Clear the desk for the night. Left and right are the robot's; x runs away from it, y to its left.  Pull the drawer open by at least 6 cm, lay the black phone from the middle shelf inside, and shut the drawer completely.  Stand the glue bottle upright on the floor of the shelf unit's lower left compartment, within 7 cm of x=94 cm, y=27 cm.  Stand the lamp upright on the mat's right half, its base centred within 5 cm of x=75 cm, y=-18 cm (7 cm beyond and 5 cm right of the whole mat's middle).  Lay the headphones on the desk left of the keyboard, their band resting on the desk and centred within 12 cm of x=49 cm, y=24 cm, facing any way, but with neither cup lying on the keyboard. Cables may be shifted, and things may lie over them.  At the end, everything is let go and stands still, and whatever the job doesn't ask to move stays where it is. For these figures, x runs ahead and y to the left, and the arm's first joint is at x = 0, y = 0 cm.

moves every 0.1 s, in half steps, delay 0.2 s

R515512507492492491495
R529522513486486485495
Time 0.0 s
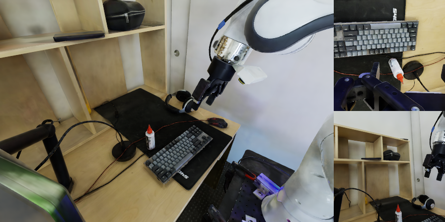C537 R529576357469595497432475431087e637495278

R543534524478476476491
R551538537473472471494
R553540544472468468490
R553542546471466466494
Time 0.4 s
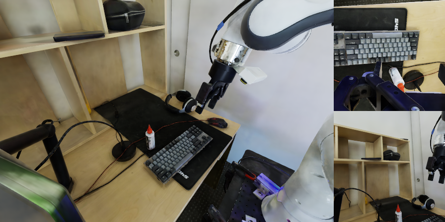C537 R533580356475596488434474429079e634492282

R553542546471464466491
R553542546469464465495
R554542548469464465490
R556540549469464463494
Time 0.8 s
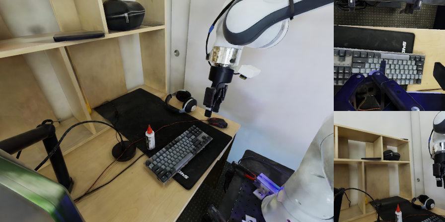C537 R541586360489596474440472425069e625486291

R556540549469464463490
R556540549471466466495
R556540549470466468489
R558540549471468470494
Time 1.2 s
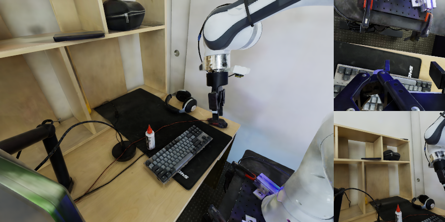C537 R550593364512590457449469420057e608482306

R558540549473470473490
R559538547474472475495
R557538547477474480492
R559538545478476485495
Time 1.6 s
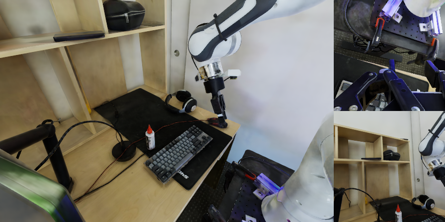C537 R558600369530580449456464418045e593483317

R559538545478480489492
R562536544480484492495
R562536544482486497493
R562538544485488502500
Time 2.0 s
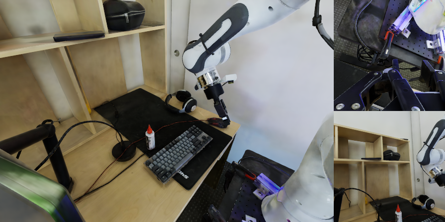C537 R566608374541572444462458418035e582487326

R560538544487492507493
R558542543491494510500
R557546545493498515494
R556548542494502519500
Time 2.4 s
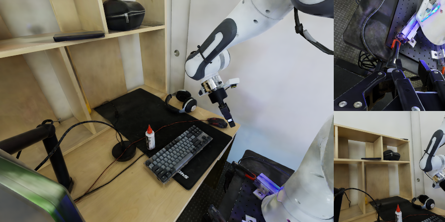C537 R574614378543568440465451420027e577491332

R552550541496506526494
R547552538497510530500
R545552537500514535494
R543552536503518539500
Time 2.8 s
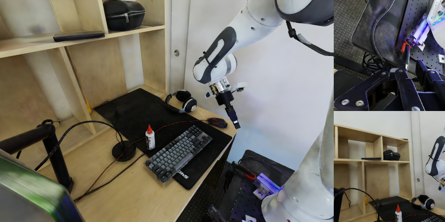C537 R582620382538569438468447421021e576493337

R541554536505522544500
R542554534506524548500
R542554532507526550500
R542554532509528551500
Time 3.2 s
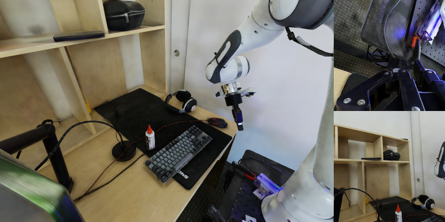C537 R589628386521574435471441424015e579496343

R542554532510528549493
R542552534510528549493
R541552538510526549493
R540554540512526550500
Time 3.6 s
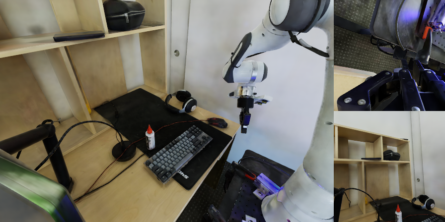C537 R597636389489577437475436427011e586499350

R538554541512526550500
R536554538510526549500
R534550538509526551500
R532550539511526552500
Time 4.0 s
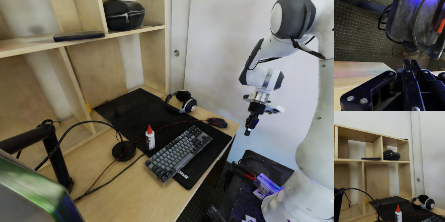C537 R603643393465575444479435427006e592504358

R528548538516528551495
R526548537518528550495
R522546536521528548495
R520544536521530546500
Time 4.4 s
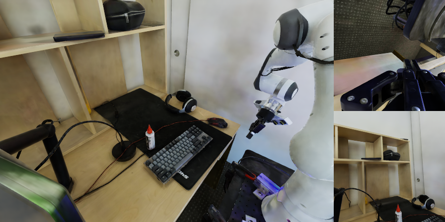C537 R609652396438565456484435426003e605514367

R515542534524530545500
R513540533526532544500
R507538531529532542500
R506536529531534541500
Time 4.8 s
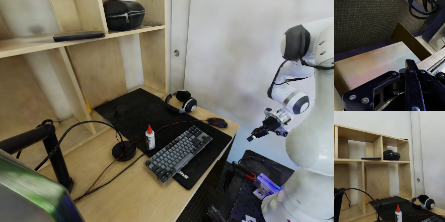C537 R613659399420553473485438423000e617524371

R504534528532534539500
R504534526534534538500
R504532526534536538500
R504532526535536536500
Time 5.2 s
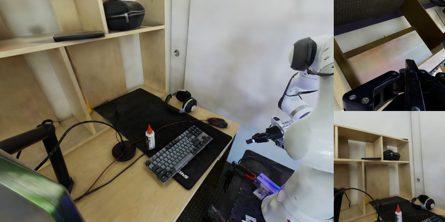C537 R613665400409541491482444419000e628533372

R505532525535536536500
R507532525535536536500
R507522523527526527500
R508520521526524525500
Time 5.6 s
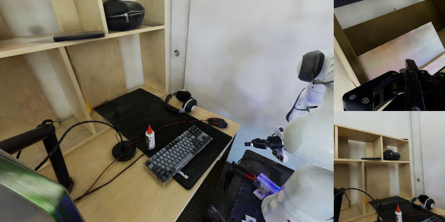C537 R613671402404523515475453415000e640545370

R508516521523522520500e556564467
R507512523523522520500e555560465
R508508521520520517500
R511508518520520517500
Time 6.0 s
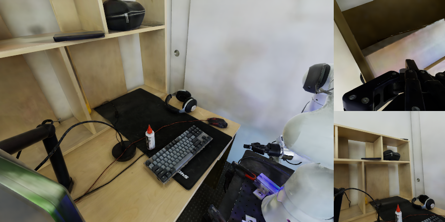C537 R613675403404511527471458414000e647554367

R512508516520520517500
R509510518520520517500
R510508516519516514500e538552464
R509504513514512510500e530538470
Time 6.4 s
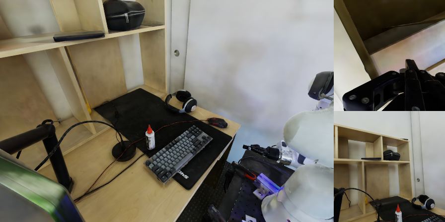C537 R613678404407501537466462414000e653562363

R511498512513508506500
R510494507510504503500
R509492505508500500500
R505490504506500500500
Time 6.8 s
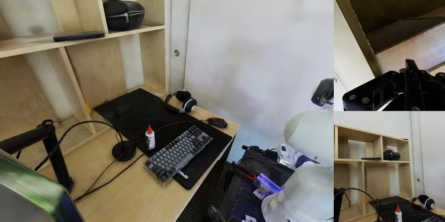C537 R613680405410495542462463415000e656567360

R503490503506498500500
R504490501506500500500
R504492501506500500500
R504492499506500500500
R504492499506500500500
R504492499506500500500
R504492499506500500500
R504492499506500500500
R504492499
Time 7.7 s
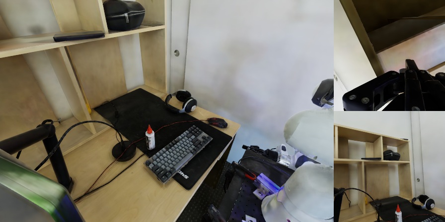C537 R614680406410494543462464415000e657567359

R503492499
R503494499
R501496498
hold
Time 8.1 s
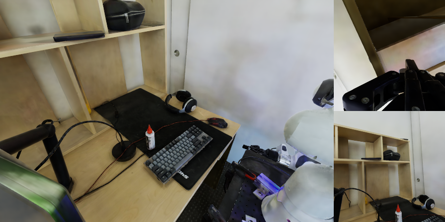C537 R614679406410494543462466414000e657567359

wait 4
R485510502501498504500
R469522505502500507500
R456536507504500508500
R448546507503502509500
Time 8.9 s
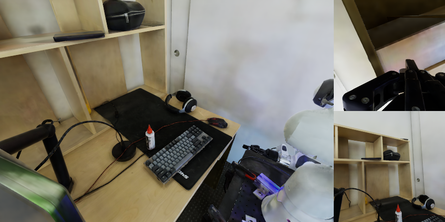C537 R614679406410493542462466414000e657567359

R445552508503502509500e500570485
R446554511503504509500e501574484
R450550518502504507500
R456544522503504505500
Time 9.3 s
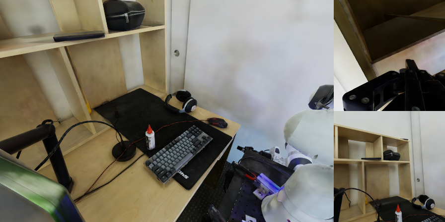C537 R607682406410488542464466413000e656574359

R456534528
R455526536
R454520540
R456518541e489510507
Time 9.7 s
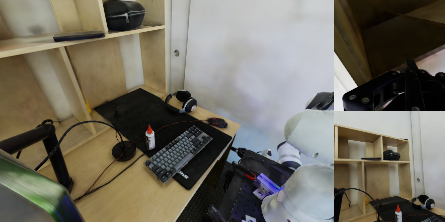C537 R598687409411482543465466413000e656582357

R465520533495500494500e492506506
R474508523496502499500
R481496513498500506500
R487484507499500510500
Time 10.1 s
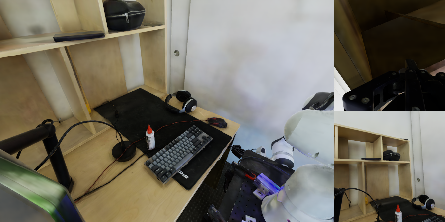C537 R593687415411482542465468412000e654583358

R491476503500500513500
R496478501498500512500
R498480499498500512500
R498480499499500510500
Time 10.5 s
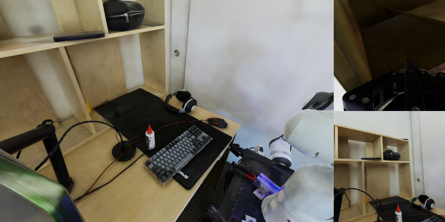C537 R591685416412480542465469412000e654584358

R498480499499500510500
R498480499499498510500
R498480499500498508500
R498480499498498508500
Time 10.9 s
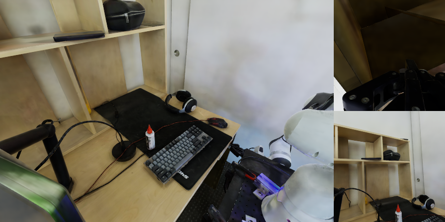C537 R591685416412479543464469412000e654584358

R498480499498498508500
R498480499498498508500
R498480499498498508500
R498480499498498508500
R498480499498498508500
R498480499498498508500
R512480487500500508500
R527480475500500508500
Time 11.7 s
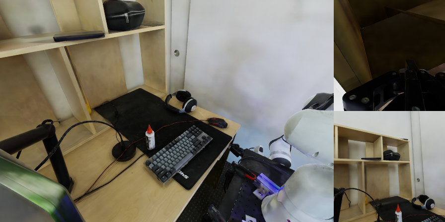C537 R591685416412479543465468412000e654585358

R541480462500500506500
R552480453502500507500
R558482449502500507500
R560482449
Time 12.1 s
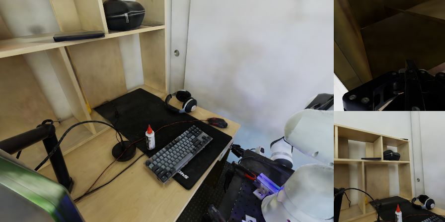C537 R593685414412478543465467412000e656585356

R543482463e529494467
R538482466e529494467
R532482470
R529482473
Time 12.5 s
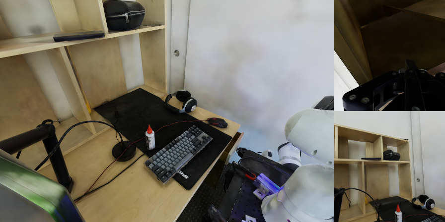C537 R601685408413478543465467412000e659585353

R520482481
R518482483
R518482483e517494478
R519482481e520494475
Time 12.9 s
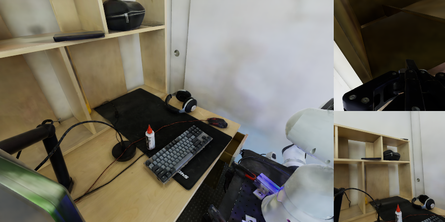C537 R604685405413478543465467412000e662585349

R521482479
R520482481
R518482483
R512482487
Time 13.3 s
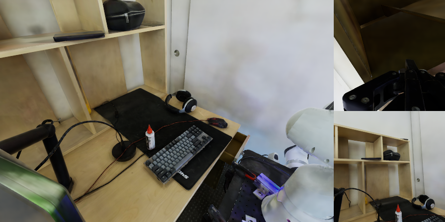C537 R606685403412478543466467412000e663585347

R509482490e514492483
R509482490e514492483
R509482490
R509482490
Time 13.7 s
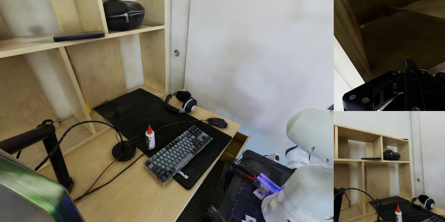C537 R607685402412477543466467412000e664585346

R509482490
R509482490
R509482490
R509482490
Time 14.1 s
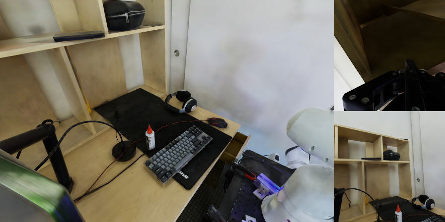C537 R607685402413477543466467412000e664586345

R509482490
R509482490
R509482490
R509482490
R509498492499500497500
R506516494495500490500
R505532497492500485500
R503548499489500480500
R502548501489500480500e502490501
R500546500489500480500e502490501
R498542499491500482500
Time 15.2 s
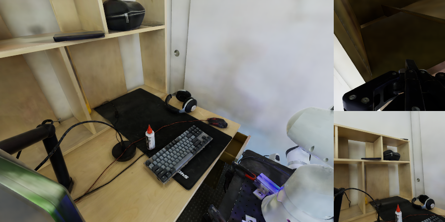C537 R608686402412478543466467412000e665586345

R497538501492502485500
R521538488490500484500
R541540475490500484500
R564534463489498482500
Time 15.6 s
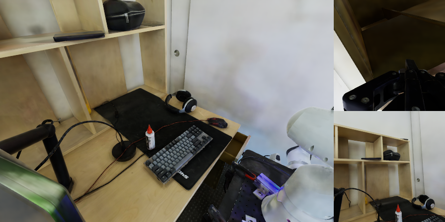C537 R609687402412480542465467412000e665585343

R578526457488494479500
R569496465485482472500
R554470475481472465500e507384523
R536448484479462458500e496350541
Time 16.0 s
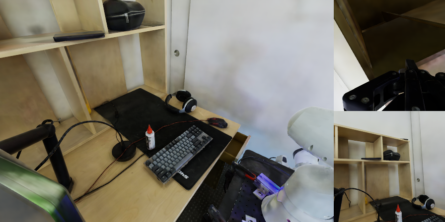C537 R616687397410484541466466412000e668582341

R525434487477458453500
R516432488476458449500
R508434488475458446500
R497440489475462444500
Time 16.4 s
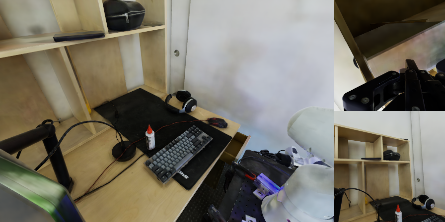C537 R624676393403496526477464410000e669567343

R493442489476464442500
R483446495477470439500
R476446497480472437500
R465448504480478435500
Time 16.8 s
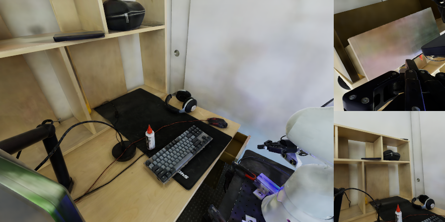C537 R625664392401516504489458410000e662544349

R458448508483482434500
R448448513483486432500
R443446516486488431500
R430434522485490433500
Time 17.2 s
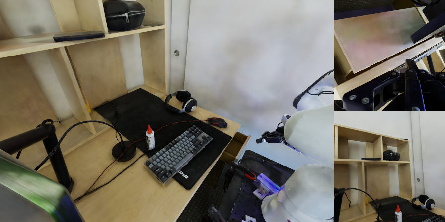C537 R619653393408539488490450414000e648523353

R422422528485492435500
R412410534485496445500
R408402541486500456500
R407398544487508473514
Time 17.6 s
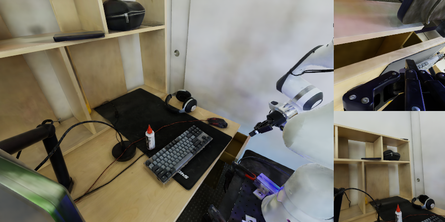C537 R607642394422558474484443419000e630505350

R409398545487514488505
R408396547486518498500
R402394553486522504500
R395392562487522509505
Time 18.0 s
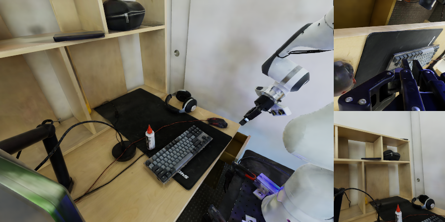C537 R592626397430562466479436426008e616495343

R389388568489522509500
R385386573488522511505
R385384575488522511500
R383384575486522510505
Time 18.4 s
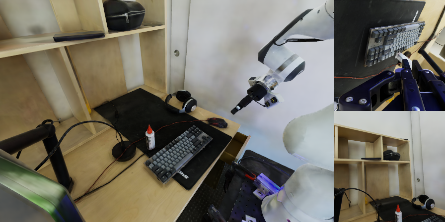C537 R577609400424554464477426437010e612491338

R383384575486522510500
R381384572488522511500
R381382572488524513500
R381380572488524513500
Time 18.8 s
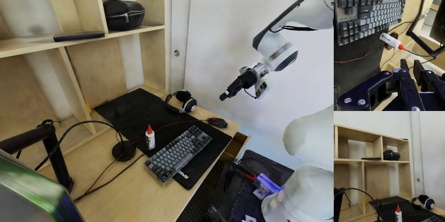C537 R561592405419545463478418447015e608489335

R381380572485524514500
R380378572485524514507
R380378572485522514507
R378376569485522514507
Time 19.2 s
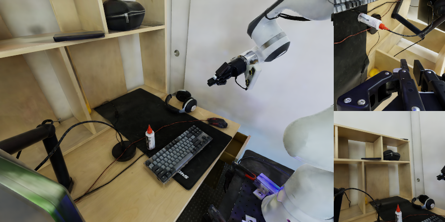C537 R545576410413536465480411458016e604488333

R378374569483524514500
R378374569483524516500
R379372567483524516500
R378374569483524516505
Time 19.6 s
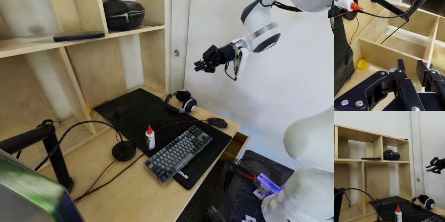C537 R531561414410528467483407468023e601487331

R380374572483526516505
R409410564488524511506
R409410564488524511500
R404402567486524512500
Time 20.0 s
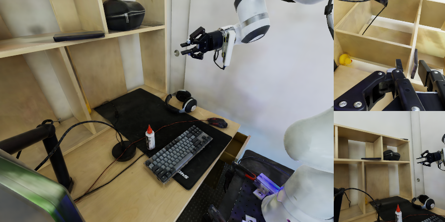C537 R514541419406516470489403481029e598486330

R390388573483526514500
R380378572483526516500
R405408563488522513500
R411424556488520511500
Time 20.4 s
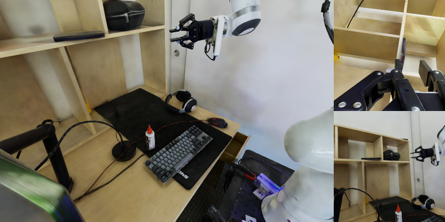C537 R504531422404511474492401488031e596486329

R413434557488520511500
R405442557488520513500
R396446554490520514500
R390458546490518512505e469516532
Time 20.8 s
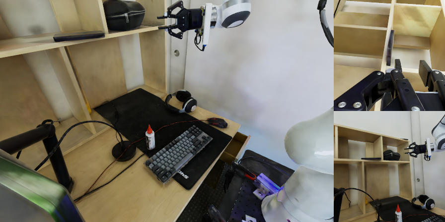C537 R490518425402506479495400495031e594486329

R388468543493516510505e466518536
R388480539493514508500
R390488537496514507500
R421490540496514507500
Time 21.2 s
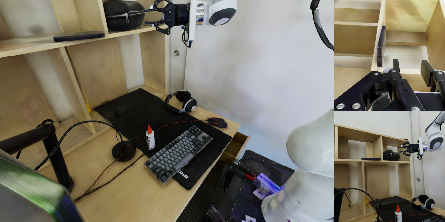C537 R476514425402503481497400498036e591487331

R428492543496514507500
R435492543496514507500
R433492540496514507500
R440492538496514505500
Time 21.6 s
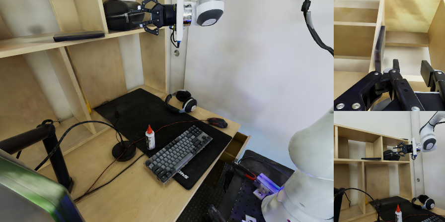C537 R465514424402503481498400498036e588489334

R445492537496514505500
R449492537496514505500
R453492536496512505500
R453492536496512505500
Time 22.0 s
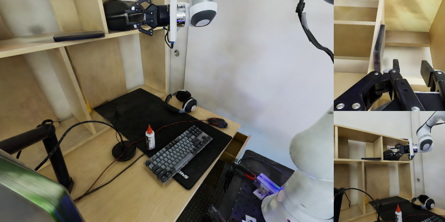C537 R460515424402502481498400498036e586490336

R456494535496512505500
R456496535496514505500
R456496535494514505500
R460496534496514505500
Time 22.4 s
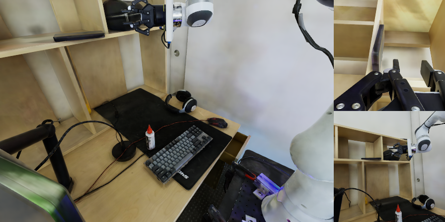C537 R457514424402502481499400498036e585491338

R466494536496514505500
R472494535496514505500
R476492537496514505500
R476492537497514503500
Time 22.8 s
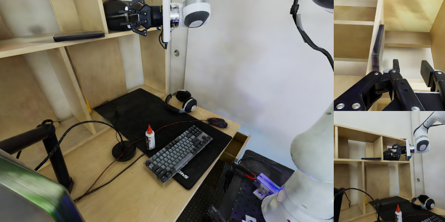C537 R454515424402502481499400498036e584492339

R477492535497514503500
R477494535497514503500
R477496535497512503500
R477496533495512503500
R477496533495512503500
R477496533495512503500
R477496533497512503500
R477496533497512503500
R479496529497512503500
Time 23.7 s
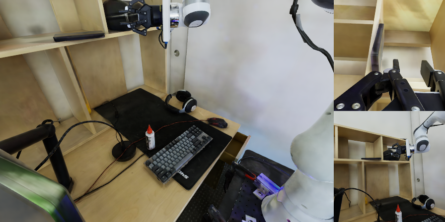C537 R454515424402502481499400498036e584492339

R483496528497512503500
R485496527497510503500
R488496526497510503500
R488496526497510503500
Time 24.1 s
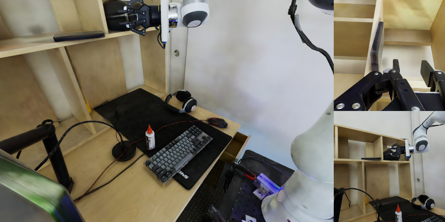C537 R452515425402501482499400499036e584492340

R488496526497510503500
R488496526497510503500
R488496526497510503500
R490498520497508503500
R491500514
R495500509
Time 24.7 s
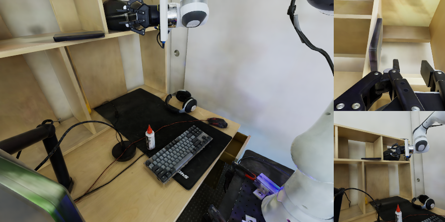C537 R452514427401500485500400500036e583493340

R498500506
R501498504
R501500504
hold
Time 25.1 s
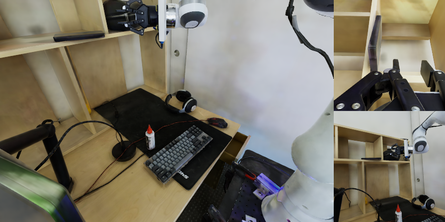C537 R451514428401499486500400501036e583493341

R493520502
R485540500
R478558497
R475570494504504499500
R473574494
R471572491504504499500
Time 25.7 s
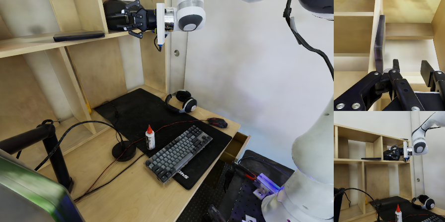C537 R449517428401500486500400502036e582494342

R466556489
R460540488
R459520490506502502500
R458506493506502502500
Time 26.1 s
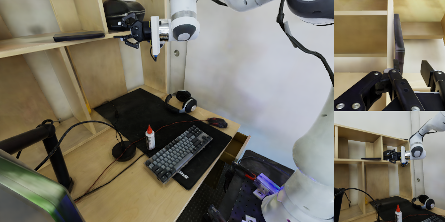C537 R443528427401500487500400503036e579497345

R461498496508502502500
R463496499506502502500
R464498501506502502500
R464498501506500502500
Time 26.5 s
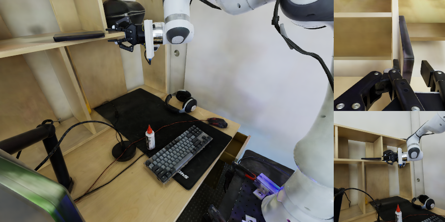C537 R437530425401500488499400503036e577499347

R466500502
R470500501
R474502502
R477502501
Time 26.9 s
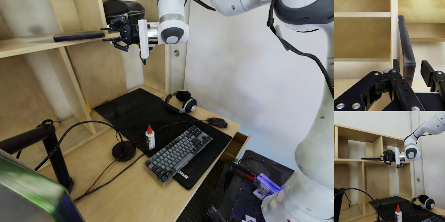C537 R432530425401500488500400503036e574500348

R479502502
R479502500
R484502499
R487502500
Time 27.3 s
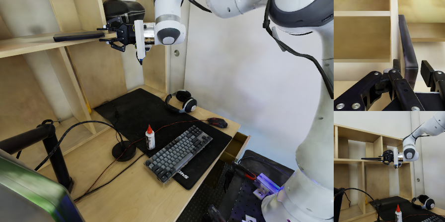C537 R429530425401499488501400503036e573502349

R494502500
hold
hold
hold
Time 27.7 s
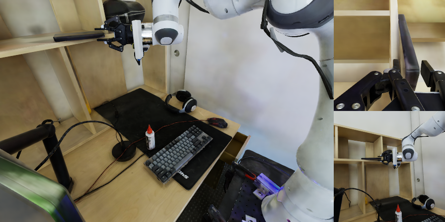C537 R427530425401499488501400503036e572503350

hold
hold
R500502500504500499463
R502502501502500501463
R502502501502500501467
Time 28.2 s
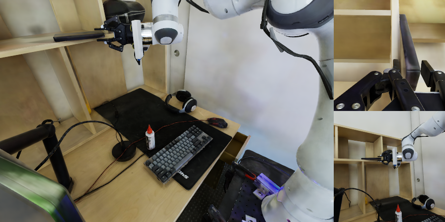C537 R427530425401500488500400501034e572503350

R502502501502500501477
R502500501502500501482
R502500501502500501482
R502500501502500501482
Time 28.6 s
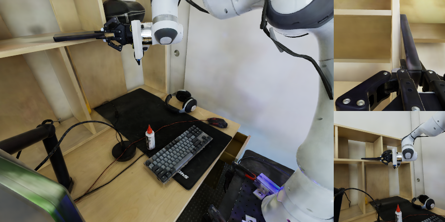C537 R427530425401500488500400501018e571503350

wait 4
R509498492500502500490
R515494486500506500490
R513494479500512500490
R511494470500520500490
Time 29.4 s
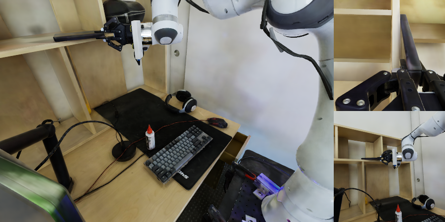C537 R427530425401500488500400500018e572503350

R508494461498526499490
R508492454498528499490
R509490450499530497490
R508490452499532497490
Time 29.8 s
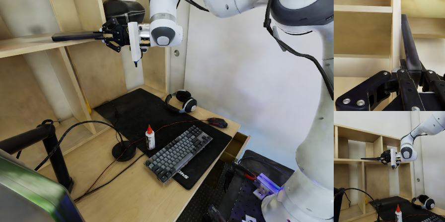C537 R425530424400499497501400499018e572501347

R507490452499532497490
R504490453498534499490
R503492455498532499490
R504492459498532499490
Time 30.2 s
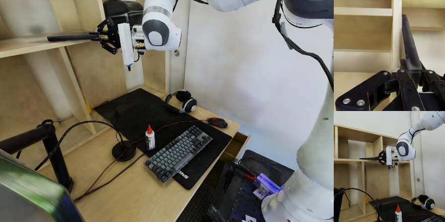C537 R424530419401500513500400500018e572497341

R504492466500530500490
R503494470500528500490
R502496473500528500490
R503498478500528500490
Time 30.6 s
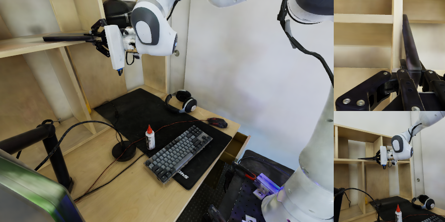C537 R421530413404500528500400500018e570495336

R505496485500522500490
R509496490498514499490
R513496498498508499490
R516496503498506499490
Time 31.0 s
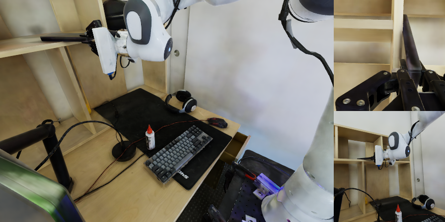C537 R420531410407499538500400499018e569494334

R516496503
R516496503
R516496503498506499521
R516496503498506499521
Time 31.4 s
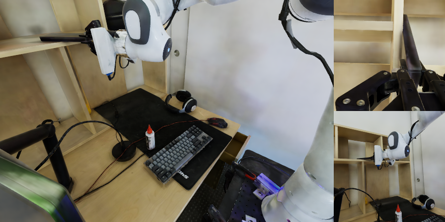C537 R419531409408499539500400499018e569494333

R516496503498506499521
R516494503498506499513
R514494502
R513494500
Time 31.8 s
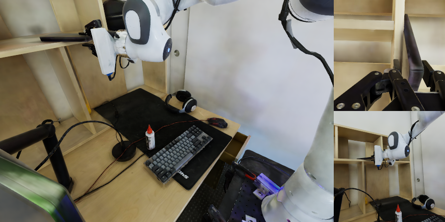C537 R419531409408500539500400499037e569494333

R511494499
R511494499
R511494499
R511494499
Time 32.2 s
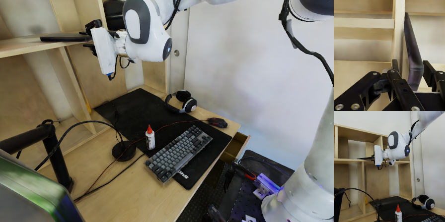C537 R420531410408500540500400499039e569494333

R511494499
R511494497
R529496486
R549500477
R568502471
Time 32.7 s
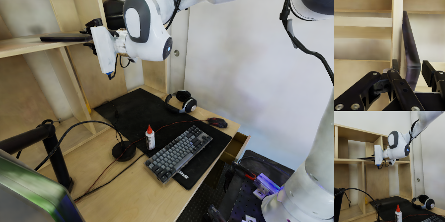C537 R421530410409500541500400500039e569493332

R580498466
R578492472509492499500
R570488476519486493500
R550484486529478486500
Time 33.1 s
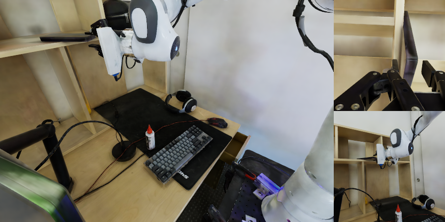C537 R426531407409502542497400499039e573490327

R533484494533476483500
R520484498536474480500
R511486499536472480500
R508488500536472478500
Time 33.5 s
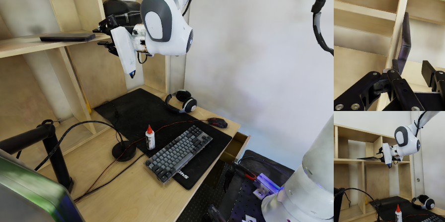C537 R435528406407505535489402482039e578487321

R506488502536470478500
R505488504537470476540
R503486503537470476540
R501484504537472476540
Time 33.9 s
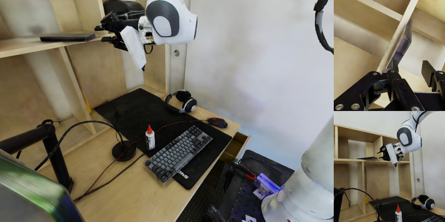C537 R437526407404511525479411460040e579486320

R501484504537472476536
R500484506535472475527
R500486506535472475517
R500486506535472475508
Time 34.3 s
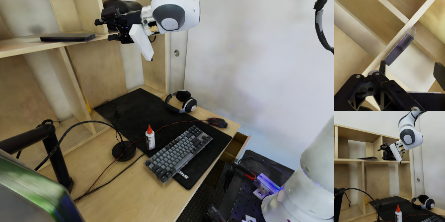C537 R439524409403519518474423442070e580486320

R502488507535472473500
R501490509535470473500
R501492509535472473500
R495500509534472473500
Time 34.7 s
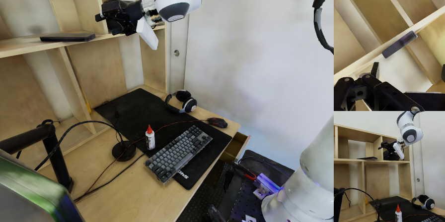C537 R440522410405528512473441424087e580486321

R489508509534472471500
R479520508534472471500
R468530509534472471500
R468530509521480479500
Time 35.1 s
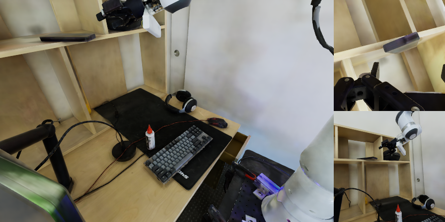C537 R442519411409541508477465409087e580486322

R464532508519482481500
R467532506518482483500
R469530507518482483500
R473528506515484486500e471516525
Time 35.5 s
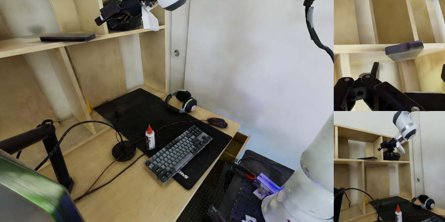C537 R440521412413548507482480404087e579487324

R475528507515486486500e472516523
R475528507517484484500
R472530504518484483500
R475528505515486486500
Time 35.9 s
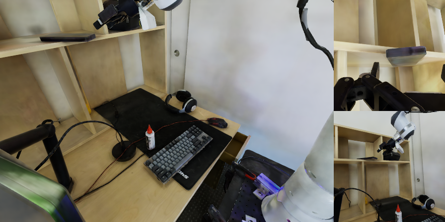C537 R437523412415553507486490401087e577488326

R479526506507488490500
R485524508504492493500
R487522509502492492500
R489522507502494494500
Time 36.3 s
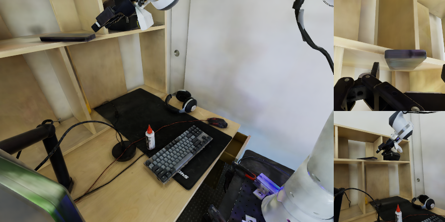C537 R435524412418557508490499401087e575489327

R488520505500494494500
R488520505500494494500
R488520505500494494500
R488520505500494494500
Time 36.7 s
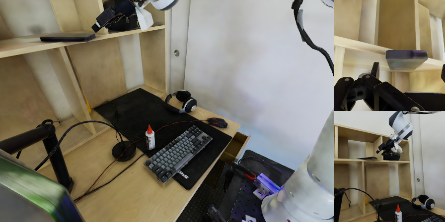C537 R435524412418557508490500400087e574489327

R491522503500494494500
R491522503500494494500
R490518505499496496500
R491514503
R493512502
R493512502
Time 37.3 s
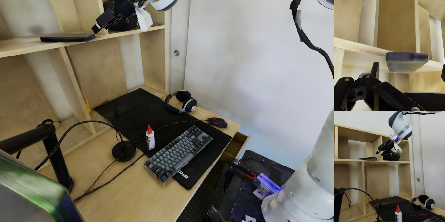C537 R435525412419558507492500400087e574490328

R493512502
R493512502
R493512502
R493512502
R495510503
R495508503
R497504501
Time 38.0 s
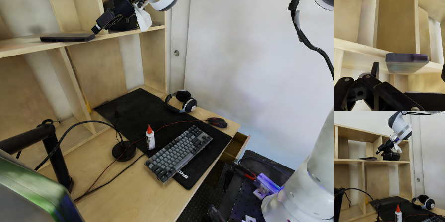C537 R434526412419558506493500400087e574490328

hold
hold
hold
hold
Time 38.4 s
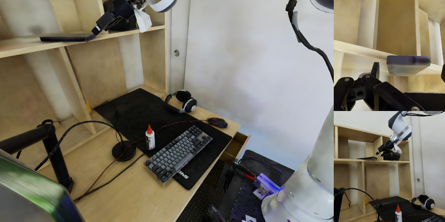C537 R434527413419559506493500400087e573491329

R492506498498496499500
R484512497498494499500
R477518499500492500500
R472524502500490500500
R478518504502492501500
R484510504501494503500
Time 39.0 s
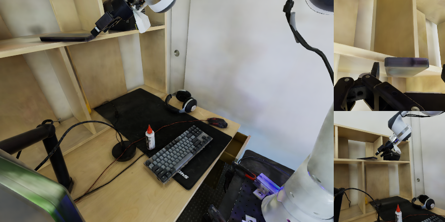C537 R432529412420559503495499400087e572492331

R482500503
R479496500
R475494499
R473496500
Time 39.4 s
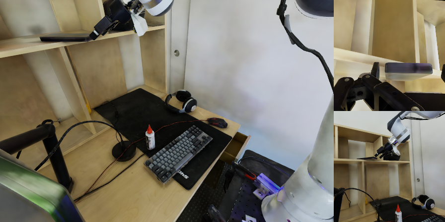C537 R430531413420559501497499400087e570493333

R468498501
R468500503
R465500504
R465500504
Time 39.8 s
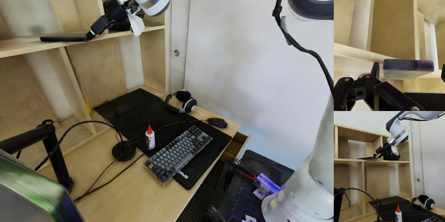C537 R426531412419559501499501400087e568495334

R467500505
R475498505
R479498506
R479496506
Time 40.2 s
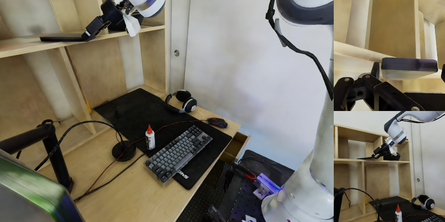C537 R423531412419559500500501400087e566497336

R477496506
R475498505
R482498505
R487498507
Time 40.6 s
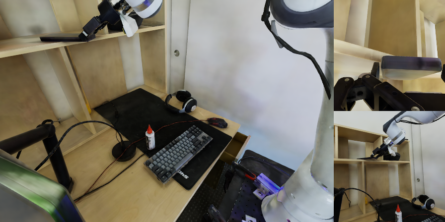C537 R420531412419559500500501400087e564498337

R494498506
R496496507
R498496506
R498496506
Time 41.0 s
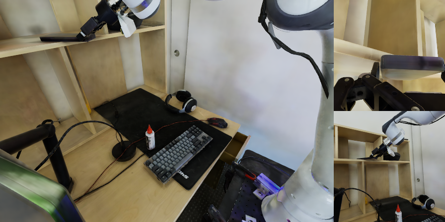C537 R418532412419559500500500400087e563500338

R499498504
R499498504
R499498504
R499498504
R499498504
R499498504
R497498503
R497498503
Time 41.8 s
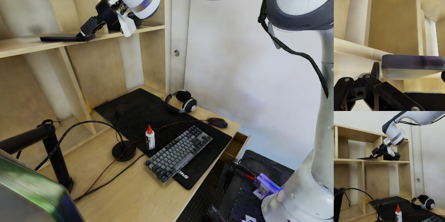C537 R418532413419559500500500400087e562500338

hold
hold
hold
hold
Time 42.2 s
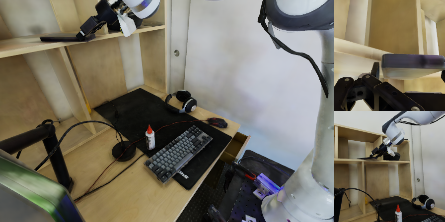C537 R418531413419559500499499400087e562500338

hold
hold
hold
hold
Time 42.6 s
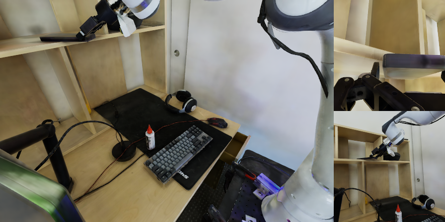C537 R418531413419559501499500400087e562500338

R501500498500500500460
R501500498501500498460
R501500498501500498460
R503500499500500500460
R503500499500500500460
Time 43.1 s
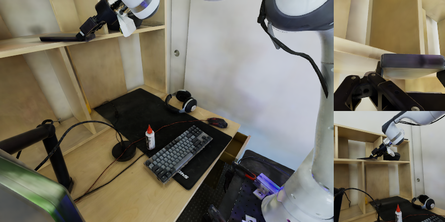C537 R418531413419559501498500400077e562500338

R502500501500500500460
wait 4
R514488496500500492490
R526476491500500485490
R540462485499500477490
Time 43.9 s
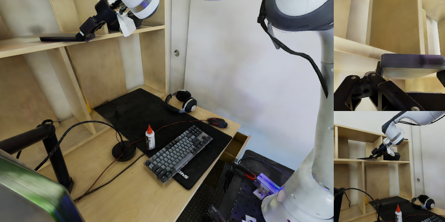C537 R418531413419559502498500400077e562500338

R555452479496502472490
R570448478495510469490
R579448476492518470490
R581452475492524472490
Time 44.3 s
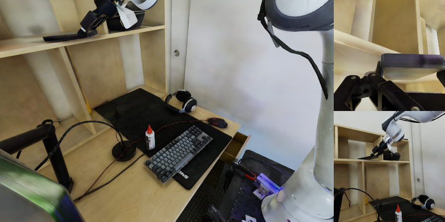C537 R421529413425566502497501400078e562499337

R584454473491526474490
R586458472491528474490
R588460473491528474490
R590462473492528472490
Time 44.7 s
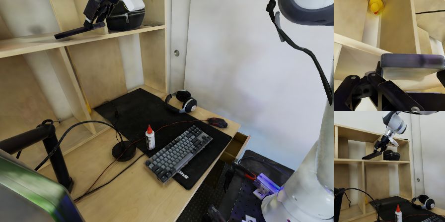C537 R431522411437577509485499401078e565495332

R590464473492528472490
R594466473492528472490
R597468471491528474490
R602476469491526474490
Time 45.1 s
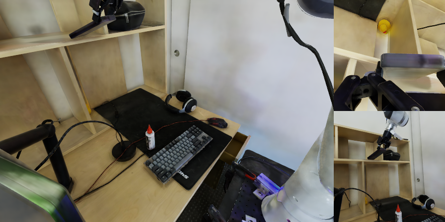C537 R443517409450585515470499405078e568492328

R605484465491522476490
R606496462488518477490
R607506460488514479490
R608516456487512481490
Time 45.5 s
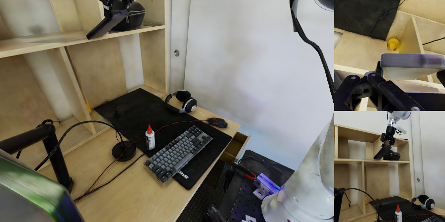C537 R454515407462591517458500409078e571490325

R610522454489510482490
R613524451489510482490
R616524450489510482490
R616524448489510482490
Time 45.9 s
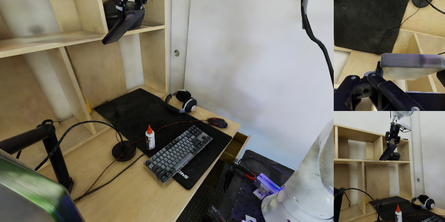C537 R467516405472595515451499413078e575488322

R616524450489510482490
R616526450489510482490
R616526450486510483490
R589520456491506489490
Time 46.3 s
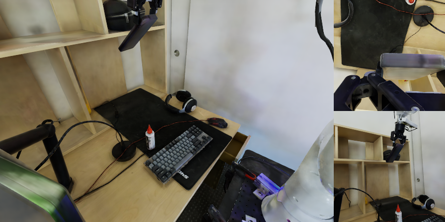C537 R482519400482598511446499416078e582485317

R582516458491504489490
R573516460493504489490
R571516459493504489490
R559512466494504492490
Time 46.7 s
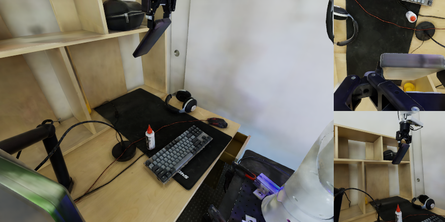C537 R494522397489599507442499419078e587483313

R554510467494502492490
R549508469494502492490
R547506470495502494490
R542506471495502494490
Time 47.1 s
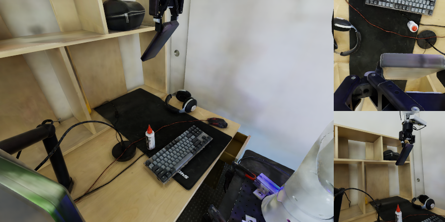C537 R499524395492600505440500420078e589483311

R540506471495502494490
R540504471495500494490
R540504473495500494490
R537504474
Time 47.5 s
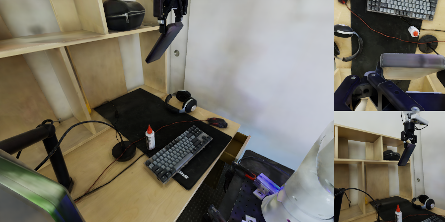C537 R503525394495600504439500421078e591482310

R531502474
R526502477
R522500475
R522500477
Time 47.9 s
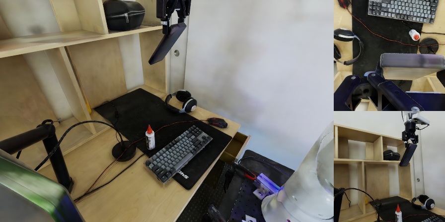C537 R506525393497600503438500422078e591482309

R519500479
R519500479
R519500479
R519500479
R519500479
R517500480
R511500485
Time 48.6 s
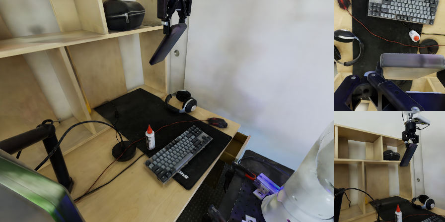C537 R507525393497600503438500422078e592482309

R505500491
R502500494
hold
hold
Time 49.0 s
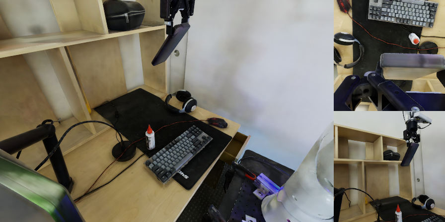C537 R509525391497600503438500422078e594482307

hold
hold
hold
hold
hold
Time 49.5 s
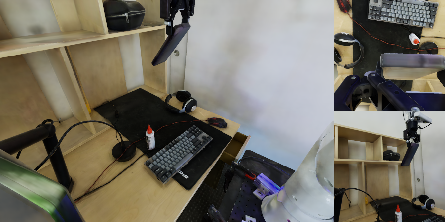C537 R509525391498600503438501422078e594482307

hold
hold
hold
hold
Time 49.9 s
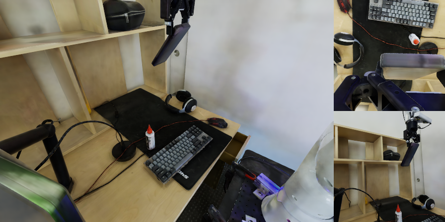C537 R509525391498600503438501421078e594482307

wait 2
R504508508e499500502
R525526529e503500503
R559556560496500499490e507500504
R601592594e513500506
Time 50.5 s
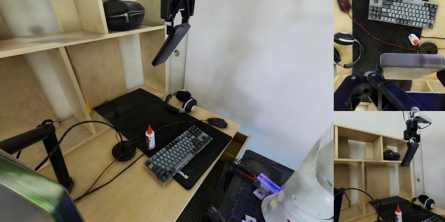C537 R509525391498600502439500421078e594482307

R645628620496500501490e519500506
R689658627496498501490e526500504
R642622588e521500500
R667634570497496501490e525500495
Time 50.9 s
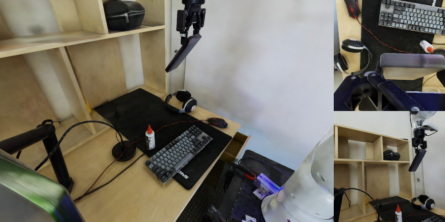C537 R525538404500600499439499421078e595482308

R692650551497494503490e530500490
R739682534496494505490e536500486
R688640516497496503490e529500486
R701648487496496505490e531500480
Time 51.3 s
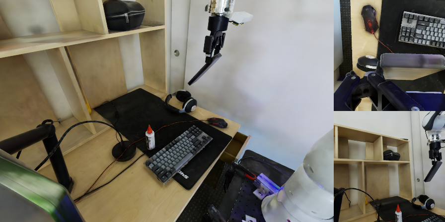C537 R553560417499600495440495420078e598482309

R698650456498492508490e531500474
R711668425499490510490e533500466
R657624433502494507490e526500468
R642620412501494509490e526500464
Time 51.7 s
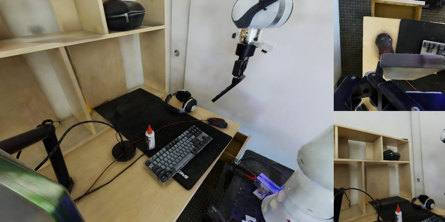C537 R587584416497599489441489420078e602482309

R620610401503492509490e524500461
R613612386505492510490e523500459
R601604384505494510490e521500460
R573582399506494508490e518500462
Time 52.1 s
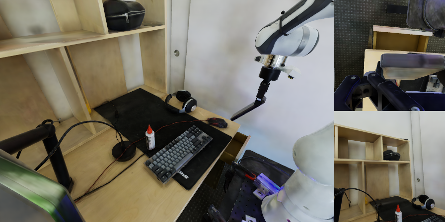C537 R611605403491599486444484419078e605482307

R540550431507494504490e513500466
R516522467508494502490e509500471
R503502490507496498490
R501494503507496498490
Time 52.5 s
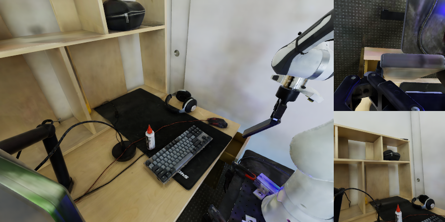C537 R623619388486598486445480418078e607482305

R502492507507498498490
R502494507505498497490
R503494505505498497490
R503496505505498497490
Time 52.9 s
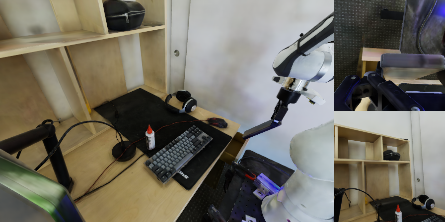C537 R623619387486598486446481418078e608482304

R503496505505498497490
R503496505505498497490
R503496505505498497490
R503496505505498497490
R501496503
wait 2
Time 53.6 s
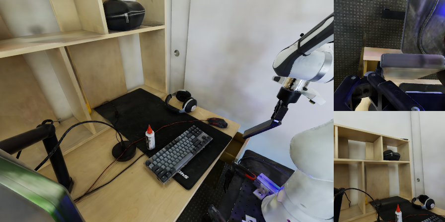C537 R624619387486598488446482418078e608482303

hold
hold
hold
hold
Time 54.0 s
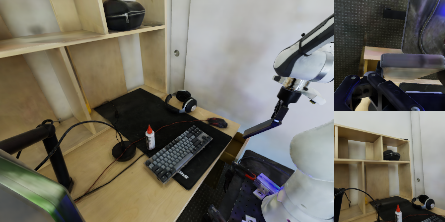C537 R623618387487598489447483417078e608482302

hold
R499522502
R499546502
R497568503
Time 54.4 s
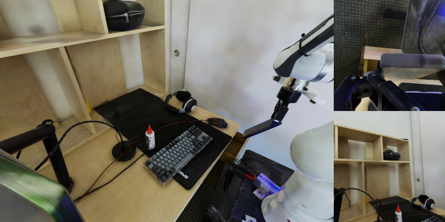C537 R623618387487598489447483417078e608482302

R496584505499500502490
R491590510502500507490
R489592515505500512490
R488590519508500515490
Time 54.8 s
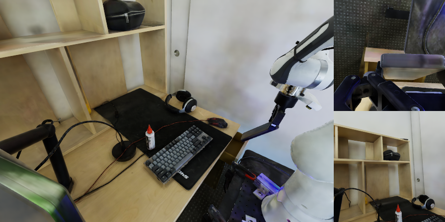C537 R622625387487599491447485417078e608482308

R489588522510498516490
R489586524512498516490
R486586525514496517490
R482582532515496519490
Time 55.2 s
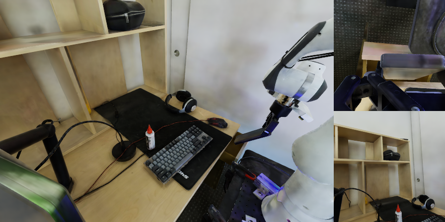C537 R619637389479598497447485416078e606484320

R480580538515496519490
R479576542515496519490
R478574544517498520490
R471568546516498522490
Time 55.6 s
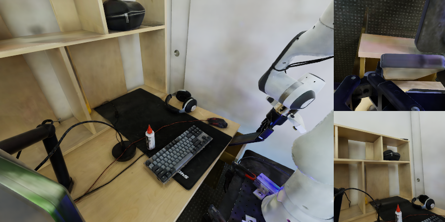C537 R615646391470595504449487415078e603488333

R463564545516498524490
R457558545514498521490
R453552544514500521490
R446548540515502519490
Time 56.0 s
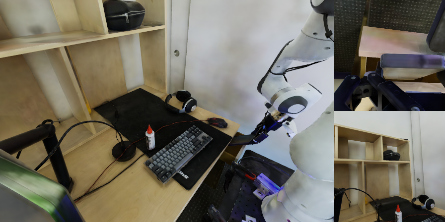C537 R611654395463592511450490414078e602493343

R443542535516502517490
R443538528514506515490
R442534526515508513490
R450530520508510507490
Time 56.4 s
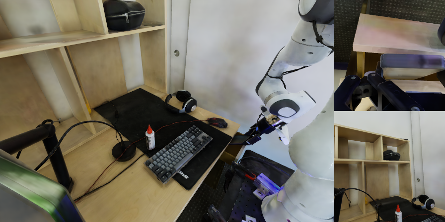C537 R606659398458589516450491414078e602497349

R459528517504510501490
R475524513497510495490
R484524512495508490490
R487522509491510487490
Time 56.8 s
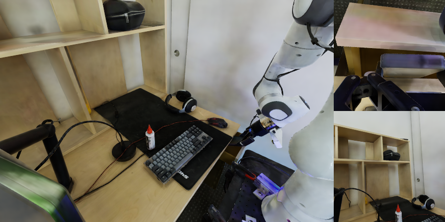C537 R599662399456588521446493416078e600499352

R487524507488512486490
R487524502486512485490
R487526500486512485490
R487530500485512487490
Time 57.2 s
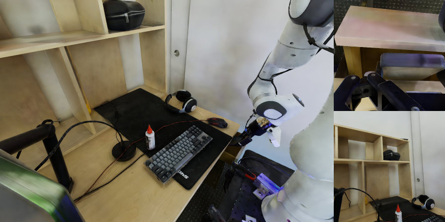C537 R599663399462591519444494417078e598499352

R490534499487512488490
R490540499488512492490
R490546497489512495490
R490556499490510497490
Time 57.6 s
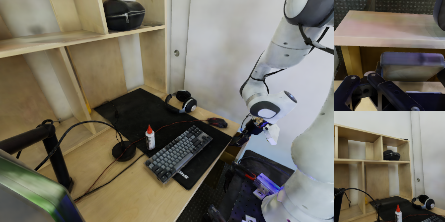C537 R598663399470594516440495420078e595499352

R487560500492508498490
R487560502494506498490
R487554502496504499490
R487550502
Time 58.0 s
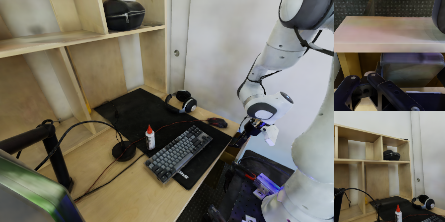C537 R598666399473595515437494422078e593501354

R487548502
R487548502
R485548502
R485548502
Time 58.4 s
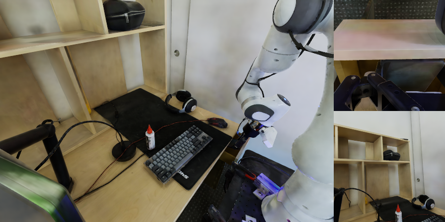C537 R598670399473595514436493423078e592504357

R485542502
R485536502
R485532502
R485528502
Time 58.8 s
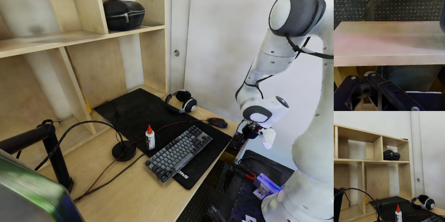C537 R597672399474595514436494424078e592505359

R485526500
R485526500
R485526500
R485526500
R485526500
R485526500
R489524501
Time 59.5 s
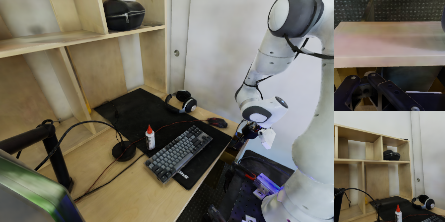C537 R597673399474595514436493424078e592506360

R494520500
R498512499
R503506499
hold
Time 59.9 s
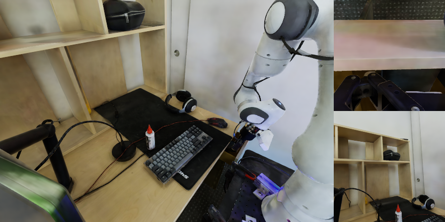C537 R595675399473595514436493423078e591508362

hold
hold
R502498501500502500514
R502498501500502500510
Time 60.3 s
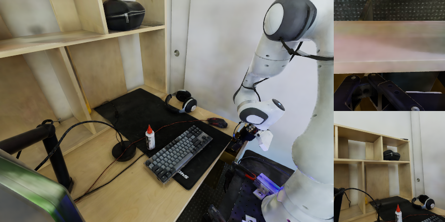C537 R595676399473595513436493423078e591509362

R502498501500502500510
R502498501500502500505
hold
hold
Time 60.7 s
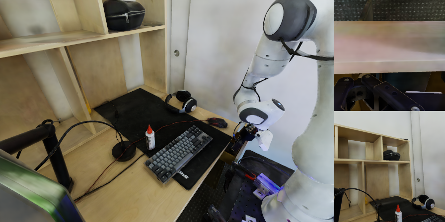C537 R595676399474596513436493423088e591509362

hold
hold
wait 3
R508468496502500501492
R516438490502500501492
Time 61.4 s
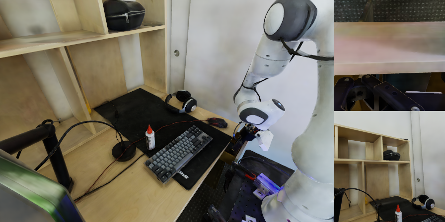C537 R596676399474596514436493424088e591509362

R529396486508498500465
R539360481512498502470
R555366479514500510460
R564384476515502519465
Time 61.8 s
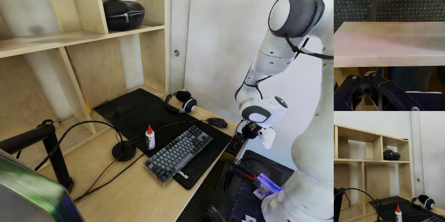C537 R599671400475596515436495423071e593505358

R571420474512502529460
R575452473510502535470
R574476477510500536467
R569492479509500538477
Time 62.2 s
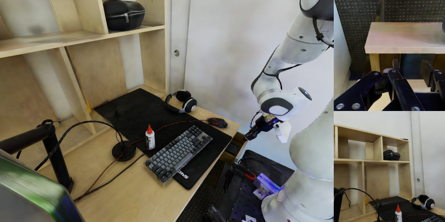C537 R610656400470593523435497424032e601495346

R550518486509498538483
R536542492507498538492
R518566495502496534500
R506584495501494532500
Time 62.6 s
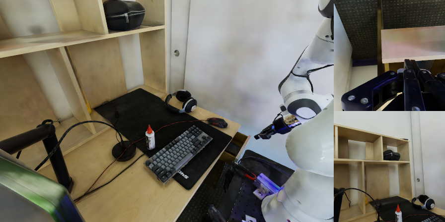C537 R622654399455584530433490427002e610495346

R497590497499494531500
R494592498499494529500
R482578509501496525500
R473564521502496520500
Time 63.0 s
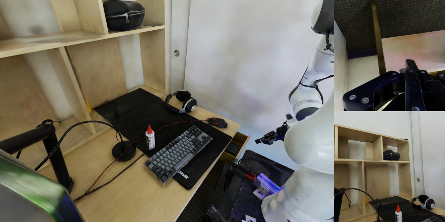C537 R624663398443576532434481427000e618505355

R464542529502498513500
R458524533501496509500
R451510535502496507500
R448502538
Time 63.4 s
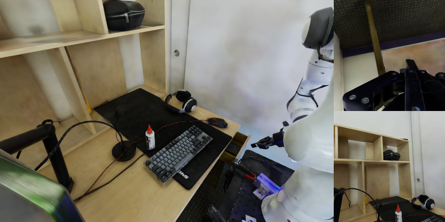C537 R622672400438571532436476427000e623514363

R444500539
R436500543
R433500546
R433500546
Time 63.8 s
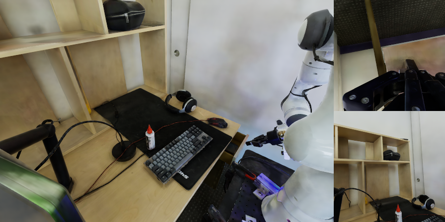C537 R617673405436570532437476426000e622516364

R445500537
R451500531
R459502525
R464502522
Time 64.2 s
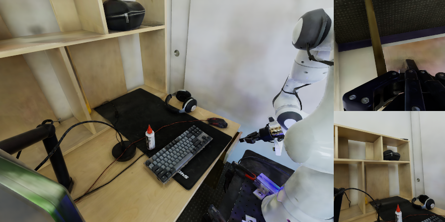C537 R609673411436570532438477425000e618516366

R467502517
R467502517
R467502517
R467502517
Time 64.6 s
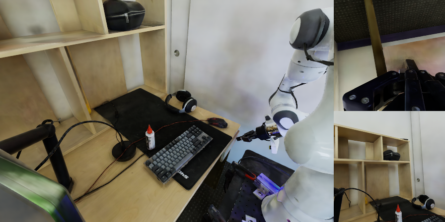C537 R606673414436569532438477425000e616516366

R467502517
R472502515
R476502511
R479502508
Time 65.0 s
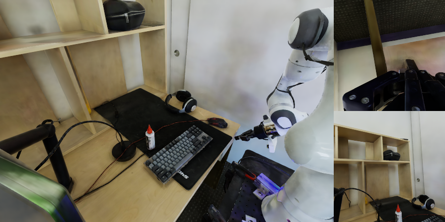C537 R604673415436569532438477425000e616516367

R481502507
R482502505
R484502505
R487502502
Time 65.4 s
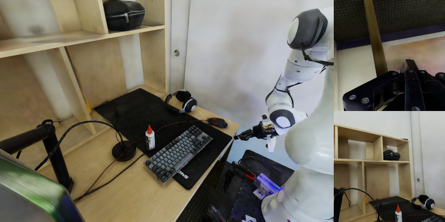C537 R603673416436569532437476426000e615516367

R489502501
R489500501
R489500501
R489500501
R489500501
R489500501
R489500501
R489500501
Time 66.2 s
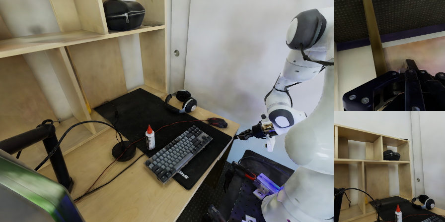C537 R603673417436570532437476426000e614517367

R489500501
R489500501
R489500501
R489500501
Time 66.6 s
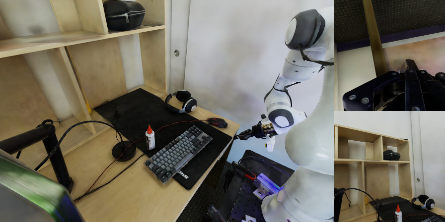C537 R603673417436570531437476426000e614517367

R509492484
R529482467
R536446457500498494500
R544410447498494485500
R532364445498492474500
R518330449498492466500
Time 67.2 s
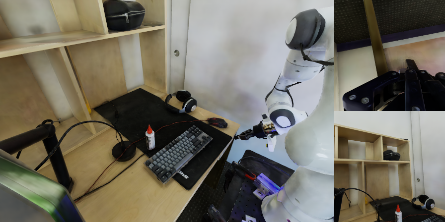C537 R604672416436570532437476426000e614516367

R506356454498494472514
R481354459499494470500
R471360460495492467500
R457378470494492467500
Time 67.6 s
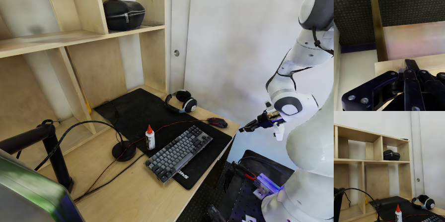C537 R606654415444578529437483424007e607500352

R440388484495494469500
R435414493497496476500
R439438496498498479500
R448456501496498480508
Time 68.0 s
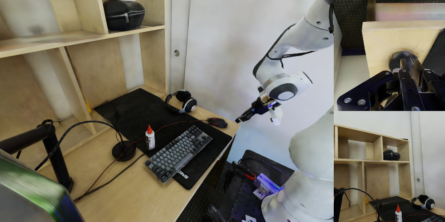C537 R596637416455586524439490422014e601489336

R455464505495498482508
R455468509495498482511
R454466519497500482505
R454466528499502483509
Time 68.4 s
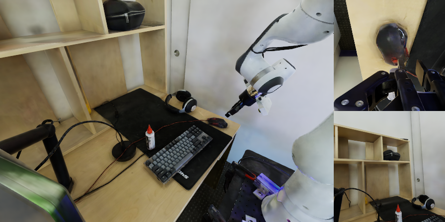C537 R582630419460589521439492421023e597486329

R451468531499504483505
R451472535498504485510
R451476537498506485505
R452480540498508485508
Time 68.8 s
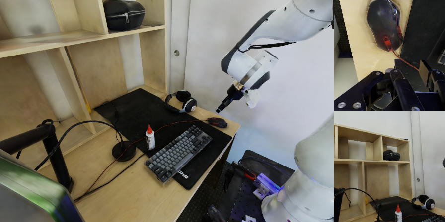C537 R571626422465592519439493421032e594486328

R451488543498510485500
R450496547498512485507
R449502551498514487500
R450506554498516487507
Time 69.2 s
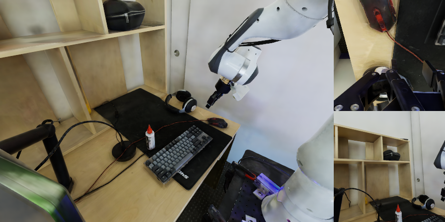C537 R559621427470594518436495423041e591486328

R449508557498516487500
R450512560497518489505
R452514561497520489500
R452518561495520490505
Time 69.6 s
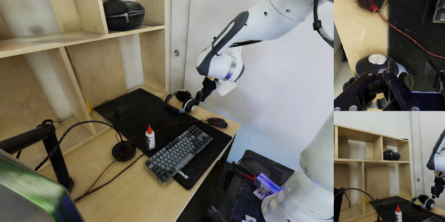C537 R544619433476595518430496428049e586489333

R454520561495522490500
R454520561495522490500
R453520563495522488500
R453518563495524488500
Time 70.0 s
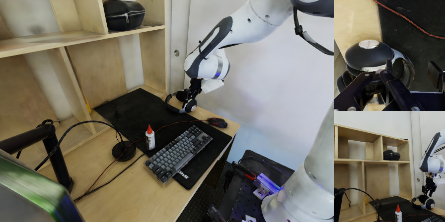C537 R532620438479596518424496435054e580492337

R453518565495524488500
R454518567495524488507
R456520568495522488507
R482518557497516489505
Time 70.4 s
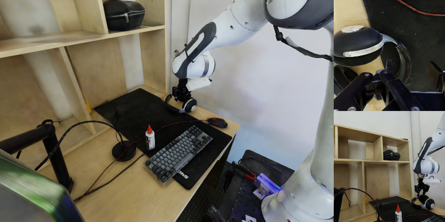C537 R517621445484597518416496446055e572498343

R489516557497514489500
R496514555497514489500
R496512553497514489500
R507510546499512489500
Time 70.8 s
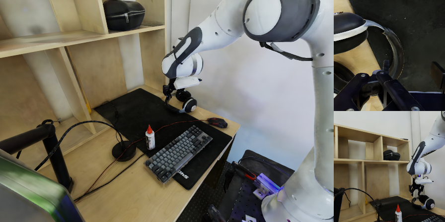C537 R508623449486598517412495453061e565504346

R510510543499510489500
R517510539499508489500
R520510538499508489500
R522508536501506490500
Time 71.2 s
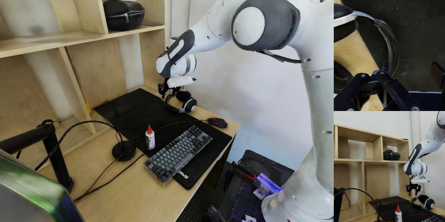C537 R501624453488598516409495459061e561509349

R525508535501506490500
R527508534501506490500
R527508534501506490500
R530506532501504490500
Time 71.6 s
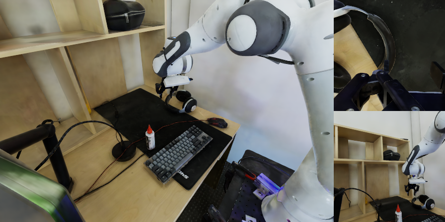C537 R498624455489598516408496462061e558511350

R535506530501504490500
R540506527501502490500
R543504524501502490500
R545504522501502490500
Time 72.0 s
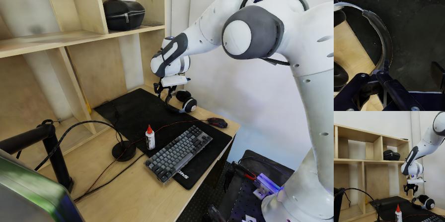C537 R496624456489598516407496463061e557513351

R545504522501502490500
R545504522501500490500
R546504520501500490500
R546504520501500490500
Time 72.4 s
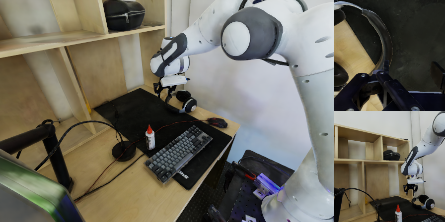C537 R495624457490598516407496464061e557514351

R546504520500500492500
R546504520500500492500
R546504520500500492500
R546504520500500492500
R546504520500500492500
R540504519500500492500
R527504513
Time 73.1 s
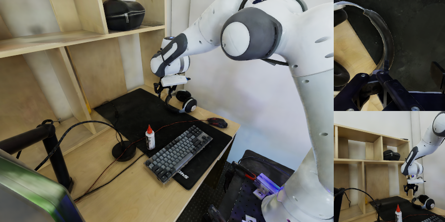C537 R497625457491598516407497464061e557514352

R514502509
R503502503
hold
hold
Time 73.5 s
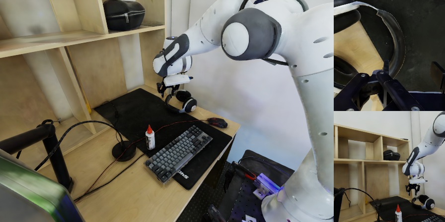C537 R501625459494599516407500464061e557514352

hold
R500522508500504500500
R497542516500506500500
R497562524500510500500
R495574530502512501500
R491576535501512503494
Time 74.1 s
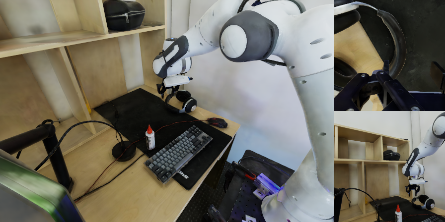C537 R501628460495599515406500465061e557516353

R487574536503512503494
R486552531503510505500
R485544529505508506500
R484538524504508508500
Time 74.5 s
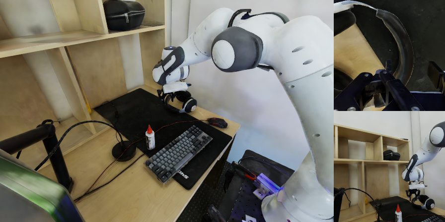C537 R502637462497599515405502469055e554522357

R485528521504506508500
R486528517502504507500
R487526515502504507500
R488524513502504507500
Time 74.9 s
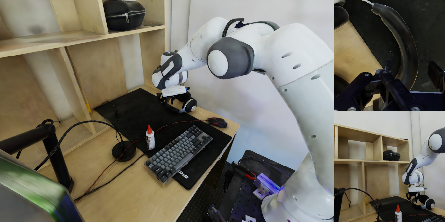C537 R501644465498599516404503471055e552528359

R488518511501504509500
R488516511501504509500
R488516511501504509500
R486518510501502509500
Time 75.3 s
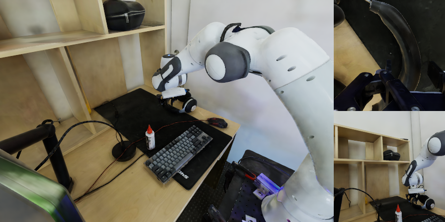C537 R501647465499599516404503472055e552531360

R487520509501502509500
R485518508501502509500
R487512507501502509500
R487506507501502509500
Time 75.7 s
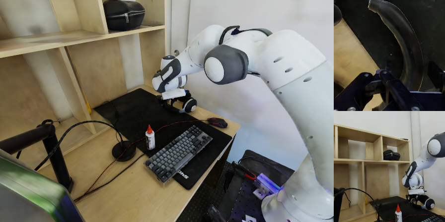C537 R501650466499599515404503472055e552533361

R487502507501502509500
R487500507501502509500
R486500504501502509500
R488502505501502509500
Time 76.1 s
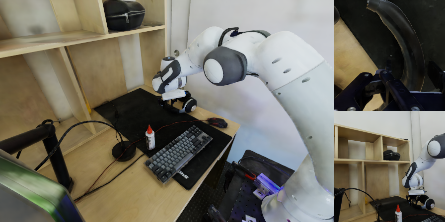C537 R501651466499599516404503472055e551534362

R489502503501502509460
R489502503501502509460
R489502503501502509460
R489502503501502509460
R489502503501502509468
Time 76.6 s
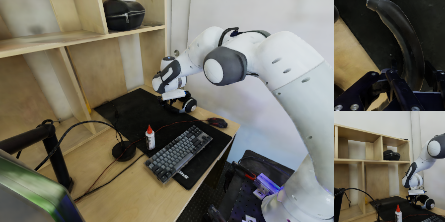C537 R501651467498599516404503472042e551534362

R493502502500502506477
R494502500501500504482
R495504496499500502482
R495504496499500502482
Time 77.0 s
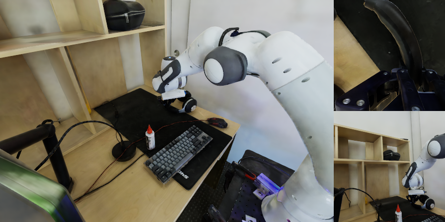C537 R500651467497599517404501473018e552534362

R495504496
R495504496
R495504496
R495504496
R495504494
R495504494
R495504494
R495504494
R495504494
R495504494
R495504494
R495504494
R495504494
R495504494
R495504494
R495504494
R495504494
R497474491
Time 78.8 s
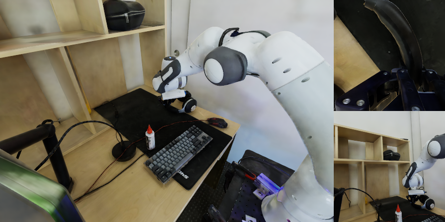C537 R500651468496599517404500474018e552534362

R497446489
R504414466500488500490
R511386443500478500490
R527372412499464497490
R541368387499454497484
R546396405499464496485
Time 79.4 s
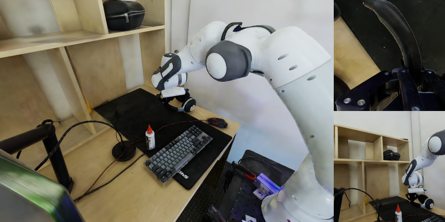C537 R498646466494598517405499470015e552530360

R558398401500460494485
R565396397502454494490
R570388388504446493490
R563406413504458495490
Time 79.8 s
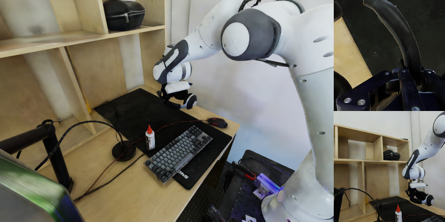C537 R498633454489598514412497453015e557515353

R566400407504458495490
R567396404504454493490
R572390395506446494490
R570390390506446494490
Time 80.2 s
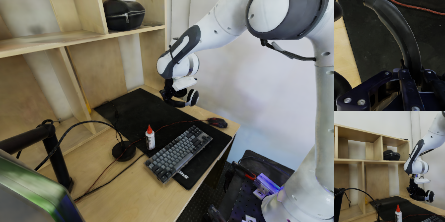C537 R502622439485598511426496433015e566501343

R570394388504448493490
R565406390504452493490
R562418395504456493490
R554432399504458493490
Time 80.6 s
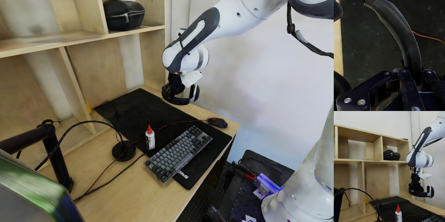C537 R505610424482598508445497416015e575491332

R548442400504460493490
R541452402506462494490
R534458402506464494490
R529466400506464494490
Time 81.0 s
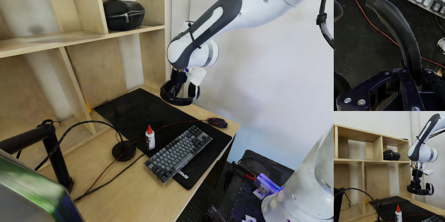C537 R507604409481598505463498407015e583486322

R524470401508466494490
R522472402508468496490
R519474405508468496490
R518474407509468499490
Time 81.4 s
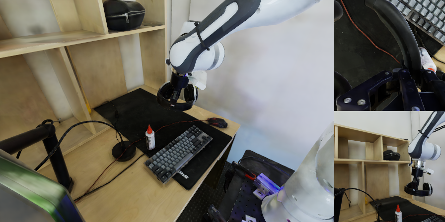C537 R506603394481598502480498402015e588483314

R515474410509468499490
R513474410510468501490
R509474411510470501490
R506474412510470503490
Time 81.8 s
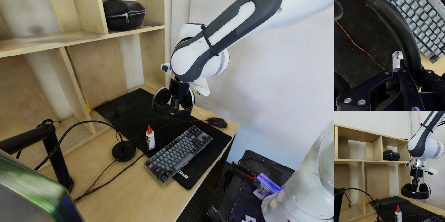C537 R505603379483598500496499400015e593482307

R506474412508470502490
R504474413508470502490
R504474413508470502490
R503476415508470502490
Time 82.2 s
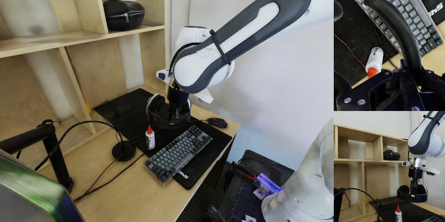C537 R504603364483599499511501401015e597482302

R501478415507470504490
R499482416507470504490
R494486417509468505490
R491492422509468505490
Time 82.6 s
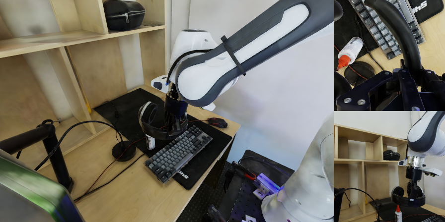C537 R502603351483599498524502403015e601482298

R485498426509470505490
R482504436507472504490
R478510443507474504490
R473516452505474506490
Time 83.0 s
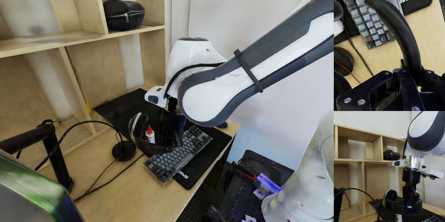C537 R500605337483599497539504408015e604482295

R467524456505474504490
R464530462505476504490
R459534464505476504490
R456538467503478503490
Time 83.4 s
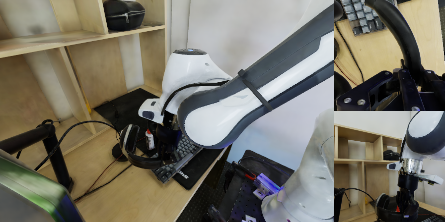C537 R496609326482598496551506414015e602482296

R453540471503478503490
R447540475503478503490
R441542475503478505490
R438542477503478505490
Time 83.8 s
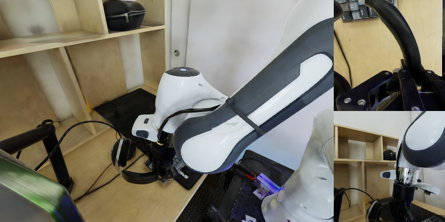C537 R493616319482598496560508420015e594482299

R438544477503478503490
R438544477503480503490
R436544476503478503490
R438546479505478504490
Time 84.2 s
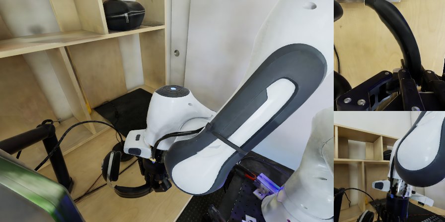C537 R486625313481598494568509427015e581484303

R439548481505478504490
R443552487505482504490
R448556492503484503490
R458540502503490503490
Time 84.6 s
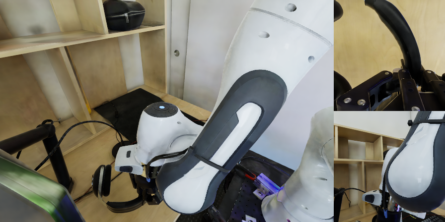C537 R481634307481598493575510434015e570487307

R464536510504492501490
R469532513506494502490
R472518516505494504490
R476518518505496504490
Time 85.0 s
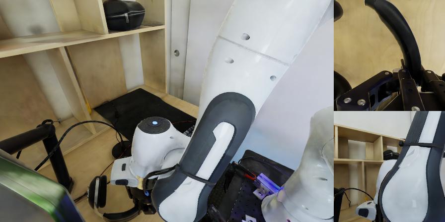C537 R477642305481598492577509437015e560492310

R478516516505498504490
R478514518506498502490
R478508516506498502490
R478504516
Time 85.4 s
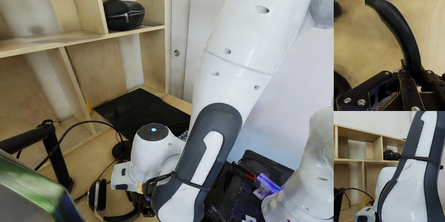C537 R477646305481598491578510438015e556494311

R478506516
R480510517
R480516517
R482516517
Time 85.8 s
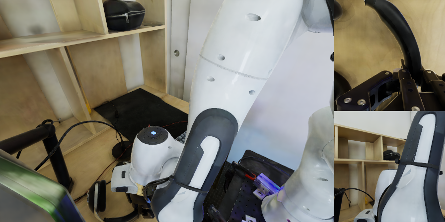C537 R476648304481598492578510439014e554495311

R482514517
R481512519
R483510520
R483510520
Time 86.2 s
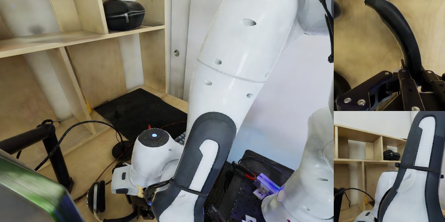C537 R476650304480598492578511439015e553496311

R483508520
R483508520
R483508520
R485508521
R485508521
R488508519
R490508518
R491508516
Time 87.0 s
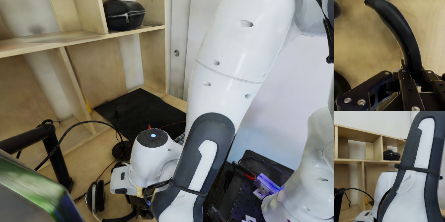C537 R475650305480598493578512439015e553496311

R493508517
R493506515
R496506513
R498506512
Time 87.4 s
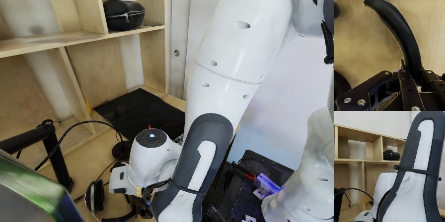C537 R474650305480598493578512439015e552497311

R498504512
R499504510
R499504510
R499504510
R499504510
R499502510
R499502510
R501502509
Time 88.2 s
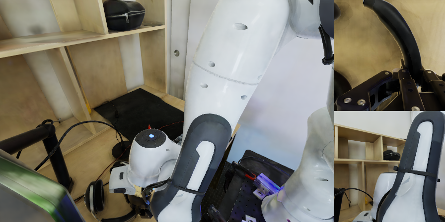C537 R474650305480598493578512439015e552497311

R502502507
R503502505
R503502505
R503500505
R503500505
R503500505
R503500505
R503500505
R503500505
R503500505
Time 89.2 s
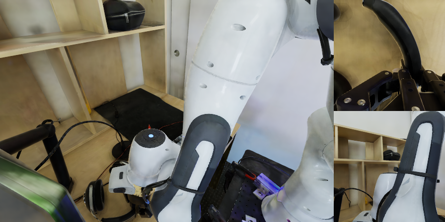C537 R473651306480598494579512439015e551497311

R503500503
R503500503
R503500503499502497539
R503500503500502500539
R503500503500500500539
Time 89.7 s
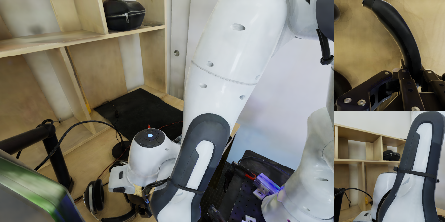C537 R473651306480598494578512439015e551498311

R501496496500498500529
R499492489499498502520
R498488487499496502511
R500488487
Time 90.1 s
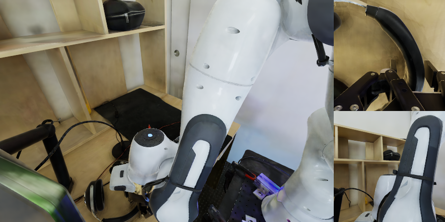C537 R474652308481598494577511438048e550498312

R500488487
R502488488
R502488488
R502488488
R502486488
R502486488
R502488488
R507456490
R515424492
R518382503496504501500
R522350517492512500500
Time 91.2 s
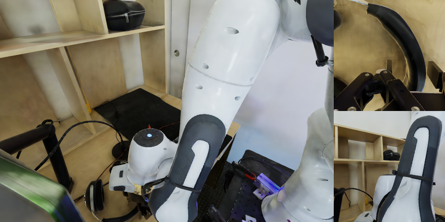C537 R473652308481598494578511438054e552497312

R523330534488524498500
R524324545484530497500
R522338543484530497500
R519354535484528497500
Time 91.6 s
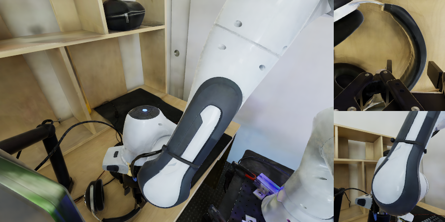C537 R472634312481598490571507430054e563490311

R514402515488516498500
R513444498492508500500
R512476487
R512490483
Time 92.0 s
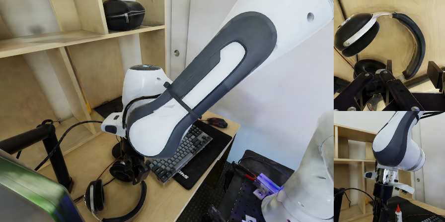C537 R472616319482597487561501421054e577485307

R510492482
R509492484
R509492484
R509492484
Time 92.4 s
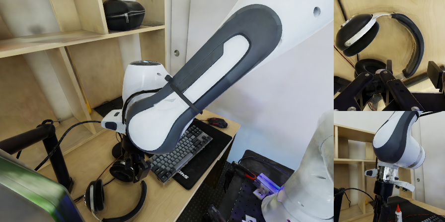C537 R473614319482597486560500420054e579484306

R509492484
R509492484
R509492486
R508492488
R508492494
R509496499
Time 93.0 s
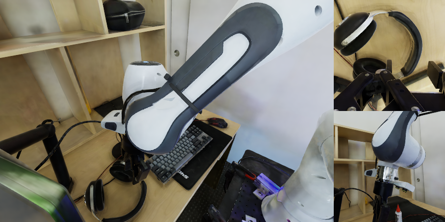C537 R473614317482597485559499420054e579484306

R508498502
R507500504
R505500504
R505500504
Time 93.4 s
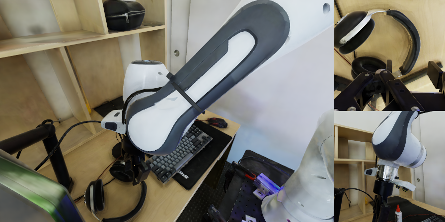C537 R473613317482597485559499420054e580484305

R505500504
R505500504
R505500504
R503500503
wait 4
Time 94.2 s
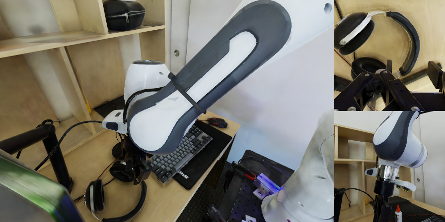C537 R474613317482597485560499420054e580484305

R494500505499504502500e497500501
R482504517499518504500e489502507
R465510539497540510500e476506516
R446518567496564513500e459512523
R435532595495584515500e440518532
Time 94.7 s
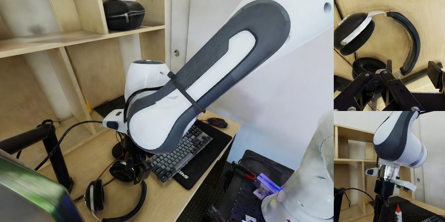C537 R474613317481597485559499419054e580484305

R430544619495600517500e420526534
R431552636496608520500e406534527
R434550647497612522500e399540517
R440540655502608526500e396542506
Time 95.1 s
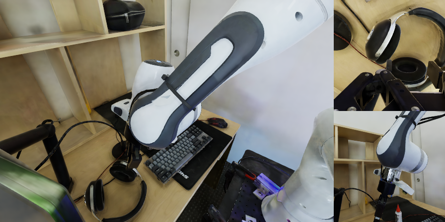C537 R467614333467594494521501402054e576485308

R448526656506600527500e399544494
R456512643510586528500e410542487
R462502618511570526500e422538482
R466500582509548519500e438532483
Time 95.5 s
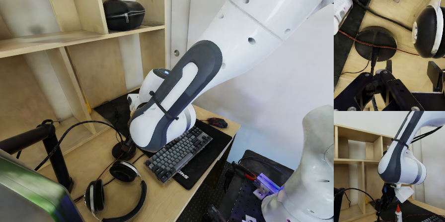C537 R463618353459590512473500404054e567488310

R469502547507528513500e454524486
R472502523506516508500
R473502513505510506500
R477504507505506504500
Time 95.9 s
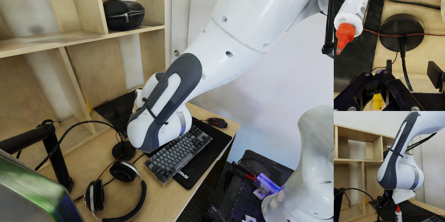C537 R461618367455585527447499415054e560492309

R477504507503504503500
R479506508504504501500
R479506508504504501500
R479506508504504501500
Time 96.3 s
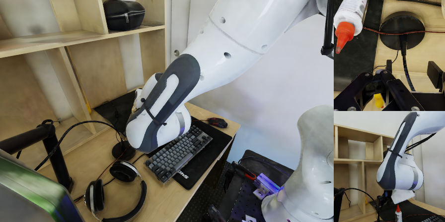C537 R460617368455585528446499416054e560492308

R479508506
R479508506
R482508505
R484506505
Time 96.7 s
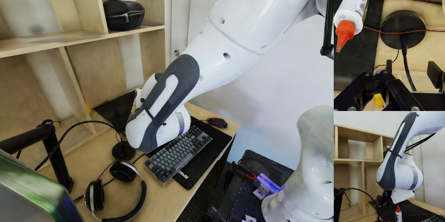C537 R460617368455585528445499416054e559492308

R486504506
R486504504
R486504504
R488504505
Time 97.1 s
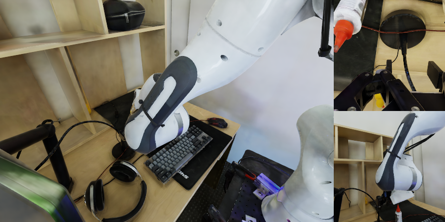C537 R459618368455585529445499417054e558493308

R488504505
R488504505
R488504505
R488504505
R489504503
R491502503
R493502502
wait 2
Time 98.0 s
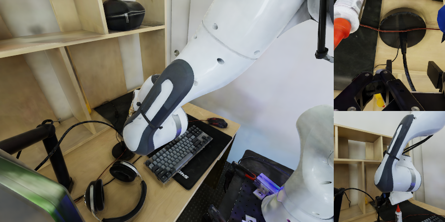C537 R458618368455584530444500417054e557493307

hold
hold
R492516506
R482532511
R472550515
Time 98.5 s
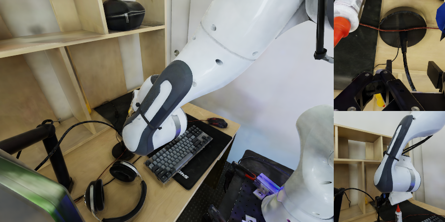C537 R458618369455584530444500417054e556494308

R468560522
R465564525
R463562524
R471544518
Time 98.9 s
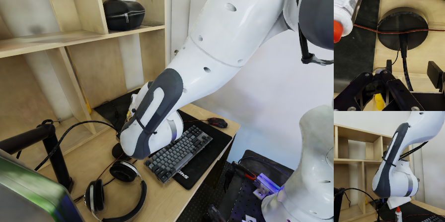C537 R455623369455584530444500417054e552496310

R472534515
R475528513
R479518508
R482518509
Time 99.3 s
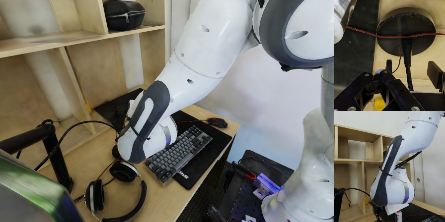C537 R452632372456584531444501417054e545503314

R484518510
R485518508
R487514507
R487514507
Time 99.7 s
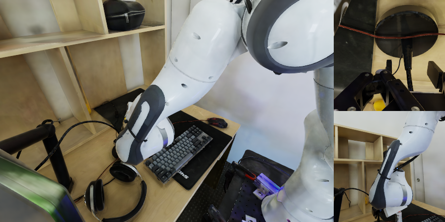C537 R450634373456584531444501417054e543505316

R487514507
R487514507
R487514507
R490510505
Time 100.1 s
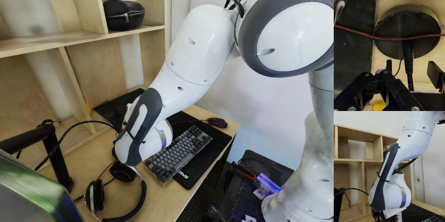C537 R448636374456584531444501417054e542507317

R492506504
R493502502
R496500501
R496498501
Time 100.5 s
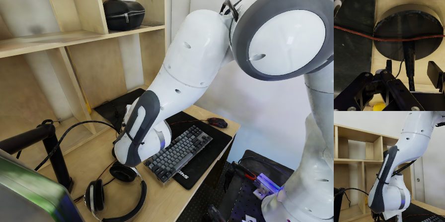C537 R447638375456584531444501417054e540509318

hold
R497498501499498502460
R498498499499498502460
R498498499499498502460
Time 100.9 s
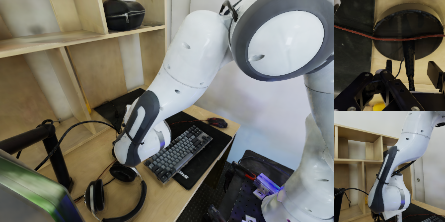C537 R447638375456584531444501417052e540509318

R498500499497498501460
R500500500497498501469
R500500500497498501479
R499500497497498501485
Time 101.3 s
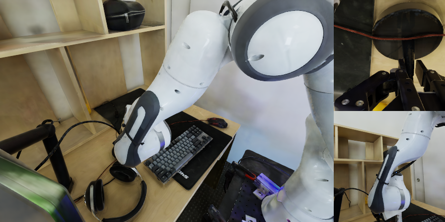C537 R447638375455584531444501417021e540509318

R501500498498498499485
R501500498498498499485
hold
hold
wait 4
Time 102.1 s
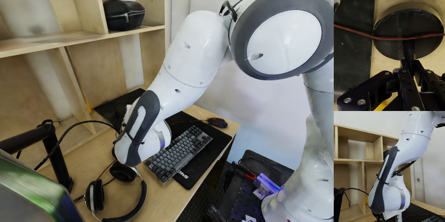C537 R447638375455584531444500417014e540509319

hold
hold
hold
hold
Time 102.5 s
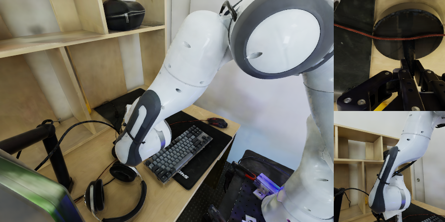C537 R447638375455584531444500417014e540509319

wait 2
R501482498
R501464498
R495458515500494500490
R489450530502490501490
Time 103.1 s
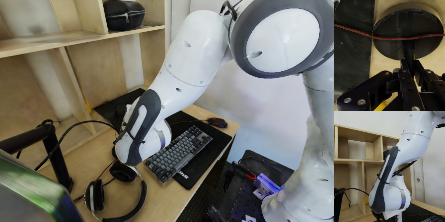C537 R447638375455584530444500417014e541509320

R481446549503484503490
R474440565505480506490
R476436585506474506490
R479436594506472506490
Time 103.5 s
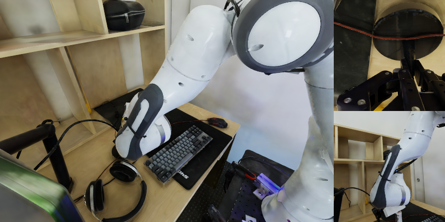C537 R446638376456586526448499415014e543508323

R486436598507468504490
R489438595506464506490
R495442592506460506490
R499446592506458506490
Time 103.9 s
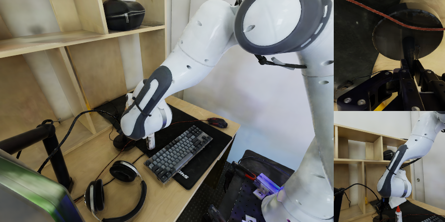C537 R446634388452586519459498409014e550508336

R508456590506458506490
R511466587506458506490
R516474583506456508490
R522478578506456508490
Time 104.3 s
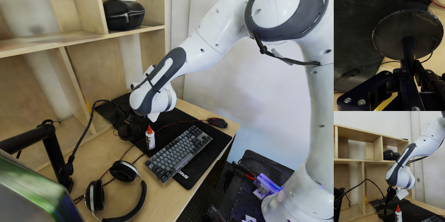C537 R450629401450586509478498403014e562508349

R525480577506456508490
R526480577504456508490
R526480577504456508490
R525480577503456509490
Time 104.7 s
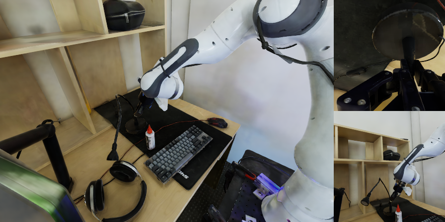C537 R459628411449586499499498400014e572511359

R523482576503456509490
R523486576503456509490
R520488577503458509490
R520490579501458509490
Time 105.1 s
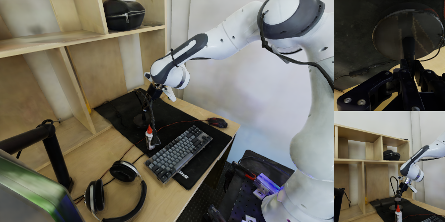C537 R468627421450586487520497402014e580515365

R518492579501456509490
R517494581501456511490
R516498584501456511490
R518502585501456511490
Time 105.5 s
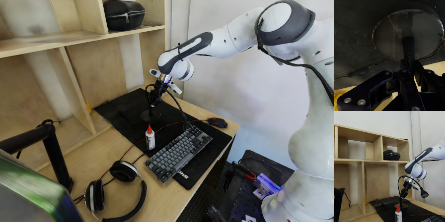C537 R476628431454586477541497409014e584522371

R516506584501458509490
R509508578501462509490
R494508561501470509490
R479516542501478509490
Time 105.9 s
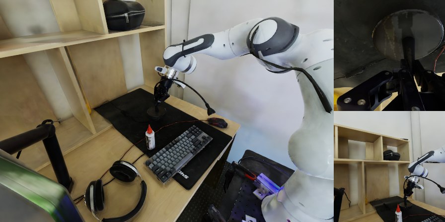C537 R485629442459585467558497419014e584533376

R469522526502484507490
R466520517504488508490
R466518508505490506490
R467512505503492505490
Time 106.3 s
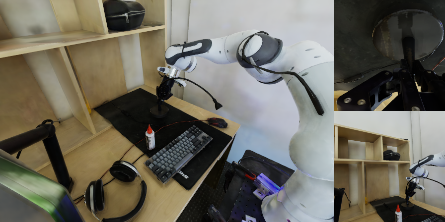C537 R488633448461584463565497424014e580543379

R472508504503494505490
R472504502503494505490
R472504502503494505490
R473506500503494505490
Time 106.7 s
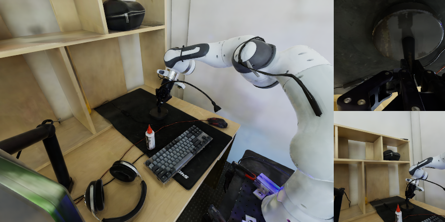C537 R487637449462584462566497425014e578547379

R473508500505494506490
R473508500503494505490
R473506498503496505490
R473506498503496505490
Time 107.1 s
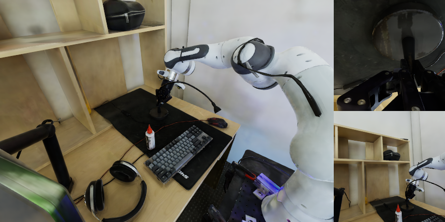C537 R487637449461584462567497426014e578548379

R473506498503496505490
R473506498503496505490
R473506498503496505490
R473506498503496505490
R473506498503496505490
R475506499503496505490
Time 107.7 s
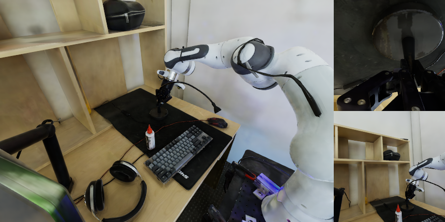C537 R487637449461584462567497426014e578548379

R478504497
R484504497
R490504499
R494506500
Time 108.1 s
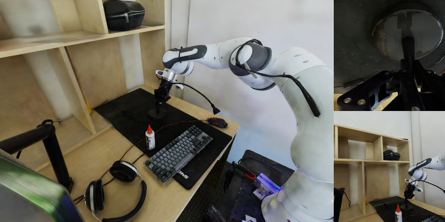C537 R485637449461584463568499427014e576549379

R494504500
R494504498
R494504498
R494504498
R494504498
R494504498
R494504498
R494504498
R494504498
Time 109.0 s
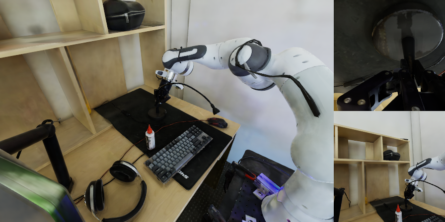C537 R484637449461584462568499427014e576549379

R494504498
R496504501500500500534
R497506501500500500534
R497506501500500500533
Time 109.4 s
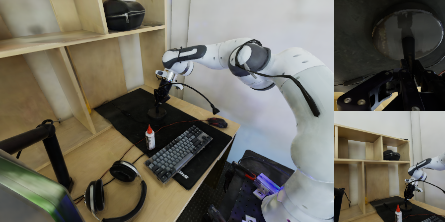C537 R484637449460584462568500427014e576549379

R505504504501502498524
R510500507501502498515
R512498508501502498506
R515496507
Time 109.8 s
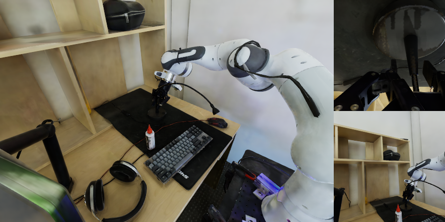C537 R482639448460583462569500427045e575550379

R515496507
R515496507
R515496507
R515496507
R515496507
R515496507
R528468519
R541440529
R547404538502506494500
R553376539500514492500
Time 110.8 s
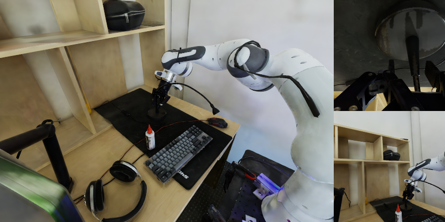C537 R482638449459583463568501427048e575550379

R539364531502528486500
R528364519502540480500
R519372506501548475500
R515384500502552473500
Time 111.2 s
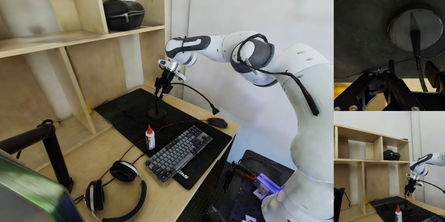C537 R486622458456584469561503421048e577544378

R514392496503554471500
R514398496504556472500
R509410486503556476500
R504420474503558478500
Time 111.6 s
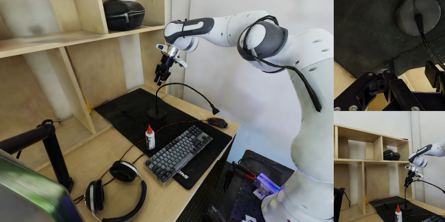C537 R485603462457589481541500409048e577531373

R498440453501556484506
R490456436500554485506
R488478417499550489508
R487494406499546491500
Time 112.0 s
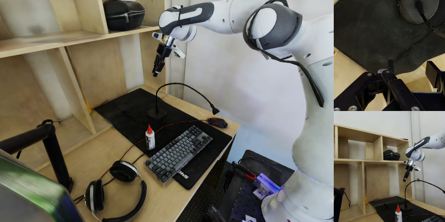C537 R482590462460591493519501402050e576521368

R489504400500542494508
R493510400499540496500
R496512398499538497507
R496512398499536497500
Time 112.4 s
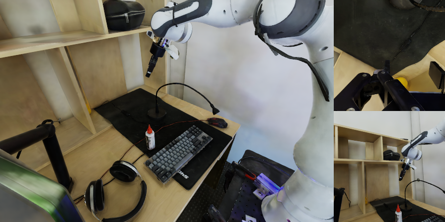C537 R473587451459591502496500400061e575509358

R493510400501536498507
R491508401501536498505
R503506423501528496500
R503504428499526496500
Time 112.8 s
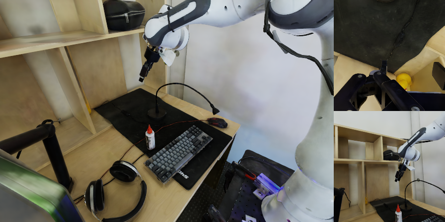C537 R468588441458590508482500402067e574503351

R507504435499524497500
R506506441501522498500
R509506450501518498500
R508506452501516496508
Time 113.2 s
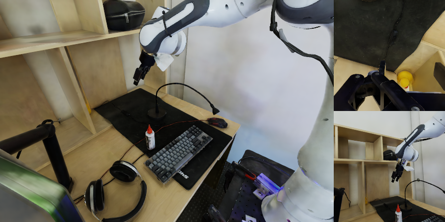C537 R463588431458590513469499405071e573498344

R511504457501514496508
R510504461501514496505
R511504464502512494500
R511506466502512494500
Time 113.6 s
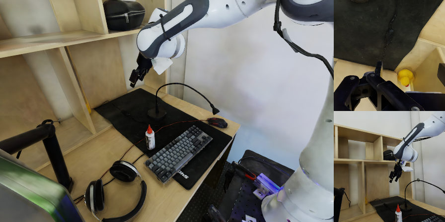C537 R461588427458589515463498407079e572497341

R513506466502510494500
R512506468504510495500
R513504471504508495500
R516504476504508495500
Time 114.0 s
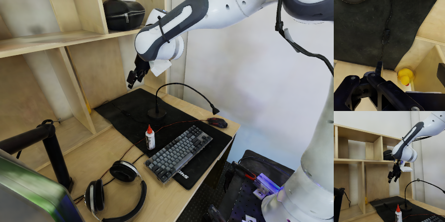C537 R460588424458589516460498409078e572496340

R519504479502506494500
R520504483502504494500
R521504486502504492500
R521504486502504492500
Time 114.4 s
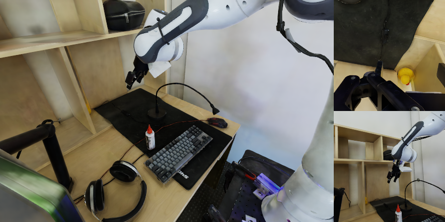C537 R459588422458589517457497410078e571495338

R520504483502502494500
R518504483502502494500
R518504483502502494500
R518506483502502494500
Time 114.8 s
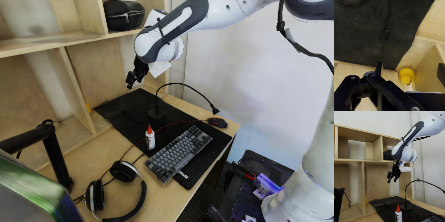C537 R459588422458589518457498410078e572495338

R518506483502502494500
R518506483502502494500
R518504483502502494500
R518504483502502494500
R517502484502502494500
R514502488
R512502487
R512504489
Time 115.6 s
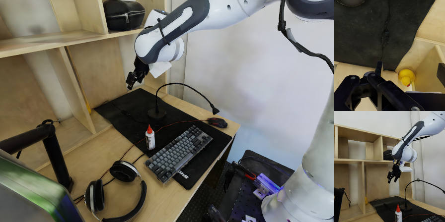C537 R460589422459589518457498410078e572495338

R512504489
R512502489
R512502489
R512502489
R512502489
R512502489
R509502490
R507502492
R504500495
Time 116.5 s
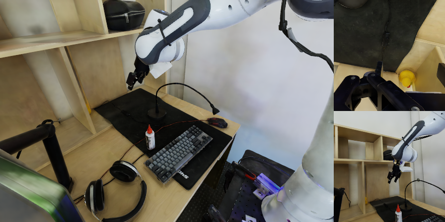C537 R460589421460590518457499410078e572495337

hold
hold
hold
hold
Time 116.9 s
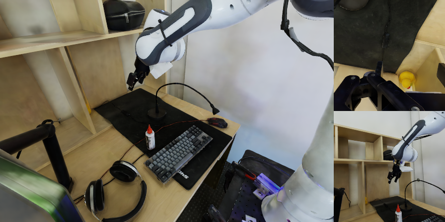C537 R461589420461590519456500410078e572494336

R497506491e499500497
R485516466498500506500e493496487
R470530428497502510500e487492473
R461544388495506515500e483486455
R466556353492510519500e482480438
R487564337494516521500e486476422
R523566338496522520500e495472415
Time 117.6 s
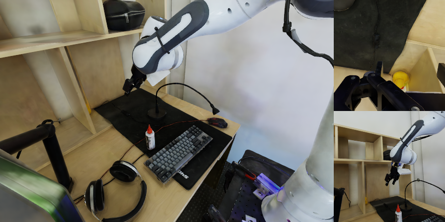C537 R456594410457588518456497410078e570493333

R563564350501528517500e507470410
R605560371507532513500e519470412
R637552394513532506500e529470419
R662544416516532501500e537472428
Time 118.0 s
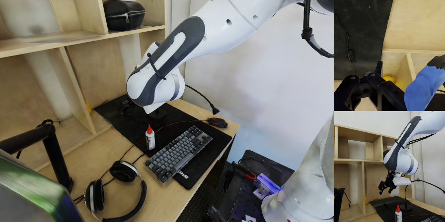C537 R455603389450584520447489416078e567491324

R673532436520530498500e542474440
R665522455518526495500e542478452
R642512466514522494500e538482466
R601504479509516497500e530488478
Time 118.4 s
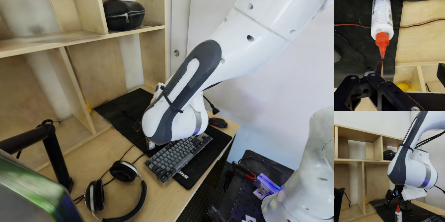C537 R478612373453580537432494427078e570487312

R555496490507508498500e521492488
R523494499
R508494502
R501496503
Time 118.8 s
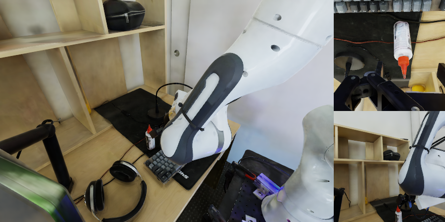C537 R493614370458579545426499433078e574486308

R499496502
hold
hold
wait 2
R497498501
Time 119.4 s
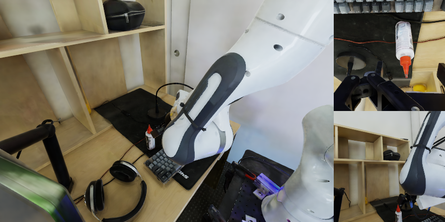C537 R494614370458579545426499433078e575485308

R497498503
R496498505
R496498505
R496498505
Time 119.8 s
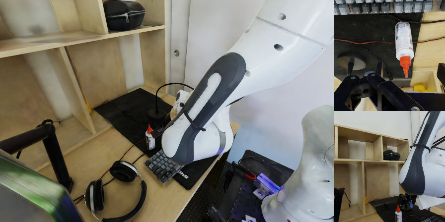C537 R494614369458579546425499434078e575485308

R486514512
R476532522
R465548531
R461564538
R459576546
R454580547
R452580546
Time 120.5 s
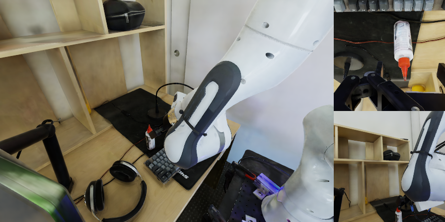C537 R491617371458579545427499432078e570487310

R452578542
R459564531
R462558528
R465552525
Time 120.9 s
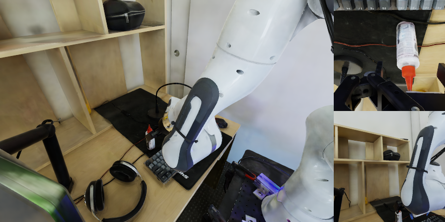C537 R487624376459579546426501433078e561492314

R471544520
R473542519
R474542517e461532517
R476540518e462532515
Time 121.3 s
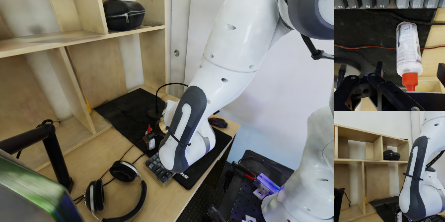C537 R484630379459579546426501433078e555496317

R481536515
R483534514
R481534513
R479534512
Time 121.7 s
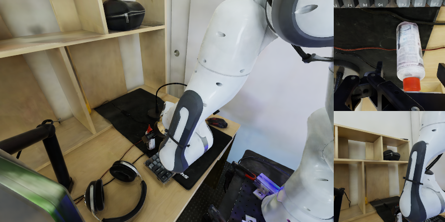C537 R482632381459579546426501433078e552498318

R479536514
R482532511
R486530510
R489526509
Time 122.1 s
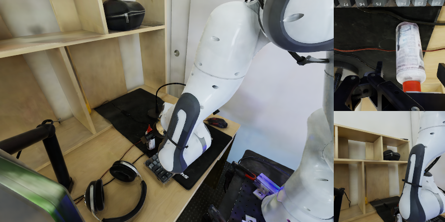C537 R481634382459579546426501433078e550500319

R489522507
R491520508
R491520508
R491520508
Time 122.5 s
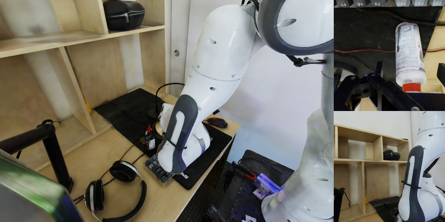C537 R481635382459578546426501433078e549501319

R491520508
R491520508
R494520506
R496516507
R496510505
R497504501
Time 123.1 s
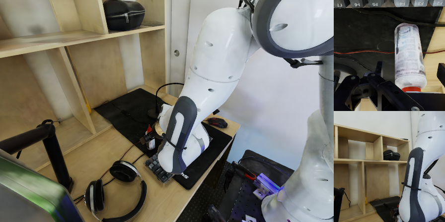C537 R480637383459579546426500433078e548502320

hold
hold
hold
R498498499498500499460
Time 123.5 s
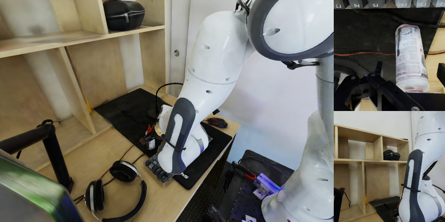C537 R479638383459579546426500433078e547503321

R500498500498500499460
R501500498498500499460
R501500498498500499460
R501500498498500499460
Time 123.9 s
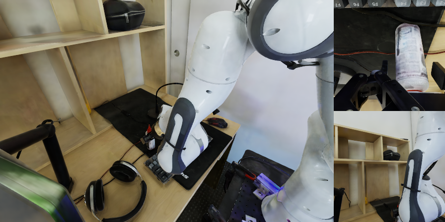C537 R479637383459579546426500433060e547503321

R501500498498500499460
R501500496498500499460
R501500496498500499460
R501500496498500499460
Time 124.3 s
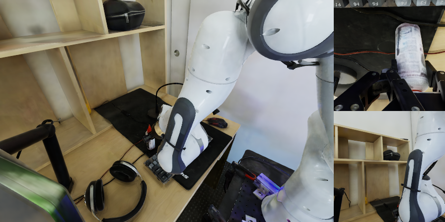C537 R479637383459579546426500433041e547503321

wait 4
R499474497
R495446496
R473428498500494500490
R453414498502490501490
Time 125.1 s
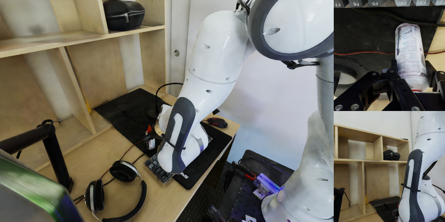C537 R479637383459579546426500433041e547503321

R432426496504484501490
R420442496504482499490
R413460496504480499490
R408472499506480500490
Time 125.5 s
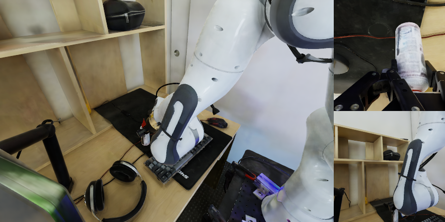C537 R472628383456579543429498430041e552498318

R406478500506478500490
R401484501506478500490
R399490502506478500490
R396494506506478500490
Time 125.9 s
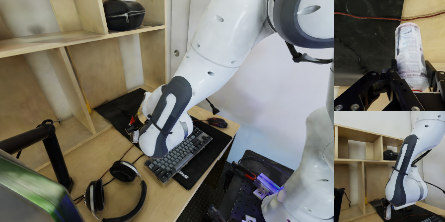C537 R460623382451578539435497424041e552498318

R395496509506480500490
R395500509506480500490
R393502509506482500490
R391504508506484500490
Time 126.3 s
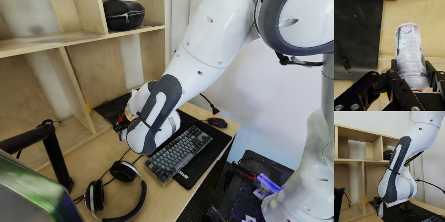C537 R448621381448578535441497419041e549501319

R389508506506484500490
R388510505506484500490
R386512503506486500490
R386514503504488499490
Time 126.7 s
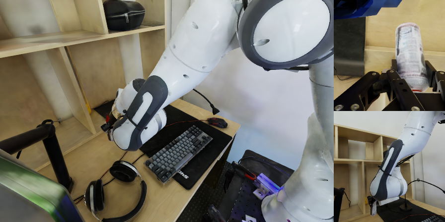C537 R433621382445577532447498415041e543507321

R384516502504488499490
R384518502506488500490
R382518501506490500490
R382520501506490500490
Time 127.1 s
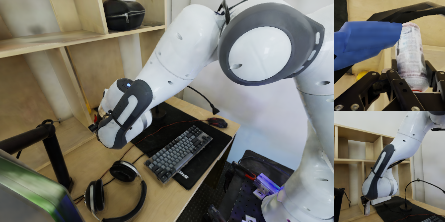C537 R419622382444578529451497413041e537514322

R381520499506490502490
R379518498506490502490
R380518501506492502490
R380520503506492502490
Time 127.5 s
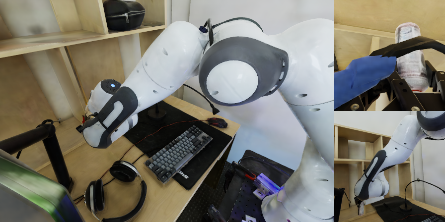C537 R408624382444578527454498411041e532522323

R385522506506494502490
R391522508505496504490
R415518505507496504490
R424518504507496504490
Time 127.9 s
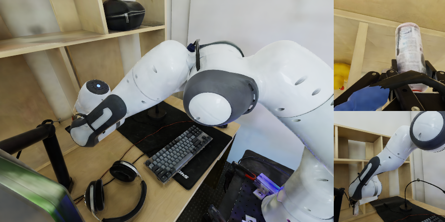C537 R393627384444579526457498410041e526535324

R432516504505498504490
R444512499
R446510500
R451510497
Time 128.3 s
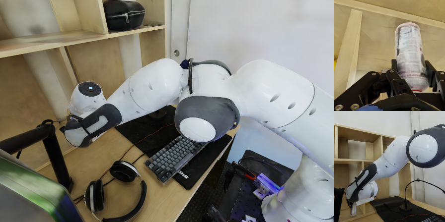C537 R386629386443578526457499410041e523545325

R453510496
R459508491503496503490
R464512487503496503490
R469514484503496503490
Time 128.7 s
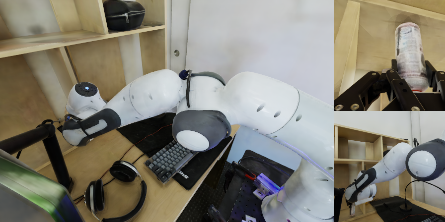C537 R382631389443578526456499410041e522555327

R472514481
R477516478
R479516479
R480512477
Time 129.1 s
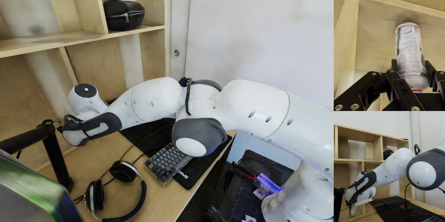C537 R380633390443578526457499410041e522560328

R482506478
R482502478
R484502476
R484502476
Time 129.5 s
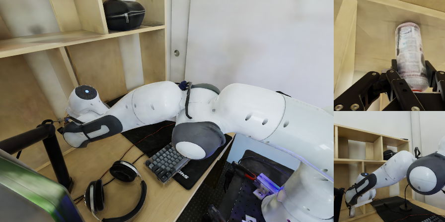C537 R379634390443578526457499410041e522563329

R484502476
R484502476
R486502477
R486502477
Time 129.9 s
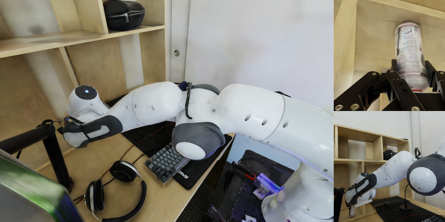C537 R379634390443577526457499410041e522564329

R486502477
R486502477
R486502477
R486502477
R490502484
R496502492
R499502496502498501522
R499502496502498501522
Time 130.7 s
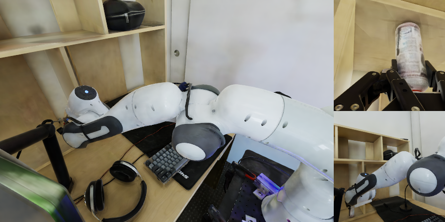C537 R379634390442577526457499410041e522564329

R499502496502498501522
R499502496502498501515
R499502496502498501506
R499502496
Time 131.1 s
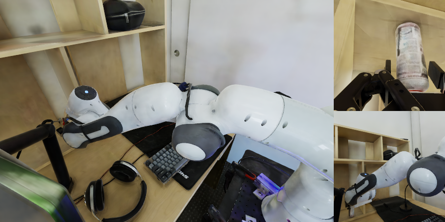C537 R379634390442577526457499410060e522564329

R499502496
R499502496
R499504496
R501504496
R501504496
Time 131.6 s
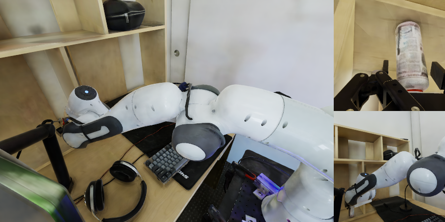C537 R379634390442577527457499410063e522564329

R501504496
R518496489
R533488481
R553478472
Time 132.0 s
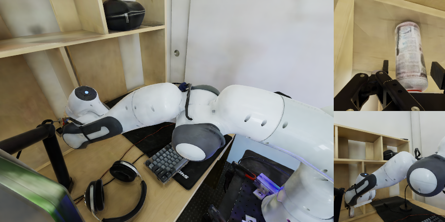C537 R378634390441577527458499409063e522563328

R568468462
R583458461496494492500
R598454461494488492500
R606454468492482491500
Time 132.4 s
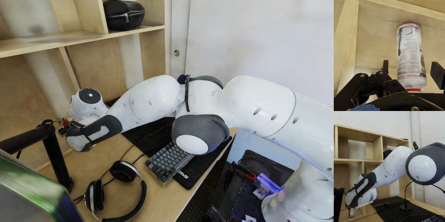C537 R381633389440574529458501409063e521556327

R613454474492478491500
R615454481492474491500
R612452482494474492500
R588462479494480492500
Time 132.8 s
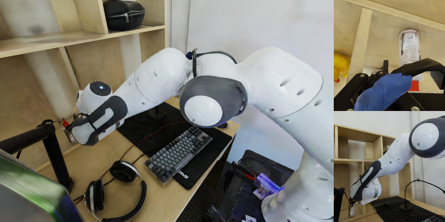C537 R391627388439575525463501407063e525539328

R579464476496480492500
R571468474497480495500
R564470476497482495500
R553474483497486497500
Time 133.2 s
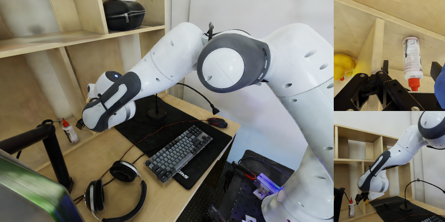C537 R403622389439577517473500404063e535525336

R548476488499488497500
R543478488499488497500
R540480487499490497500
R537480488499490497500
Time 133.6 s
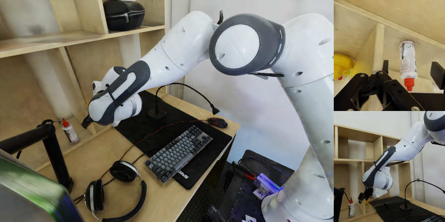C537 R409619388439578513479500402063e541520339

R535480490499492497500
R532478491499492497500
R532478491499492497500
R528482490499492497500
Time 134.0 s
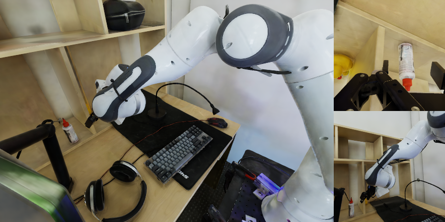C537 R412618388439578511482500402063e543518341

R522484490499494497500
R518488489499494497500
R514488490
R514490490
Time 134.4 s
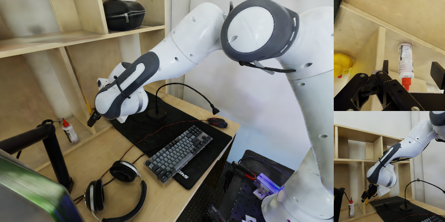C537 R414617388438578510484500401063e546516342

R513490491
R513488493
R513488493
R511488493
R511488493
R511488493
R511488493
R511488493
R513490493
R510492495
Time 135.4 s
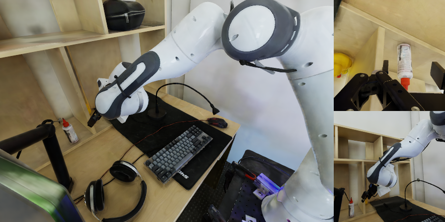C537 R415617387438578510485501401063e546515342

R508496496
R505500497
R503502497
R501502496
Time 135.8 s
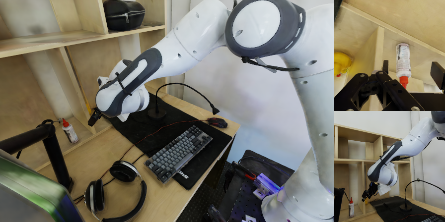C537 R416615387439578509486500401063e548514342

hold
hold
hold
hold
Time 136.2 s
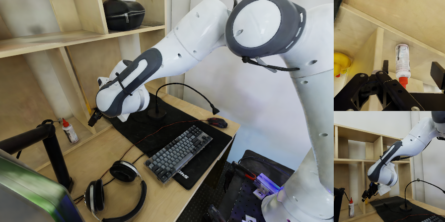C537 R416615387439579509487500401063e548514342

hold
hold
hold
hold
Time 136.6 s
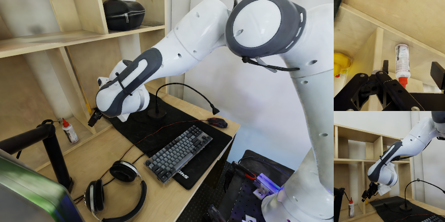C537 R416615387439579508487500401063e548514342

hold
hold
hold
hold
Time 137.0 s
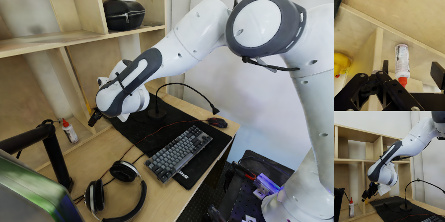C537 R416615386439579508487500401063e548514342

done
